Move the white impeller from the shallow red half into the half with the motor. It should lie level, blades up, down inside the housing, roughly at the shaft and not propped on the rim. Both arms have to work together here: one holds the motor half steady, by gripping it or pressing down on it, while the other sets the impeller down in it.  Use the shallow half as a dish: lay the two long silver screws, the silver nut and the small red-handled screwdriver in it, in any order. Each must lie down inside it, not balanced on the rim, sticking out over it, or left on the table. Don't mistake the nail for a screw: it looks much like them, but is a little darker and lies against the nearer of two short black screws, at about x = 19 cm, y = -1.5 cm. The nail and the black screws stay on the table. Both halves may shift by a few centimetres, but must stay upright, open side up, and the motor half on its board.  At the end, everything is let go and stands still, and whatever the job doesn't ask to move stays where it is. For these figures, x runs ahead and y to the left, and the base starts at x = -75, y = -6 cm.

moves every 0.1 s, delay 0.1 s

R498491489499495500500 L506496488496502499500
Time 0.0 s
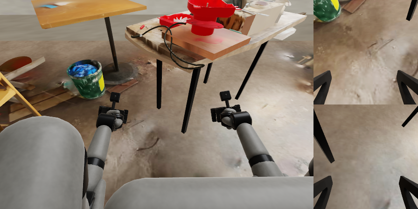C546 R586655386512565575598479502089e577603267 L445655384487565575598522498089e455604265

R493485477498490501500 L511492476491504497500
R494482469497488501500 L515491470490505496500
R494487465496488502500 L514493469489505497500
R495486466496487501500 L515495467489506497500
R498493479497492500500 L510497480493504497500
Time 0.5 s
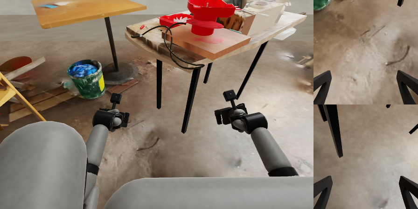C546 R584644376499565576596480519089e587603256 L450651372493575565598518490089e451604260

R496493479497492501500 L509496480493504497500
R493488472497490502500 L512494474490505496500
R496481468497488501500 L515489470490505496500
R496492478497492501500 L510493482494503498500
R495493478496492501500 L508495481493503498500
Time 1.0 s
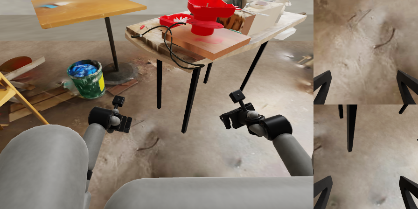C546 R583635365486566574591480535089e597599245 L456648361502584555598510481089e447603256

R492486474496489502500 L511492475490505497500
R493479471497488501500 L514487472490506496500
R495490480497492501500 L508491484494503497500
R490486475496489501500 L505480486495502498500
R487472467496484502500 L508465481494503498500
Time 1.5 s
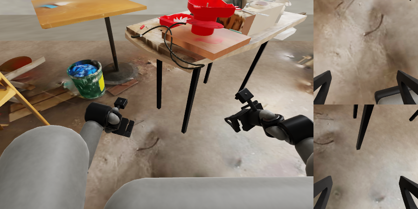C546 R580626355474568568584482551089e604592237 L461644349508591542597503474089e443601255

R485459466497481501500e547429486 L507448490498502498500
R481463467495480500500 L497440499502503500500e476461509
R486483476494488500500 L493455502500500502500
R486477479495488501500 L494458503502501502500
R491484485496492502500 L502469500499499501500
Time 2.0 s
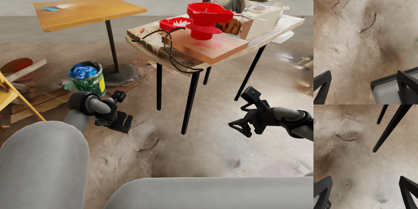C546 R573614342456571555567486572089e617573232 L462630347513591539595500470089e435596259

R493466488499490500500 L500462501501501499500
R493478488497492501500 L500469500498498501500
R492466488498490501500 L499461501501501500500
R492478489497493501500 L502470499500500500500
R499487497 L500482499498498502500
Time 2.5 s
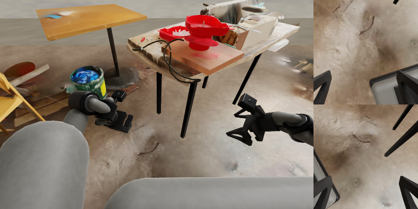C546 R569617332446571545554488583089e618573225 L464632344514591539595499469089e437598255

R493476491498493501500 L498470500499500501500
R496477491497494501500e497474496 L501473499498499500500
R493464490499490501500e497474496 L497461501501500500500
R492475491498493502500 L499469500499499501500
R490463489499490501500 L499461501501501500500
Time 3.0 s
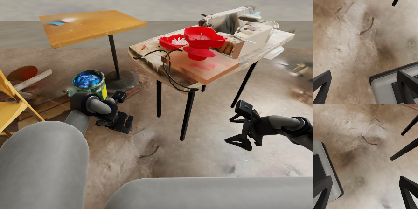C546 R563617333440572535542490590089e616571231 L461630348513591539596499471089e435595259

R493475491498493501500 L501469500499499501500
R491465489498489501500 L498462501501501500500
R493476490497492501500e498474500 L499469501498498502500
R491466489498490501500e497475499 L499461501501501500500
R493474492498494502500 L500468501500500500500
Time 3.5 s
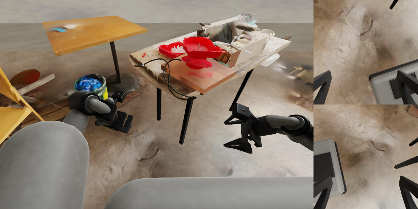C546 R562619324435573522524493597089e622572228 L465631343513591539596499471089e440597254

R497482498 L499480501498497502500
R493473492499493501500 L499469501500500501500
R496476492498493500500 L502471500499499501500
R492464490498489500500 L498461501501501500500
R495475492498493501500e500472503 L499469500499499501500
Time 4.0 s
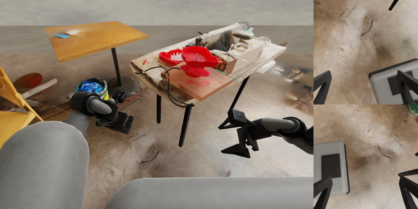C546 R555618321432572513513494599089e617570229 L462630346513591539595499470089e436595257

R491464490499490501500e499473503 L499460501501501500500
R493474492498494501500 L499468501499498502500
R490462491499490501500 L498460501501501500500
R493473492498492501500 L499469501500500501500
R498485497499497501500 L500481501498498502500
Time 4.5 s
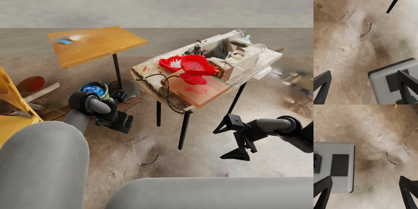C546 R549621317430572503500496600089e615572230 L460632346514591539595499469089e432598258

R493474492498493501500e502468506 L499469501500499501500
R496476493498494500500 L500471500499499500500
R490462491499489501500 L498460501501501500500
R493474492498493501500 L502470500499499501500
R491464490498490501500 L498461502501501500500
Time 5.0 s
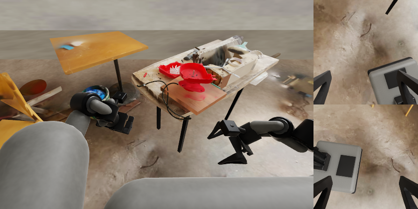C546 R549621315430571490483497599089e622567239 L465631348513591538595499470089e438596259

R493474491498493501500 L500468501499499501500
R491464489498489500500 L498460501501501500500
R494474492498492500500 L499468501499498502500
R500484499499497500500 L499480501499498502500
R502494500 L500490500
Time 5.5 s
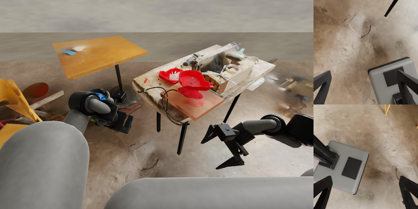C545 R541621309431570479469499595089e621562245 L462630349513591539595499469089e435596260

R504496503e498505494 L500494500e499498501
R503497504e497515491 L499498500e498503501
Re498513493 Le497505500
Re500507496 Le497505500
Re500507497 Le497505500
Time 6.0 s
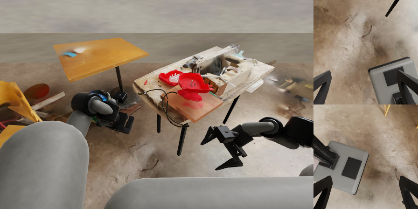C546 R542623309432570478468498595089e622561245 L462631347512591539596500471089e436596258

Re500507497 Le497505500
Re500507497 Le497505500
Re500507497 Le497504500
Re500507497 Le497504500
Re500506497 Le497504500
Re500506497 Le496504500
Re500506497 Le496504500
B505500497
B510500495
B515500493
B518501493
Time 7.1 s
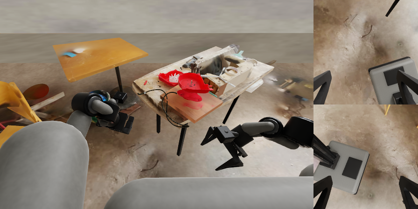C546 R542623309432570478468499595089e622561246 L462632347512592538596500471089e436596259

B519501493
B519501493
B519501493
B519501492
B519501492
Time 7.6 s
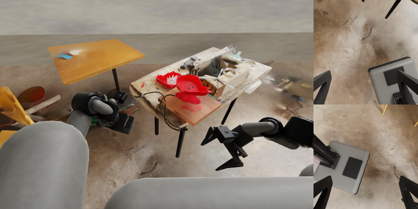C545 R541625311432570478468499595089e621562248 L460633349511592539596500471089e435597261

B520501493
B520501493
B520501493
B520501493
B519501492
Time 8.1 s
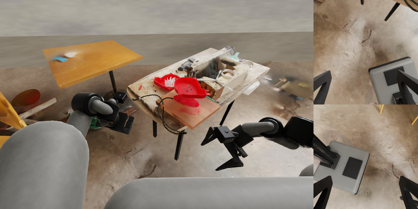C546 R542623307432570478469499595089e622560244 L462631345512592538596500471089e436595257

B519501493
B519501492
B519501493
B519501493
B519501493
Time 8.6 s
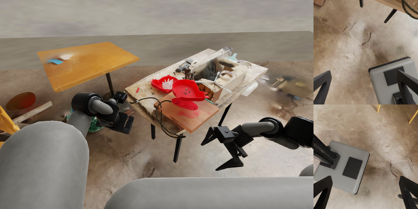C546 R542624308432570478469499595089e621562244 L461632346512592538596500471089e436597257

B520501493
B520501492
B520501492
B520501493
B519501493
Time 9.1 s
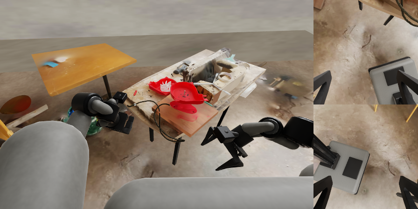C547 R547626309432570478468499595089e626564246 L466634347511592538596500471089e441598258

B519500493
B519500493
B519500493
B520500492
B520500492
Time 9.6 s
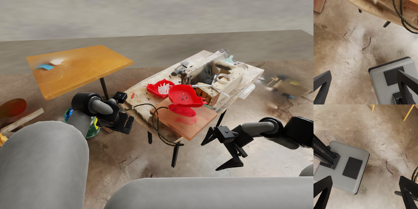C546 R543624309432570479469499595089e622562245 L463632347512592538595500470089e437596259

B520500492
B520500493
B519500493
B519500493
B519500493
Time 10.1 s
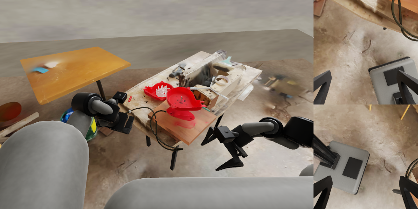C546 R543625310432570478468499595089e623563247 L462633348511592539596500471089e437598259

B519500493
B520500493
B520500492
B520500492
B520500493
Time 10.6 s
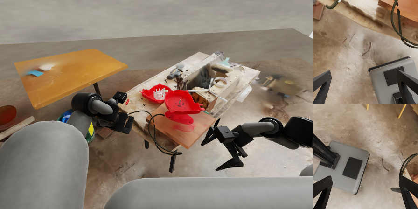C546 R544625307431570480471499596089e623563241 L465633347512592538595500469089e437598258

B519500493
B519500493
B519500493
B519500492
B520501493
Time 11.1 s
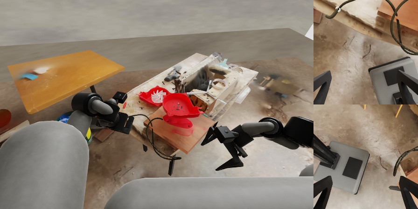C546 R542624308432570478468499595089e622562245 L461632345511592539596500472089e437596256

B520501493
B520500493
B520500493
B519500492
B519500492
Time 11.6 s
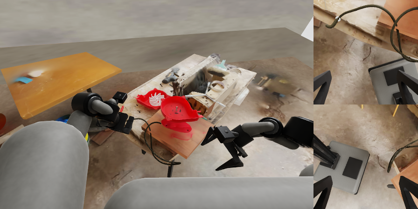C545 R543623310432570478469499595089e623561247 L462631348512592538596500471089e437596260

B519500492
B520500493
B520500493
B520500493
B520500493
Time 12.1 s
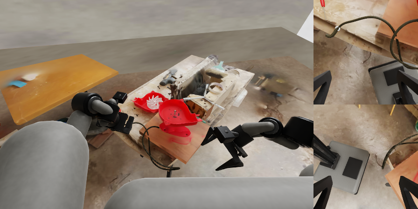C546 R544626307432570478469499595089e624564243 L464634345512592538596500471089e438598257

B519500493
B519500493
B519501492
B520501492
B520501493
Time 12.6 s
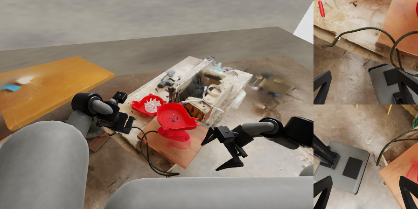C546 R543625310432570479469499595089e622563246 L462633348512592538595500470089e436597260

B520500493
B520500493
B519500493
B519500492
B519500492
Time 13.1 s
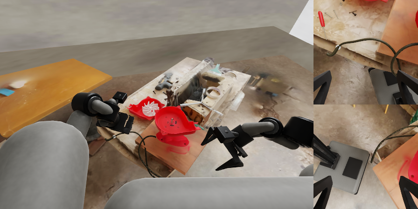C546 R549625311432570478468499595089e628563247 L468633349511592538596500471089e443598260

B520500493
B520500493
B520500493
B520500493
B519500493
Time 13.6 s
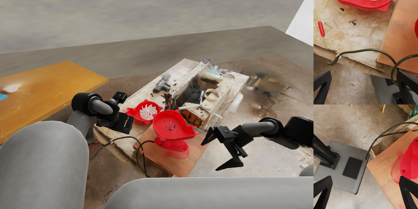C546 R546624305432570478468499595089e625562242 L465632343511592538596500471089e440597254

B519500493
B519501493
B520501492
B520501492
B520500492
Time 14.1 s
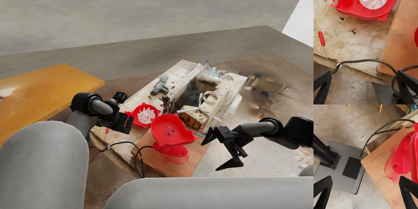C545 R543624310432570478468499595089e622562247 L462632348511592539596500471089e437597259

B520500493
B519500493
B519500493
B519500493
B520500493
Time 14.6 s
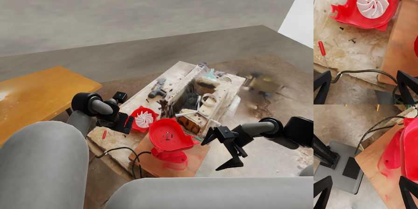C546 R541628306432570479470499595089e620565242 L461636345512592538595500470089e434600257

B520500493
B520500493
B520501493
B520501492
B520501492
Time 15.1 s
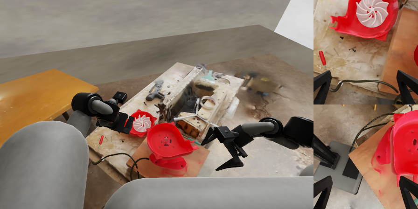C546 R544624310432570478468499595089e624561247 L463632347511592539596500472089e438596258

B520500492
B519500493
B519500493
B519500493
B519500493
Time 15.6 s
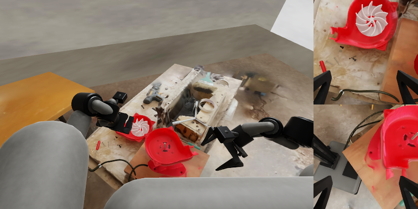C545 R543624309432570479469499595089e622561245 L462632348512592538595500470089e436596259

B520500493
B520500493
B520501492
B520501492
B520501493
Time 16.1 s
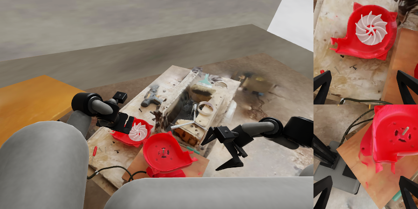C546 R547622312432570478469499595089e626560249 L466630351512592538596500471089e441595262

B519500493
B519500493
B519500493
B520500492
B515500495
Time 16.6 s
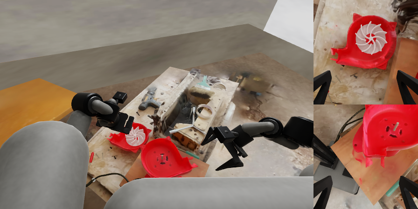C546 R544624309432570478469499595089e623562246 L463632347512592538596500471089e438596259

B510500497
B505500499
hold
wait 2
R495503499501500499500 L501514500499504500500
R491507498501501497500 L503529501499508500500
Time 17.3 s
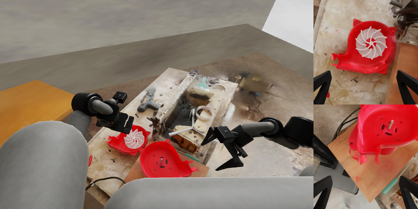C546 R542624308432570478469499595089e621561244 L461632346511592538596500471089e436596257

R494504500501501497500 L497524499498507502500
R493500502503500498500 L494519502500507503500
R492505502503501497500 L499525504500509501500e487484505
R488505499e497506503 L499532500498510501500e490486506
R490501501502500499500e498503503 L496523500499506502500
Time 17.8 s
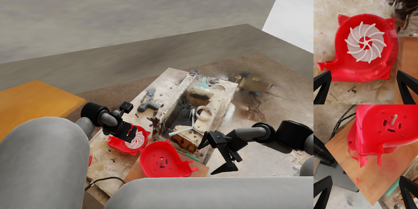C546 R538629306435573479471501596089e621561247 L463648345517592534590499457089e426587258

R493499505503501498500 L500515503500506501500
R492501503502501498500 L499513505501506500500
R491502499 L498514503500505500500
R493500501502500499500 L498512501500504501500
R495499502e500494507 L500508502500504501500
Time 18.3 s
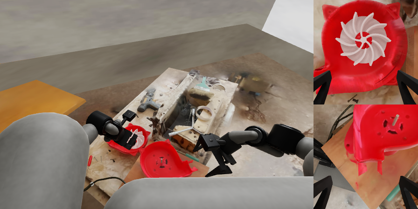C546 R535631306436575481472501596089e620564247 L464657345519593532586499449089e425585260

R496499501 L500506503500503500500
R498500503 L499504504500502500500
R497501501501501499500 L500504503500503500500
R496500501e500496505 L502505502500503500500
R496499501e500494506 L501505502500503500500
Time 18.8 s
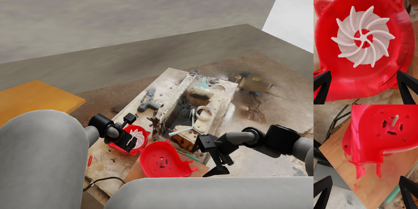C546 R533633305437576482473501596089e620564249 L463663345519594530583500445089e425584262

R499498503 L502502503
R501499504 L502498503
L502496503
L502497502
L502497502
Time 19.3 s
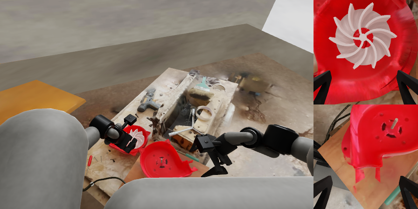C546 R532632306437576482473500596089e620563250 L463664345519594529583500444089e425583262

L502497502
L502497502
L501498502
L501498501
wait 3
R498502499 L500507503
R496504499 L501514506
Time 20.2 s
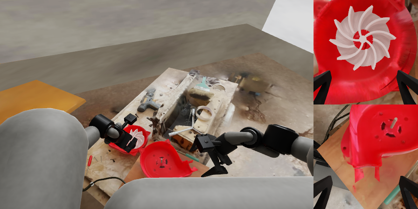C546 R532632306437576483473499596089e620563250 L463664346520593529582500443089e426583263

R494506498500500499500 L502516504
R493507497e497504503 L503513503
R491508496e496504505 L503511503
R493508501 L502510502
R493508503 L504506504
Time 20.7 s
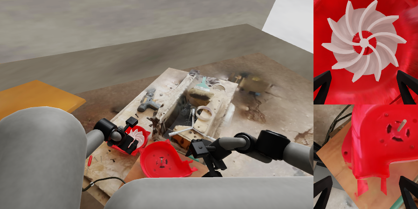C546 R529637304438576482472500596089e618567250 L464671347520594529582500443089e429586265

R491508499 L503504504
R493507497e497501505 L503503503
R497503498e501493508 L504502504
R501498503 L505501505
R503497505 L505500506
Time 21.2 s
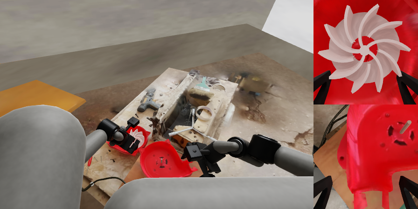C546 R525640303437576482473501596089e616570251 L465673349520594529582500443089e431587266

L503499506
Re502490507 L503500505
Re502488509 L503500503
R501498500 L503500503
R500497502 L502500502
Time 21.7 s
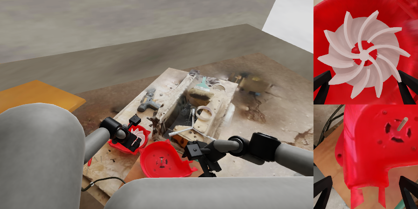C546 R526640304438577484473499596089e616567254 L467673351520593529582500443089e433587268

L502500502
R499498499e501493505
R500499498e501493505
R501498501
R501498501
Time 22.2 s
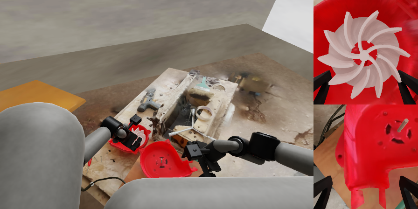C546 R526640304438577483473500596089e617566255 L467673352520593530582500443089e433588269

hold
hold
hold
hold
hold
hold
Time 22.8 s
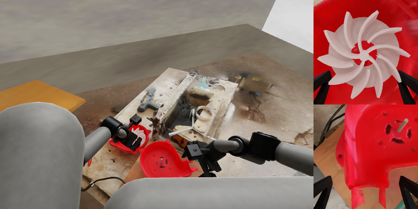C546 R526640304438577483473500596089e617565255 L467674352520593530582500443089e433588269

R500499501500500500495 L500499499500500500495
R500499500500500500495 L500499499500500500495
R500499500500500500492 L500499499500500499495
R500499500500500500492 L499500499500500500506
R500499500500500500492
R500499500500500500492
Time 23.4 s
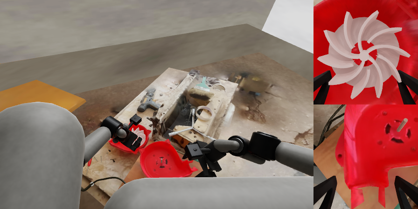C546 R526640304438577483473500596076e617565255 L467673352520593529582500443089e433588269

R500499500500500500492
R499499500500500500492
R499499500500500500492
R499499500500500500492
R500499500500500500492
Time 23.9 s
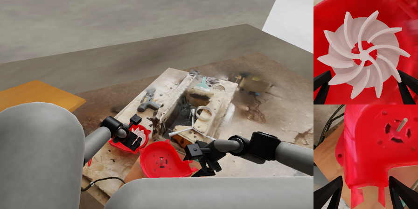C546 R526640304438577483473500596060e617565255 L467673352520593529582500443089e433588269

R500499500500500500492
R500499500500500500492
R499499500500500500492
R499499499499500500492
R499499499499500500492
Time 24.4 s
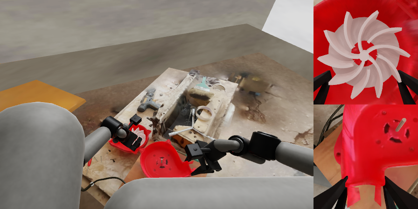C546 R526640304438577483473499596045e617565255 L467673352520593529582500443089e433588269

R499499499500500501495
R499499499500500501495
R500500499499500500506
hold
L500487499
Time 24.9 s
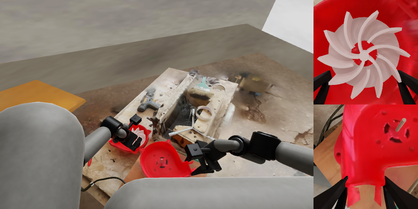C546 R526640304438577483473499596045e617565255 L467674352520593529582500443089e433587269

L499476498
L498470497
Re501492506 L494470497
Re501490507 L495468497500503501500
L498465497500506500500
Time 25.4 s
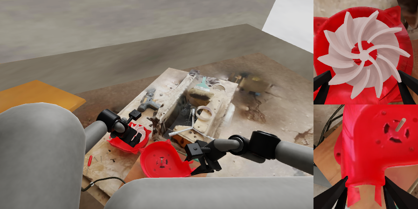C546 R526640304438577483473500596045e617564256 L468662351521593529581500442089e429584267

L498472498500506501500
L500469500500507501500
L502467497499508500500
Re500490507 L501460499500509500500
Re500489508 L502460496501510501500
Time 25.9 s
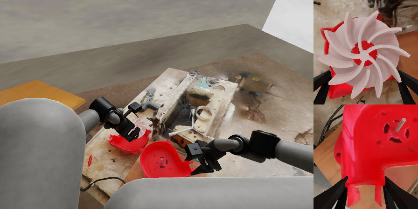C546 R526640304438577483473500596045e617563257 L468647350525593527574500432089e422575268

R501498501 L505463490500511501500
L508466487499511500500
L511475481499511500500
L515482475500512501500
L519488470499512500500
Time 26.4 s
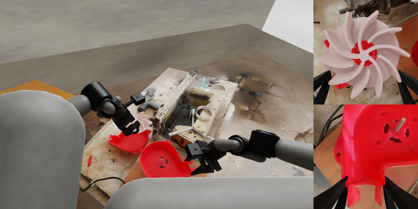C546 R526640304438577483473500596045e617560259 L473631344529593522559501420089e416563268

Re499492506 L518493471499510500500
Re499491507 L518496473501509501500
R499498501 L519499471501510501500e497485498
L518500471501509500500e497483500
L516497475502508501500
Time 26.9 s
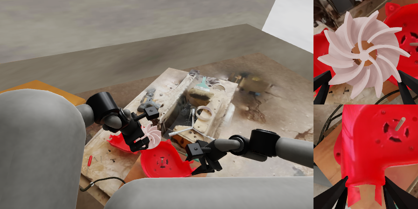C546 R527640305438577483474500596045e617558261 L485630327533593514543498410089e414558266

L516495480502508501500
L512498485501506500500
Re499493505 L507499489501504501500e501487505
Re499493506 L509498488501504500500e502485506
L509496491502504500500
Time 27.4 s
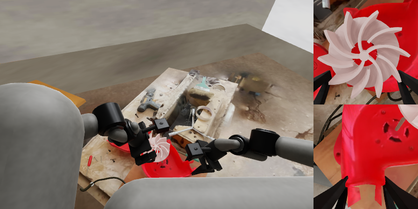C546 R527640305438577483474500596045e617557261 L492630316535593510532498405089e413554266

L505497497502503501500
L505499493
L504499495501502500500e502486506
L505498496e503484508
L504496501502502500500
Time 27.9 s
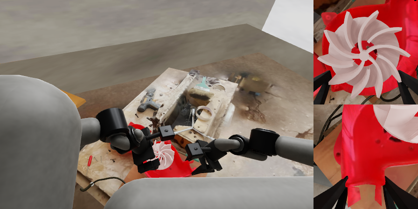C546 R527640305438577483473500596045e617556262 L495631310535593508528498404089e414551268

Re499494505 L503495503503502501500
Re499493505 L506498496
L503499498e503492505
L501499502e502491505
L500497505
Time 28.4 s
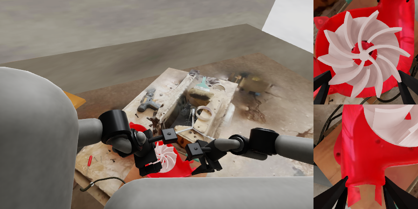C546 R527640305438577483473500596045e616555263 L497630309535593508525499403089e415548269

L500496506
L501497504
L501497503
L501497503
L501497503
L501498503
L501497504
L502497503
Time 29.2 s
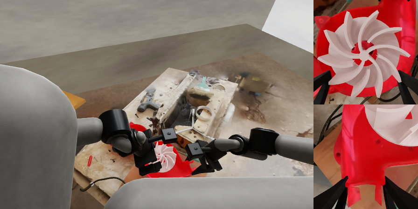C546 R527640305438577483473500596045e616555263 L496630309534594509525500403089e415547270

L501498503
L501498502
L501498502
L501498502
L501498502
L501498502
L500499502
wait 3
L499508500
L499516500
L499514498
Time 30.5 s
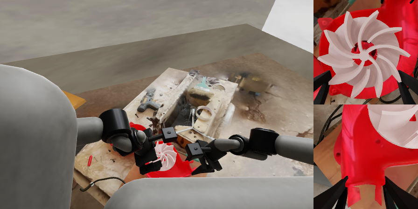C546 R527640305438577483473500596045e616555263 L496631311535593510526500403089e415547270

L501514495e503499504
L501513497e504497505
L498511500
L501504501
L501504499
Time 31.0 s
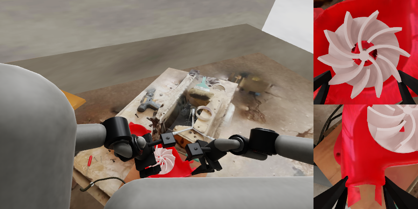C546 R527640305438577483473500596045e616555263 L496638310535593510526500403089e417548272

L500507498
L500509498
L501510496e503500503
L501509495e503499504
L499504499
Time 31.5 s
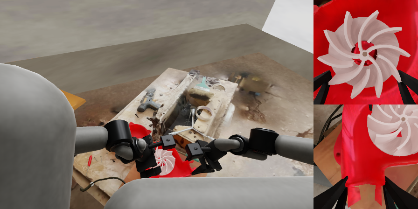C546 R527640305438577483473500596045e616555263 L496641310535593510526501403089e417550272

L498502500
L498502498
L498502498
L498502498
L498502498
L498502498
L498502498
L498502498
L498501499
L498502499
L498501499
L498501499
L498501499
L498501499
L498501499
L498501499
L498501499
L498501499
L498501499499500500514
L498501499
L498501499
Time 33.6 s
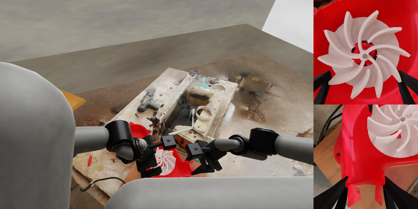C546 R527640305438577483474500596045e616555263 L497641311535593510525501403089e418549273

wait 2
L495497499
L492493498
L488484496
L485475497
L477475497501507502500
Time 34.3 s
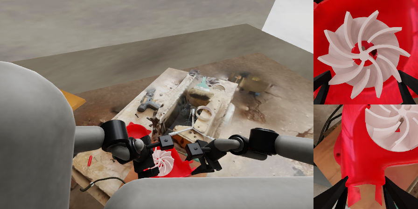C546 R527640305438577483474500596045e616555263 L494638309535593509526500403089e416545271

L473479495502514503500
L470486495504517503500
L472489496504519503500e498463482
L472494497503520504500e501469486
L469495506504519505500
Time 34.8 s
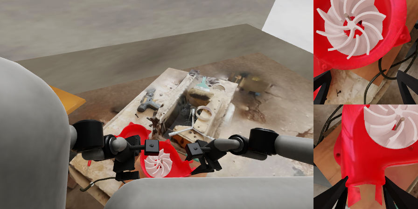C546 R526640305438577483474500596045e616555263 L481633304533594502499503400089e413529263

L468498510505519504500
L469503506503520504500
L467508507502519504500
L469508511502519504500
L471508512503520504500
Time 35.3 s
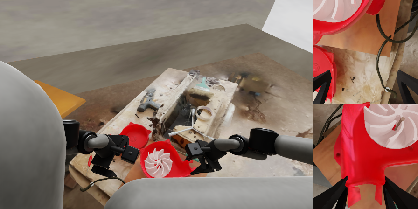C546 R526640305438577483474500596045e616555263 L465636308527596498465508407089e413524260

L473508512503520504500
L476509510502521504500
L476510510502521504500
L476511509502520504500
L477511510502520503500
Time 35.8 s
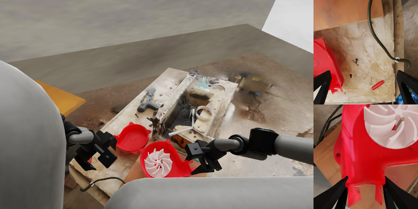C546 R526640305438577483474500596045e616555263 L448641314518598495435508425089e414526263

L478510511503520502500
L477510512503520503500
L477511511502520503500
L478511512502520503500
L478511512503520503500
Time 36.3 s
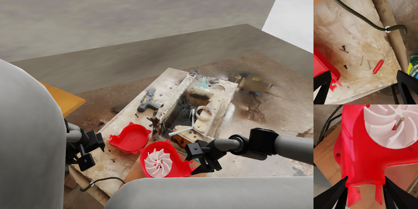C546 R526640305438577483474500596045e616555263 L433647319509599495413506452089e415531269

L478512511503520503500
L489507507501512501500
L493508506501510501500
L491509507502513501500
L489510507501513501500
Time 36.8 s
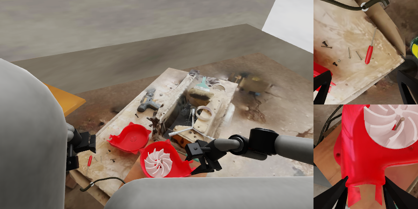C546 R526640305438577483474500596045e616555263 L422652323504600497403503476089e417536273

L494506503500507501500
L501507503501505501500e499509500
L503509503501506501500e499510500
L505511498500506500500
L504510496499505500500
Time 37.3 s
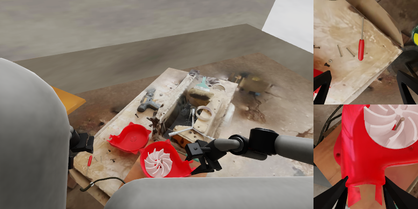C546 R526640305438577483474500596045e616555263 L418656326500600499401500488089e418541275

L506508501500504500500
L503507502501504500500
L503507502501504500500
L503506503501504500500
L504503504
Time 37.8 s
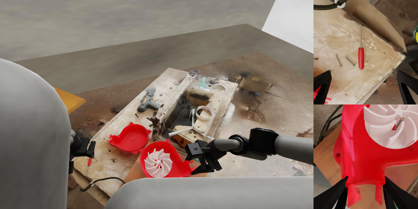C546 R526640305438577483474500596045e616555263 L418660324500600498400500494089e418543276

L504500504
L503499504
L503498504
L503499504
L503499504
L503499504
L503498504
L503499504
L502499502
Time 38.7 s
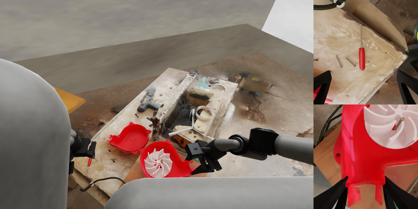C546 R526640305438577483474500596045e616555263 L419661324500600498400500496089e419544277

L502499502
L502499502
L501499502
L502499502
L502499502
L502499502
L502499502
L502499502
L503499502
L502499501
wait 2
L501507501500499500495
L502514503500499500495
L504519503500500500492
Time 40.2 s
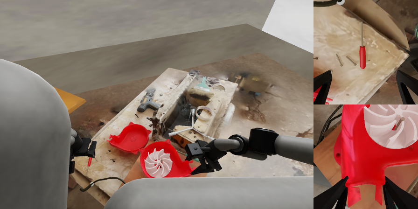C546 R526640305438577483474500596045e616555263 L419661325500600499400500495088e419545277

L504518502500500500492
L504518503500500500492
L504517503500500499492
L504512501500500499492
L503510499500500500492
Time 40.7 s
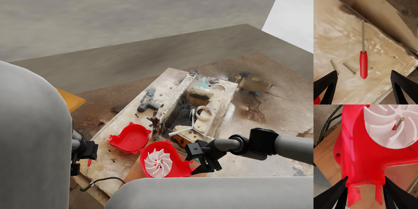C546 R526640305438577483474500596045e616555263 L420671327500600499400500495071e422553280

L501509501500500500492
L500509501500500500492
L502506500500500499492
L502505500500500499492
L501506501500500500492
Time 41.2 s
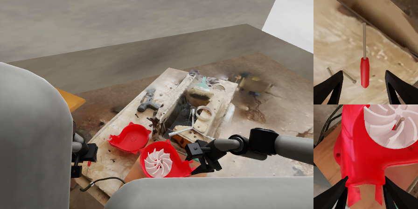C546 R526640305438577483474500596045e616555263 L420675327500600499400500495055e424556281

L501507500500500500492
L503507500500500500492
L502504500500500500492
L501501501500500500492
L499499501500500500492
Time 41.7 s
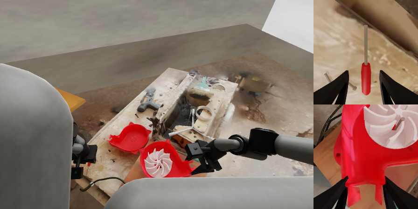C546 R526640305438577483474500596045e616555263 L420677326500600499400500495041e425559282

L500499501500500500492
L501500500500500500495
hold
hold
hold
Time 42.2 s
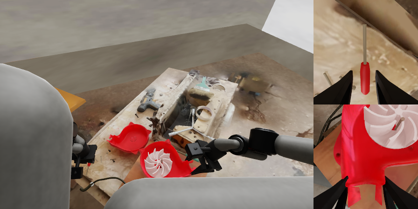C546 R526640305438577483474500596045e616555263 L420677327500600499400500495030e425559282

L500500500500500500495
L501500500500500500495
L500500500500500500490
L501500500500500500490
L502500500500500499490
L502500500500500499491
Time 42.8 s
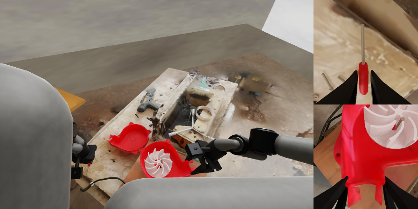C546 R526640305438577483474500596045e616555263 L420677327499600499400499495016e425558281

L503484500500499499493
L502468501501499499494
L502453506504492499495
L498447511506484500495
L509465516506485500505
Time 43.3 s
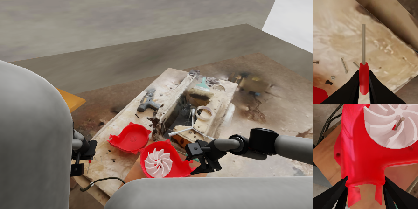C546 R526640305438577483474500596045e616555263 L424666327503600502401503487012e421551278

L519485518504488500500
L531495519503490499500
L525497513502495498500
L524498514503495498500
L525498518504491499500
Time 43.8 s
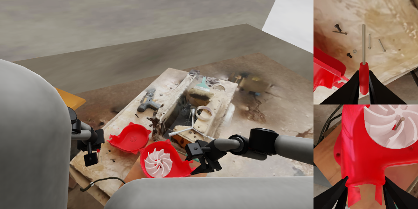C546 R526640305438577483474500596045e616555263 L433660335503600510405505470012e419545277

L531497521504490499500
L526498513502494498500
L525499513502494498500
L526500516502491499500
L532499520503490498500
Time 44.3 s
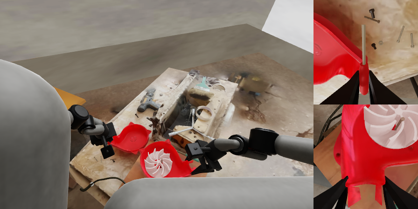C546 R526640305438577483474500596045e616555263 L443660344501599516410508456012e421548279

L529499513502495497500
L526499512502494498500
L525500515502491499500
L532499519503490498500
L529498513502494497500
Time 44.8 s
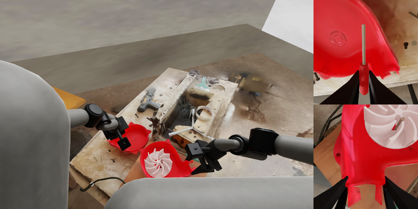C546 R526640305438577483474500596045e616555263 L455660353500598522418512444012e424553282

L526503511502494498500
L524506515503491499500
L529507515503490498500
L522505508501494498500
L508511501500496499500
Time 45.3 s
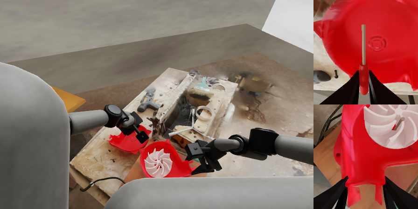C546 R527640305438577483474500596045e616555263 L470661361500596528426519435012e430560286

L499516500500496499500
L497518499500497500500
L501514499501498499500
L505508502
L502507502501498499500
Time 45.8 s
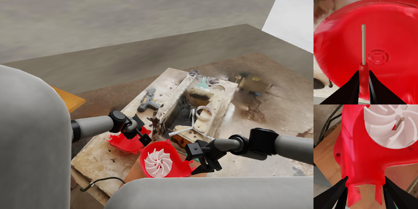C546 R527640305438577483474500596045e616555263 L470668361500596528430520431012e433565286

L499507502
L501507501
L502506501501499500500
L502505501
L501503501
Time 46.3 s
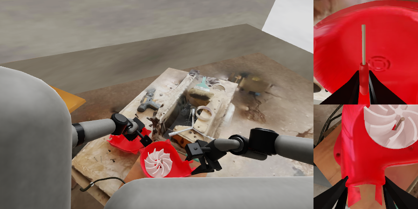C546 R527640305438577483474500596045e616555263 L470672361499596529432521430012e435567286

hold
L500499502
L500499502
hold
hold
L501499501
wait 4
L500499500500500500514
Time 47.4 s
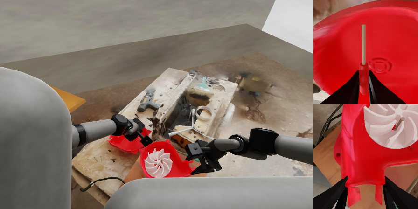C546 R527640305438577483474500596045e616555263 L470673361499596530432521429012e435568287

L500499500500500500509
L500499500500500500505
hold
hold
hold
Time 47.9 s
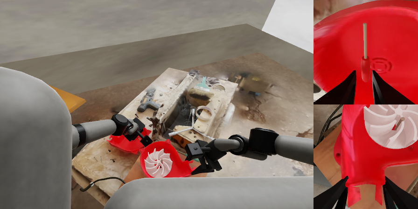C546 R527640305438577483474500596045e616555263 L470673361499596530432521429021e434567286

L500485496
L501470492
L486464486496501500500
L467466485493501502500
L457481481493501503500
L458494478494501502500
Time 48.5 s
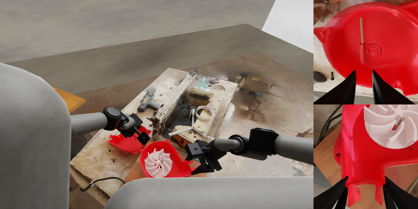C546 R527640305438577483474500596045e616555263 L466660357501597526431519430021e427558283

L466501475494502501500
L469500476494502500500
L468498479494501500500
L466497480495501500500
L466497480495501500500
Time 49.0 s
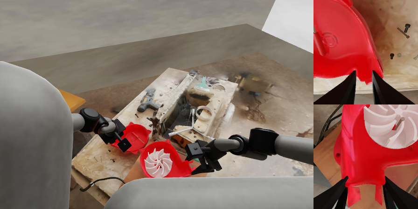C546 R527640305438577483474500596045e616555263 L450660346500599516428511432021e420551278

L464498479495501501500
L463498479495501501500
L465500479495501501500
L465502480495501501500
L468503481495501500500
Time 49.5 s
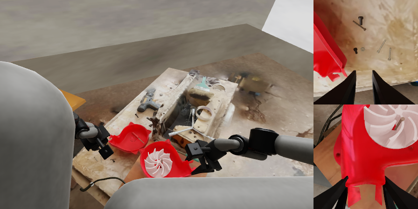C546 R526640305438577483474500596045e616555263 L434660336501600508426506433021e417547274

L478502487497501500500
L489509494498501501500
L497516497498501500500
L500518496497500500500
L503515496497501499500
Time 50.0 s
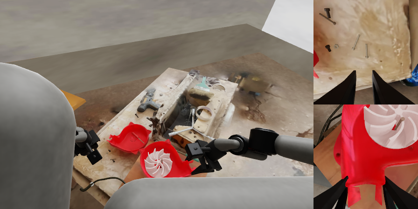C546 R526640305438577483474500596045e616555263 L425664332500600503425502433021e417548274

L501511498
L499508498
L501508497
L501508498498501500500
L501508498
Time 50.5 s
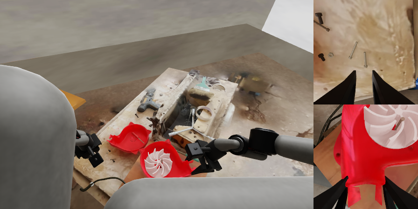C546 R526640305438577483474500596045e616555263 L425670331500600501425501434021e418552275

L501507498
L501504497
L501502498
hold
hold
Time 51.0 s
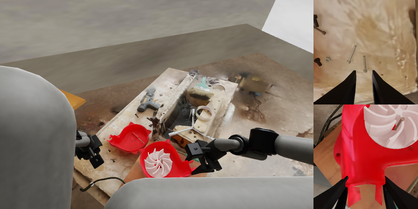C546 R526640305438577483474500596045e616555263 L426672331500600500424500434021e419554276

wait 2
L500505498499497500500
L500509498499495500500
L500510496499495500500
L501507498500495500500
L500506500500497500500
L499506500
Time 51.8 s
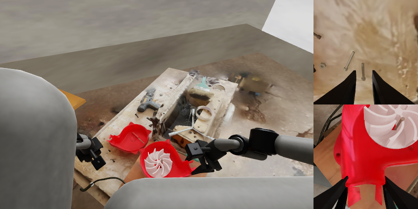C546 R526640305438577483474500596045e616555263 L426675330500600500428500431021e420557276

L500507499
L502507499
L502504500
L502503499
L502503499
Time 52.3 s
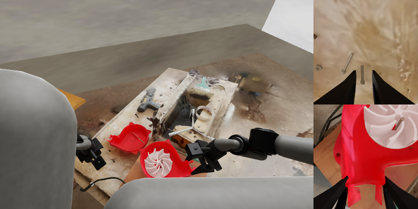C546 R526640305438577483474500596045e616555263 L425677330500600499429499430021e421559277

L502503499
L502503499
L502503499
L502503499
L502503499
L502503499
L502503499
L502503499
L502503499
L502503499
L502501499500499500495
L502500499500499500495
L502500499500499500490
L500500500500500500491
L499500500500500500493
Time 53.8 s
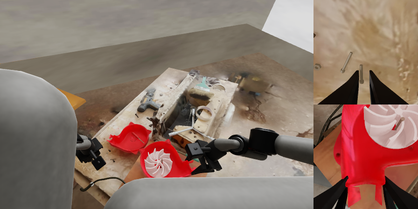C546 R527640305438577483474500596045e616555263 L425677330500600499429499430011e421558277

L503500500500500499495
L504486501501499499495
L505472501
L503457503502492500500
L494449508504484502500
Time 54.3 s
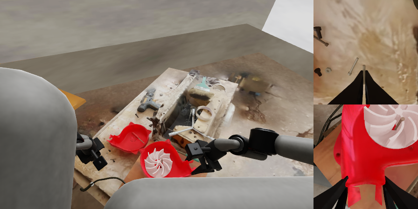C546 R527640305438577483474500596045e616555263 L428672329503600499430501429002e419555275

L507463512504484501505
L519482514502486500500
L527493511501489499500
L534497511501490498500
L533497514502489499500
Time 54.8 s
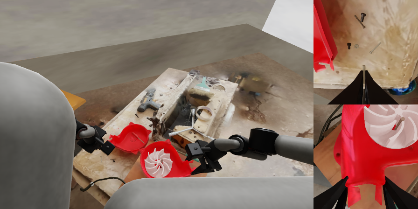C546 R527640305438577483474500596045e616555263 L434660336501600506449506414002e416546273

L533497516502489499500
L536498514501490499500
L536499514501490499500
L536499514501490498500
L537499514501489498500
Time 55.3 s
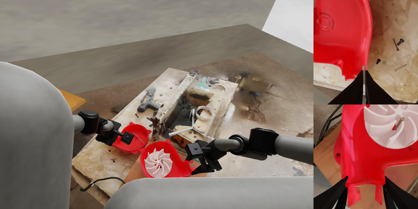C546 R527640305438577483474500596045e616555263 L450660345500599512466511407002e420551277

L536500513501489498500
L537500512501490498500
L534511510501487498500
L528519508501486497500
L521519502500490497500
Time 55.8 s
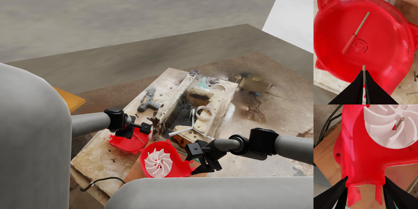C546 R527640305438577483474500596045e616555263 L466661353500599517486517402002e427560283

L509519497499493499500
L500517499500495500500
L497517498500496500500
L502514497
L502510499500498500500
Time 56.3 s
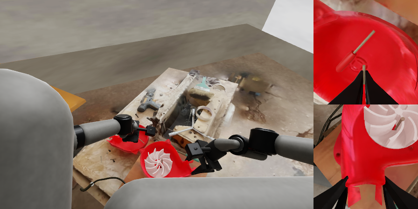C546 R527640305438577483474500596045e616555263 L469670353500599517496517401002e433568284

L501507500
L501507500500498500500
L500508499e503509497
L500507500500498500500
L501507497
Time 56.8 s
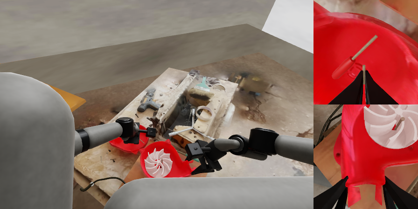C546 R527640305438577483474500596045e616555263 L469674354499598518498518402002e435572284

L501505496
hold
hold
hold
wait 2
L500499500500500500518
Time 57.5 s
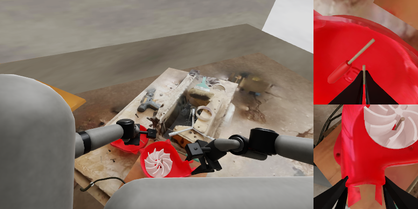C546 R527640305438577483474500596045e616555263 L470676353499598518499518402002e435574283

L500499500500500500518
L500499500500500500513
hold
hold
hold
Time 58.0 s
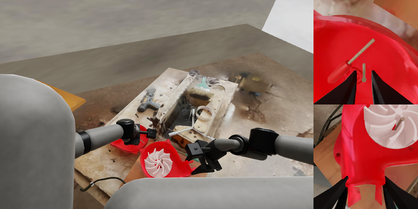C546 R527640305438577483474500596045e616555263 L470676353499598518499518402020e435573283

hold
L499485498500501500500
L499470495500503500500
L497463497499510501500
L492465500498516502500
L485474497498519502500
L478481492498519503500
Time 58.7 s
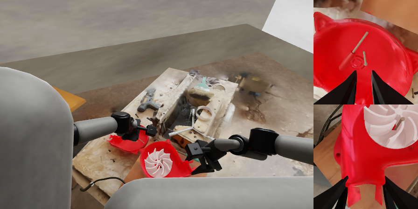C546 R527640305438577483474500596045e616555263 L470663351502599515483515403020e429564283

L470490486498519503500
L466495483498519503500
L463498482498518503500
L465498484498519503500
L464498485498519503500
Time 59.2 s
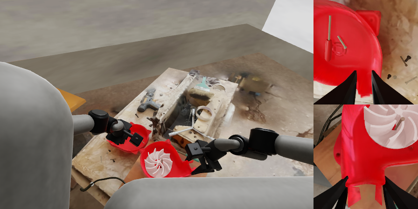C546 R527640305438577483474500596045e616555263 L458660343504599510449510414020e421553278

L463498485498518502500
L465498484498518502500
L465498483498518502500
L466499483498519502500
L467500484498518502500
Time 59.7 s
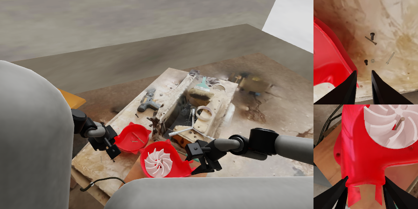C546 R527640305438577483474500596045e616555263 L444660336504600505425506434020e418547275

L479500491499510501500
L487506495499511501500
L491512495499516501500
L494509497499511500500
L503510498499506498500
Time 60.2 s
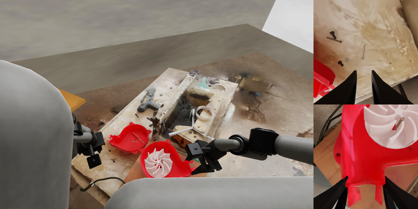C546 R527640305438577483474500596045e616555263 L431663330500600501409500458020e418547276

L504512499499505499500
L503513498499504500500
L505511498499504499500
L504509499499503499500
L502508499499503499500
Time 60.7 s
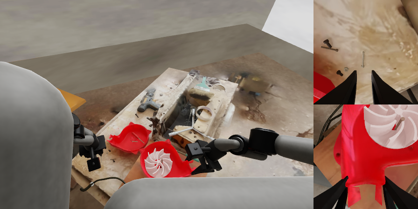C546 R527640305438577483474500596045e616555263 L432668330499600500406499465020e420552278

L503508499499503499500
L503508498499503499500
L504506499
L503503498
L502501499
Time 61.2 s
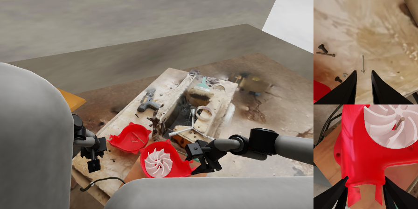C546 R527640305438577483474500596045e616555263 L432671330499600499405499469020e422554279

hold
L502500499
L502500498
L502500498
L502500499
L502500498
L502500498
L502500498
L502500498
L502500498
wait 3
L501505499
L501509499
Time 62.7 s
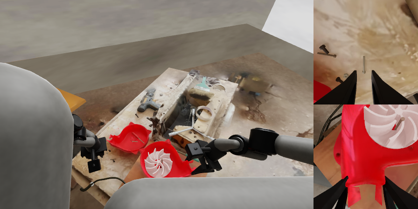C546 R527640305438577483474500596045e616555263 L432672330500600499405500469020e422555279

L501510499
L502505501
L501504503
L500505504
L500505502
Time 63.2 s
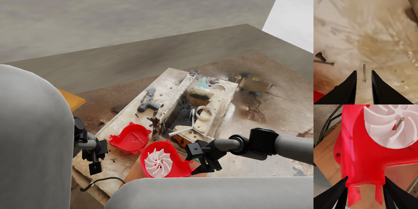C546 R527640305438577483474500596045e616555263 L432675329500600499405500469020e423557280

L501505502
L500506503
L500504502
L501502501
hold
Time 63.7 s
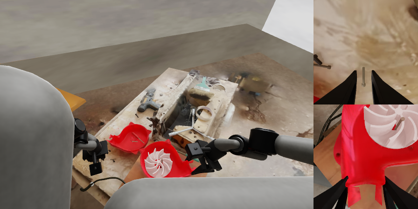C546 R527640305438577483474500596045e616555263 L432677329500600499405500469020e424559280

hold
hold
L501502501
hold
L501502501
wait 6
L501501501501500500495
L501500501501500500495
L501500501501500500490
L501500502501500500492
L500500502501500500494
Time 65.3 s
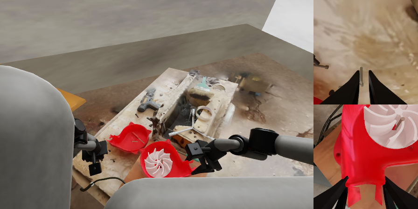C546 R527640305438577483474500596045e616555263 L431677329500600499405500469010e424559280

L502500502501500500495
L502484502501499500495
L502468502501498500500
L500455507503490500500
L494450514505482502500
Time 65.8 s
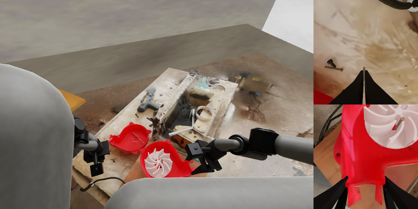C546 R527640305438577483474500596045e616555263 L436674327503600497405502470002e422556279

L507466517504482502505
L520484518503484501500
L525493517503488500500
L531496516502489499500
L531499518502488500500
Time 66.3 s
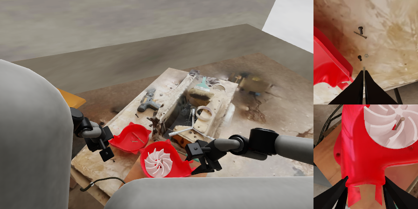C546 R527640305438577483474500596045e616555263 L441660336501600505418504442002e418547276

L533499519502488499500
L536499518502488498500
L534500518502487499500
L534499519501487499500
L532509517502485499500
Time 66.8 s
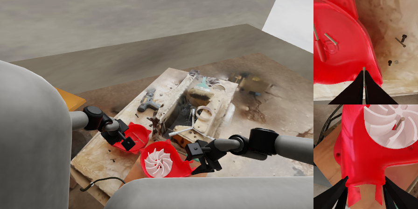C546 R527640305438577483474500596045e616555263 L456660346500600510433507426002e422552280

L527516514502484499500
L519516504500489498500
L507517499499493499500
L499516502500494500500
L496516502501495501500
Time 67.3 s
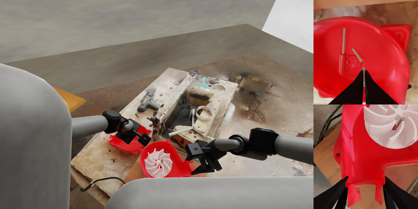C546 R527640305438577483474500596045e616555263 L466666350500599512447511416002e428561283

L501514500501497500500
L503510501501498500500
L499507503501497500500
L499506504
L499506504501498501500
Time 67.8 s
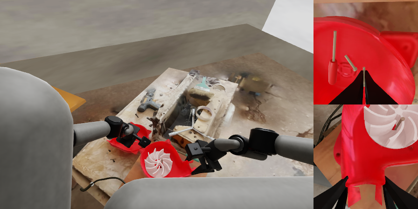C546 R527640305438577483474500596045e616555263 L466673349500599512452511413002e430566283

L500507502501498501500
L500506502
L499503502
L499500503
L499498504
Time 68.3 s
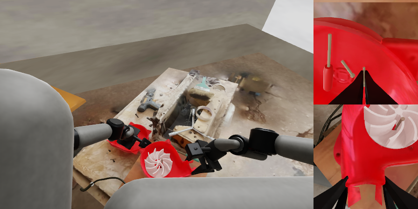C546 R527640305438577483474500596045e616555263 L466676349500599512453511412002e432568284

L499498503
L498498503
L499498503
L499498503
L498498503
L498498503
L499498503
L499498503
L498498503
L499498503
L499498503501499500521
L498498503501499500521
L498498503501499500514
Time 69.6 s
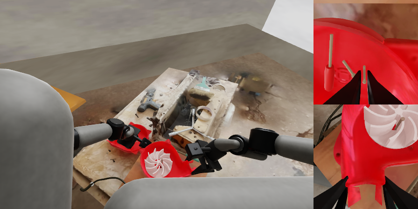C546 R527640305438577483474500596045e616555263 L466676349500599513453511412014e432568284

L498499502
L499499502
L499499501
L499499501
L498484501500497501500
L498470500500495500500
L497464500499489500500
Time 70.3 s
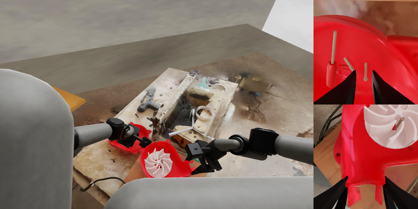C546 R527640305438577483474500596045e616555263 L467673349500599514455512412021e431567283

L491466503498482500500
L486475498497480500500
L482482494497480499500
L473488492497479500500
L467493490497479500500
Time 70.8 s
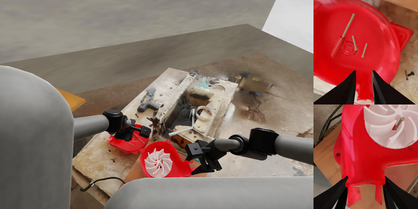C546 R527640305438577483474500596045e616555263 L463661348499599511483510402021e425560281

L467499487497479499500
L467501485497479499500
L468500485497479499500
L468499487498479499500
L469502487498479499500
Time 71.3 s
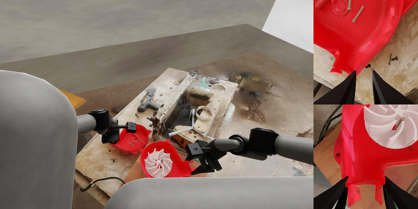C546 R527640305438577483474500596045e616555263 L447659343498600506520506402021e420559276

L471505486497480499500
L482504489498488499500
L489509493498487500500
L491514495498483499500
L496511497498488499500
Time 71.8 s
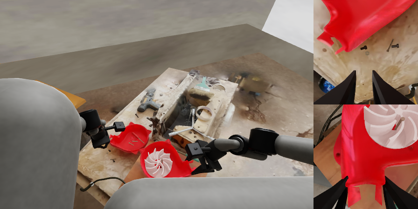C546 R527640305438577483474500596045e616555263 L437662339498600503547504412021e418560272

L501512495498493499500
L502511499499494499500
L501512499499494499500
L500510498498495500500
L501508499499496500500
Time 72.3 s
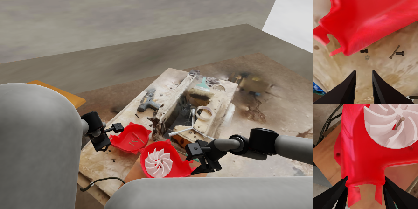C546 R527640305438577483474500596045e616555263 L436668338499600501557502418021e420566272

L501507500499496499500
L500507499499496499500
L501507498499496499500
L502505499
L501502499
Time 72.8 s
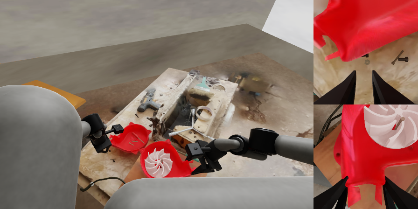C546 R527640305438577483474500596045e616555263 L437671338500600501561501421021e422569273

hold
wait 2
L501504500
L501509499499498500500
L502510499
L503506500
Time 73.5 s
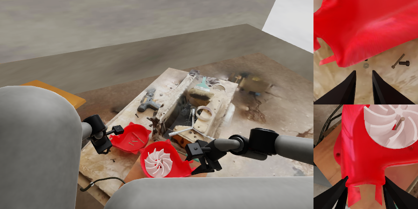C546 R527640305438577483474500596045e616555263 L437674337500600499563499422021e423570273

L501504501
L499505502
L499504501
L501504501
L501505503
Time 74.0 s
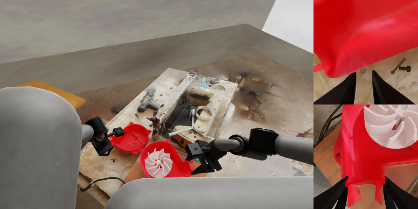C546 R527640305438577483474500596045e616555263 L437677337501600499564499423021e424572274

L500504502
L501502501
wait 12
L500500501501500501495
L500500501501500501495
L501500501501501500490
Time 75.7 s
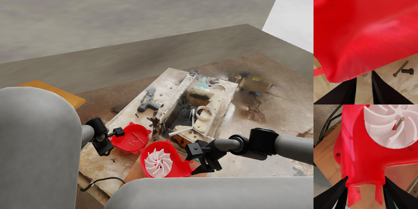C546 R527640305438577483474500596045e616555263 L437677337500600500564499423019e425573274

L501500500500501500491
L501500500500501500492
L500500500500500500495
L500485501501501500495
L500472501501501501495
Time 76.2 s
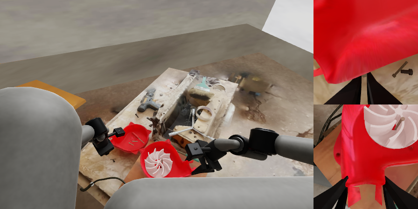C546 R527640305438577483474500596045e616555263 L438677337501600500564499423007e424572274

L498459503503508502495
L497454506506514503505
L507465513506516504500
L518479520506516504500
L522490517504511501500
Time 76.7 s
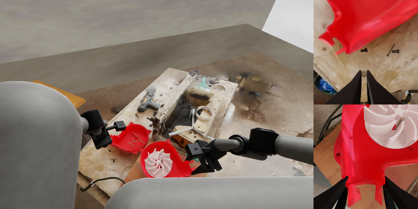C546 R527640305438577483474500596045e616555263 L440661340497600507549507413007e419562272

L525494517503510500500
L527496521504512502500
L530497523504512501500
L530497523504512501500
L529498523504512502500
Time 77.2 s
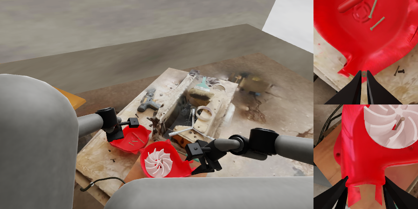C546 R527640305438577483474500596045e616555263 L452660349496599514531514406007e424564278

L529499521504512501500
L525509518504514501500
L516517514505515502500
L509515506503510502500
L506514502502506501500
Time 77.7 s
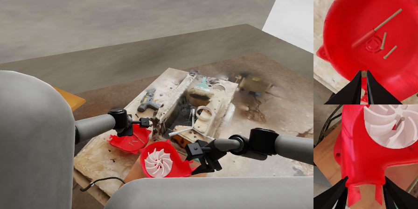C546 R527640305438577483474500596045e616555263 L462664358497598522511522403007e430567283

L503515500501504501500
L501516498501503501500
L502513499501503500500
L503510500501503500500
L501508502
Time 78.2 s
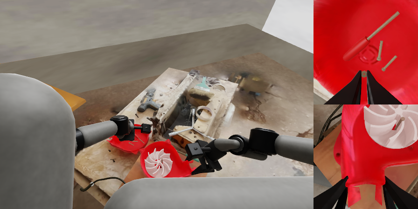C546 R527640305438577483474500596045e616555263 L463671358498597524505524403007e432571283

L501506502501502500500
L501506502
L501507501501502501500
L501506501
L503502500
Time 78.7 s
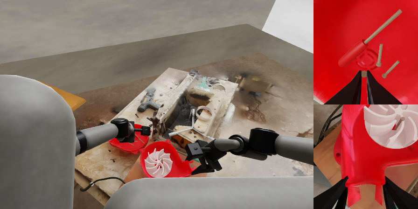C546 R527640305438577483474500596045e616555263 L463675358497597525503525403007e434573283

L502500501
L501499502
L501499502
L501499502
L501499502
hold
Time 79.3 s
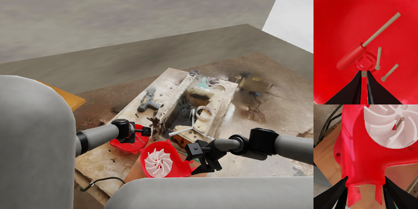C546 R527640305438577483474500596045e616555263 L463676358497597525502525403007e435574283

hold
hold
hold
L500499500500501500515
L500499500500501500515
L499499500500500500510
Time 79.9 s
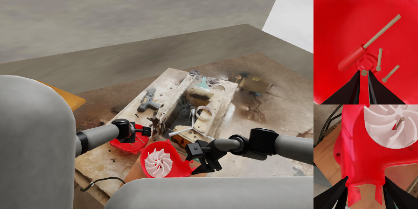C546 R527640305438577483474500596045e616555263 L464676358498597525501525403015e435574283

hold
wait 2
L499483496
L500467492499499499500
L500451492497496498500
L497443494496493497500
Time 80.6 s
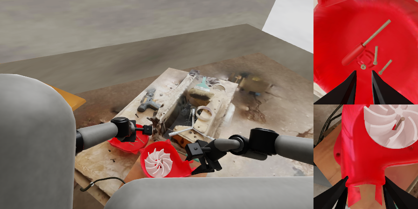C546 R527640305438577483474500596045e616555263 L465668356499597525502525403020e431569282

L499439493496492496500
L500441490495491496500
L505447481494490496500
L509450474494490495500
L513465468495492495500
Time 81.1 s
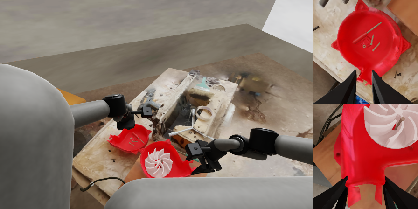C546 R527640305438577483474500596045e616555263 L468640351504598518519517403020e422555280

L511479468496493496500
L512487467496494497500
L508494476496496498500
L509497476496496498500
L511497471497495498500
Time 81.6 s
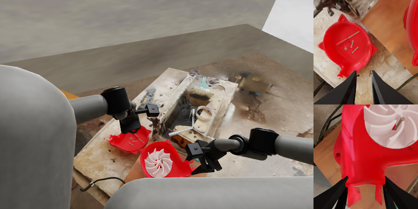C546 R527640305438577483474500596045e616555263 L475630338509599514529511405020e418552276

L517499461496495497500
L512501471496497497500
L509501473496496498500e499502496
L512499470497495498500e499506495
L514498467496496498500
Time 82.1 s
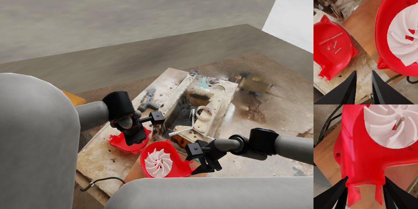C546 R527640305438577483474500596045e616555263 L482629325513598512537507407020e417556273

L512500473496497497500
L509503477497498498500
L509504478e501507496
L509504477497499499500e501504498
L508502483
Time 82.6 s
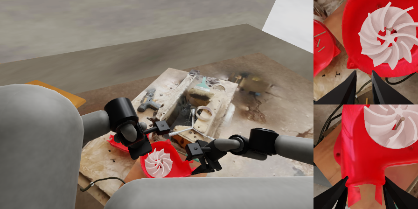C546 R527640305438577483474500596045e616555263 L487630314514599509541503409020e417562269

L506500489
L506501487498499499500
L506500488e500497501
L505501489e499491504
L503500492
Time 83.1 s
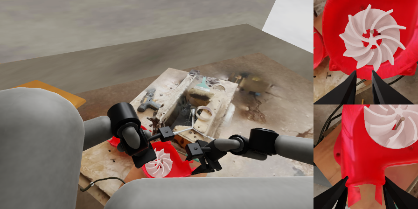C546 R527640305438577483474500596045e616555263 L490630308516598508542500409020e418565268

L501499496500499500500
L502500494
L500501494e499489504
L500500496e499488505
L498498500
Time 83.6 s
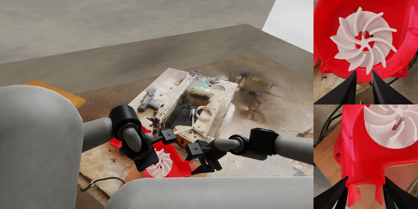C546 R527640305438577483474500596045e616555263 L492631306517598508543500410020e418564269

L497498501
L498499499
L499499499
hold
hold
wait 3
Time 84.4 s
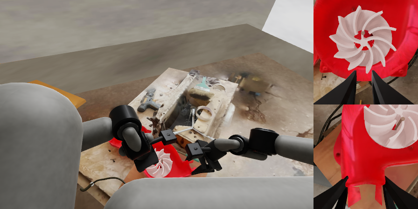C546 R527640305438577483474500596045e616555263 L492631306517598508543500410020e418562270

hold
hold
L498500501500500500540
L498501501500500500540
L498505501500500500540
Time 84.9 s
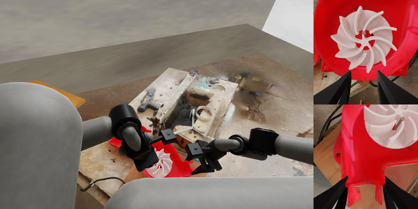C546 R527640305438577483474500596045e616555263 L491630306517598508543500410044e418561270

L500509500499500500528e501486507
L500511499499500500516e501484508
L499508504501500500506
L501507504
L501510498
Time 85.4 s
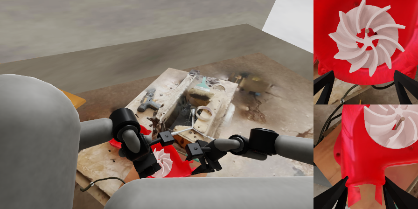C546 R527640305438577483474500596045e616555263 L490635307516598508544500410081e418557272

L504508499
L506508498e504498506
L508508499e505499507
L509509500
L510509498
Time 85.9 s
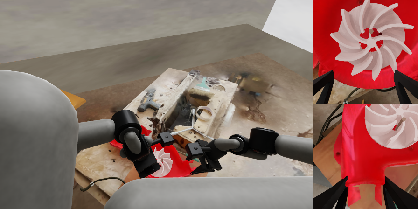C546 R527640305438577484474499597045e616555263 L489636309514598510543503410081e419556273

L500500500500500500500 B500500500
L500500500
L502501499
L502500499
L504498499
L505497498
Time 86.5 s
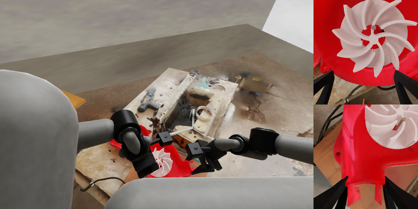C546 R527640305438577484474499597045e616555263 L489636309513599510543504410081e418556273

L507497497498501498500
L508498497497501497500
L510499497497501497500
L510500497e505498507
L510501496e505499507
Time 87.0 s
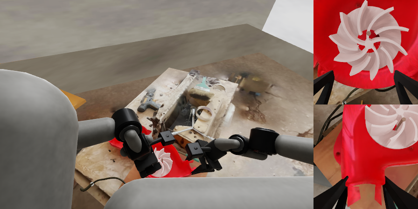C546 R527640305438577484474499597045e616555263 L491636308516598508543500410081e419556274

L506500499
L505499500
L502500499
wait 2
L501500500500500500508
L500500499500500500508
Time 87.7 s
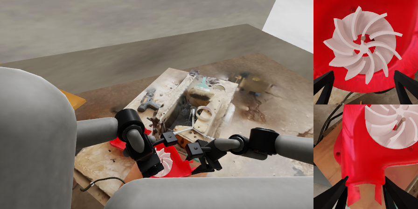C546 R527640305438577484474499597045e616555263 L493636307517598507542500409081e420556275

L500501499500500500505
L500502499
L500503499
L500505499
L501505498
L502505498e502498503
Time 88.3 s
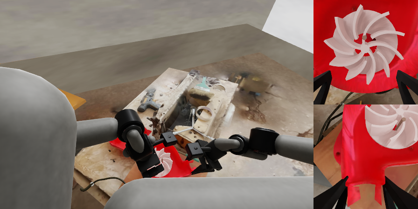C546 R527640305438577484474499597045e616555263 L492636308516598508543500410088e420556275

L504503498e502497503
hold
hold
hold
hold
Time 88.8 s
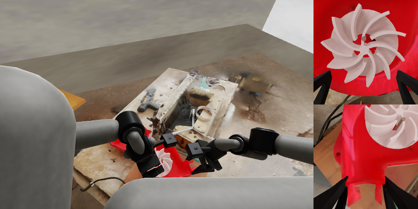C546 R527640305438577484474499597045e616555263 L493638307516598508543500410088e420555276

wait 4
L501501500500500500495
L502502500500500500495
L504503501500500500493
L505502501
L504502502
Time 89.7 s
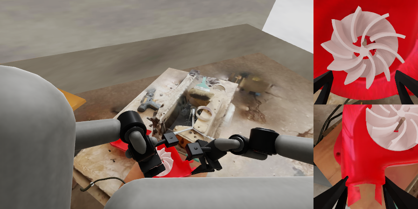C546 R527640305438577484474499596045e616555263 L494638308517598509542501409084e421556277

L504502501
L502502500499500501507
L500502499
L498502498
L498502498
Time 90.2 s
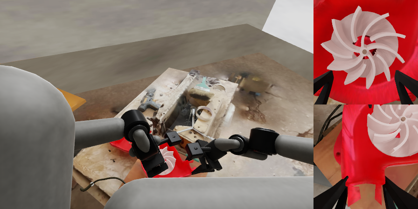C546 R527640305438577484474499596045e616555263 L496638309517598509542501409083e423558278

L498502498
L498502498
L498502498
L498502498
L498502498
L498502498
L498502498
L498502498
L498502498
L499501498499500500514
L500500498499500500506
L500499499499500500505
hold
L500487501
L500476501
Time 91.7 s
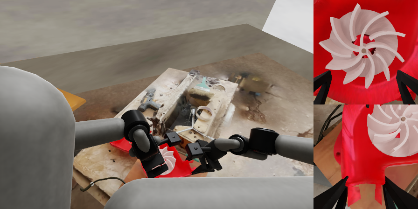C546 R527640305438577484474499596045e616555263 L496638309516598508542500409088e423558278

L492468505503500498500
L482466508505500496500
L470466508504500493500e475437472
L464464511506500492500e477426461
L472475509505499497500
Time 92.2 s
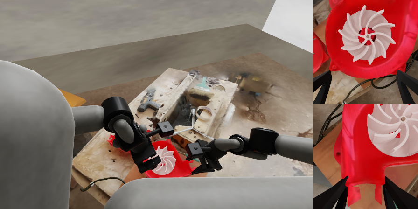C546 R527640305438577484474499596045e616555263 L490624310526596509542497409088e416543272

L488489504
L503497499
L504498500
L503498500
L503498500
L503498499
L503498499
L503498500
L503498500
L503498500
L503498500
L503498500
L502498500
L502498499
hold
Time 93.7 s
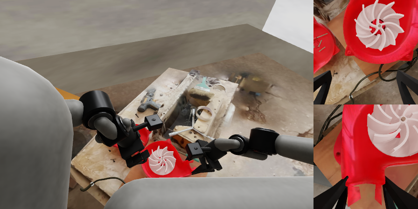C546 R527640305438577484474499597045e616555263 L484620312526596513544500410088e413532266

hold
hold
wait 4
R500500500500500500540
R500500500500500500540
R501501501501500500527
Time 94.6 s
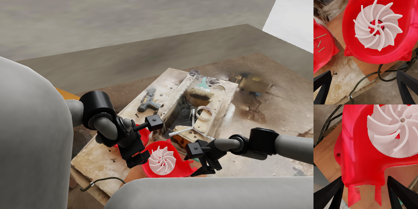C546 R527640305438577484474500597068e616555263 L484619311526596513543500410088e413532266

R501501500501500500507
hold
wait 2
R510490502
R518479505
R528468508
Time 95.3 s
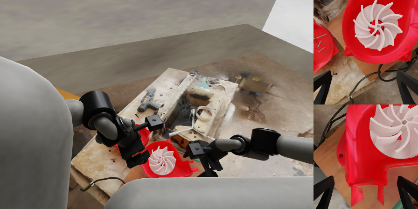C546 R528638304437576483474500596084e617553263 L484619311526596513543500410088e413532266

R533461512
R523475509
R510492504
hold
R499499499
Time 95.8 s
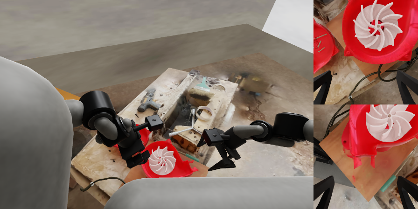C546 R538627308438577485474499597084e620539260 L484619311526596513543500410088e413532266

R499499499
hold
hold
hold
hold
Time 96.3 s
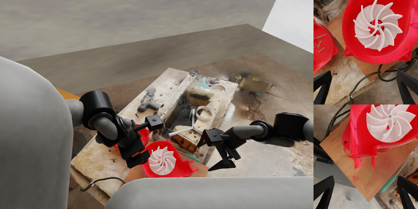C546 R538627308438577484474499597084e620539260 L484619311526596513543500410088e413532266

hold
hold
hold
hold
hold
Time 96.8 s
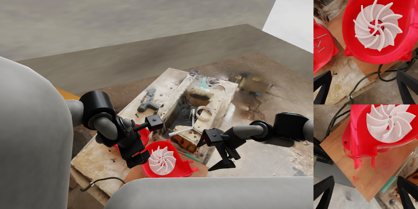C546 R538627308438577484474499597084e620539260 L484619311526596513543500410088e413532266

hold
hold
hold
hold
hold
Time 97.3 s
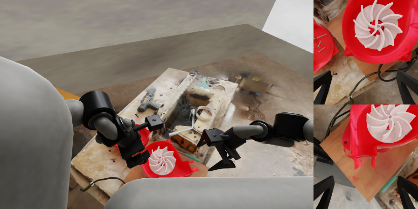C546 R538627308438577484474499597084e620539260 L484619311526596513543500410088e413532266

done
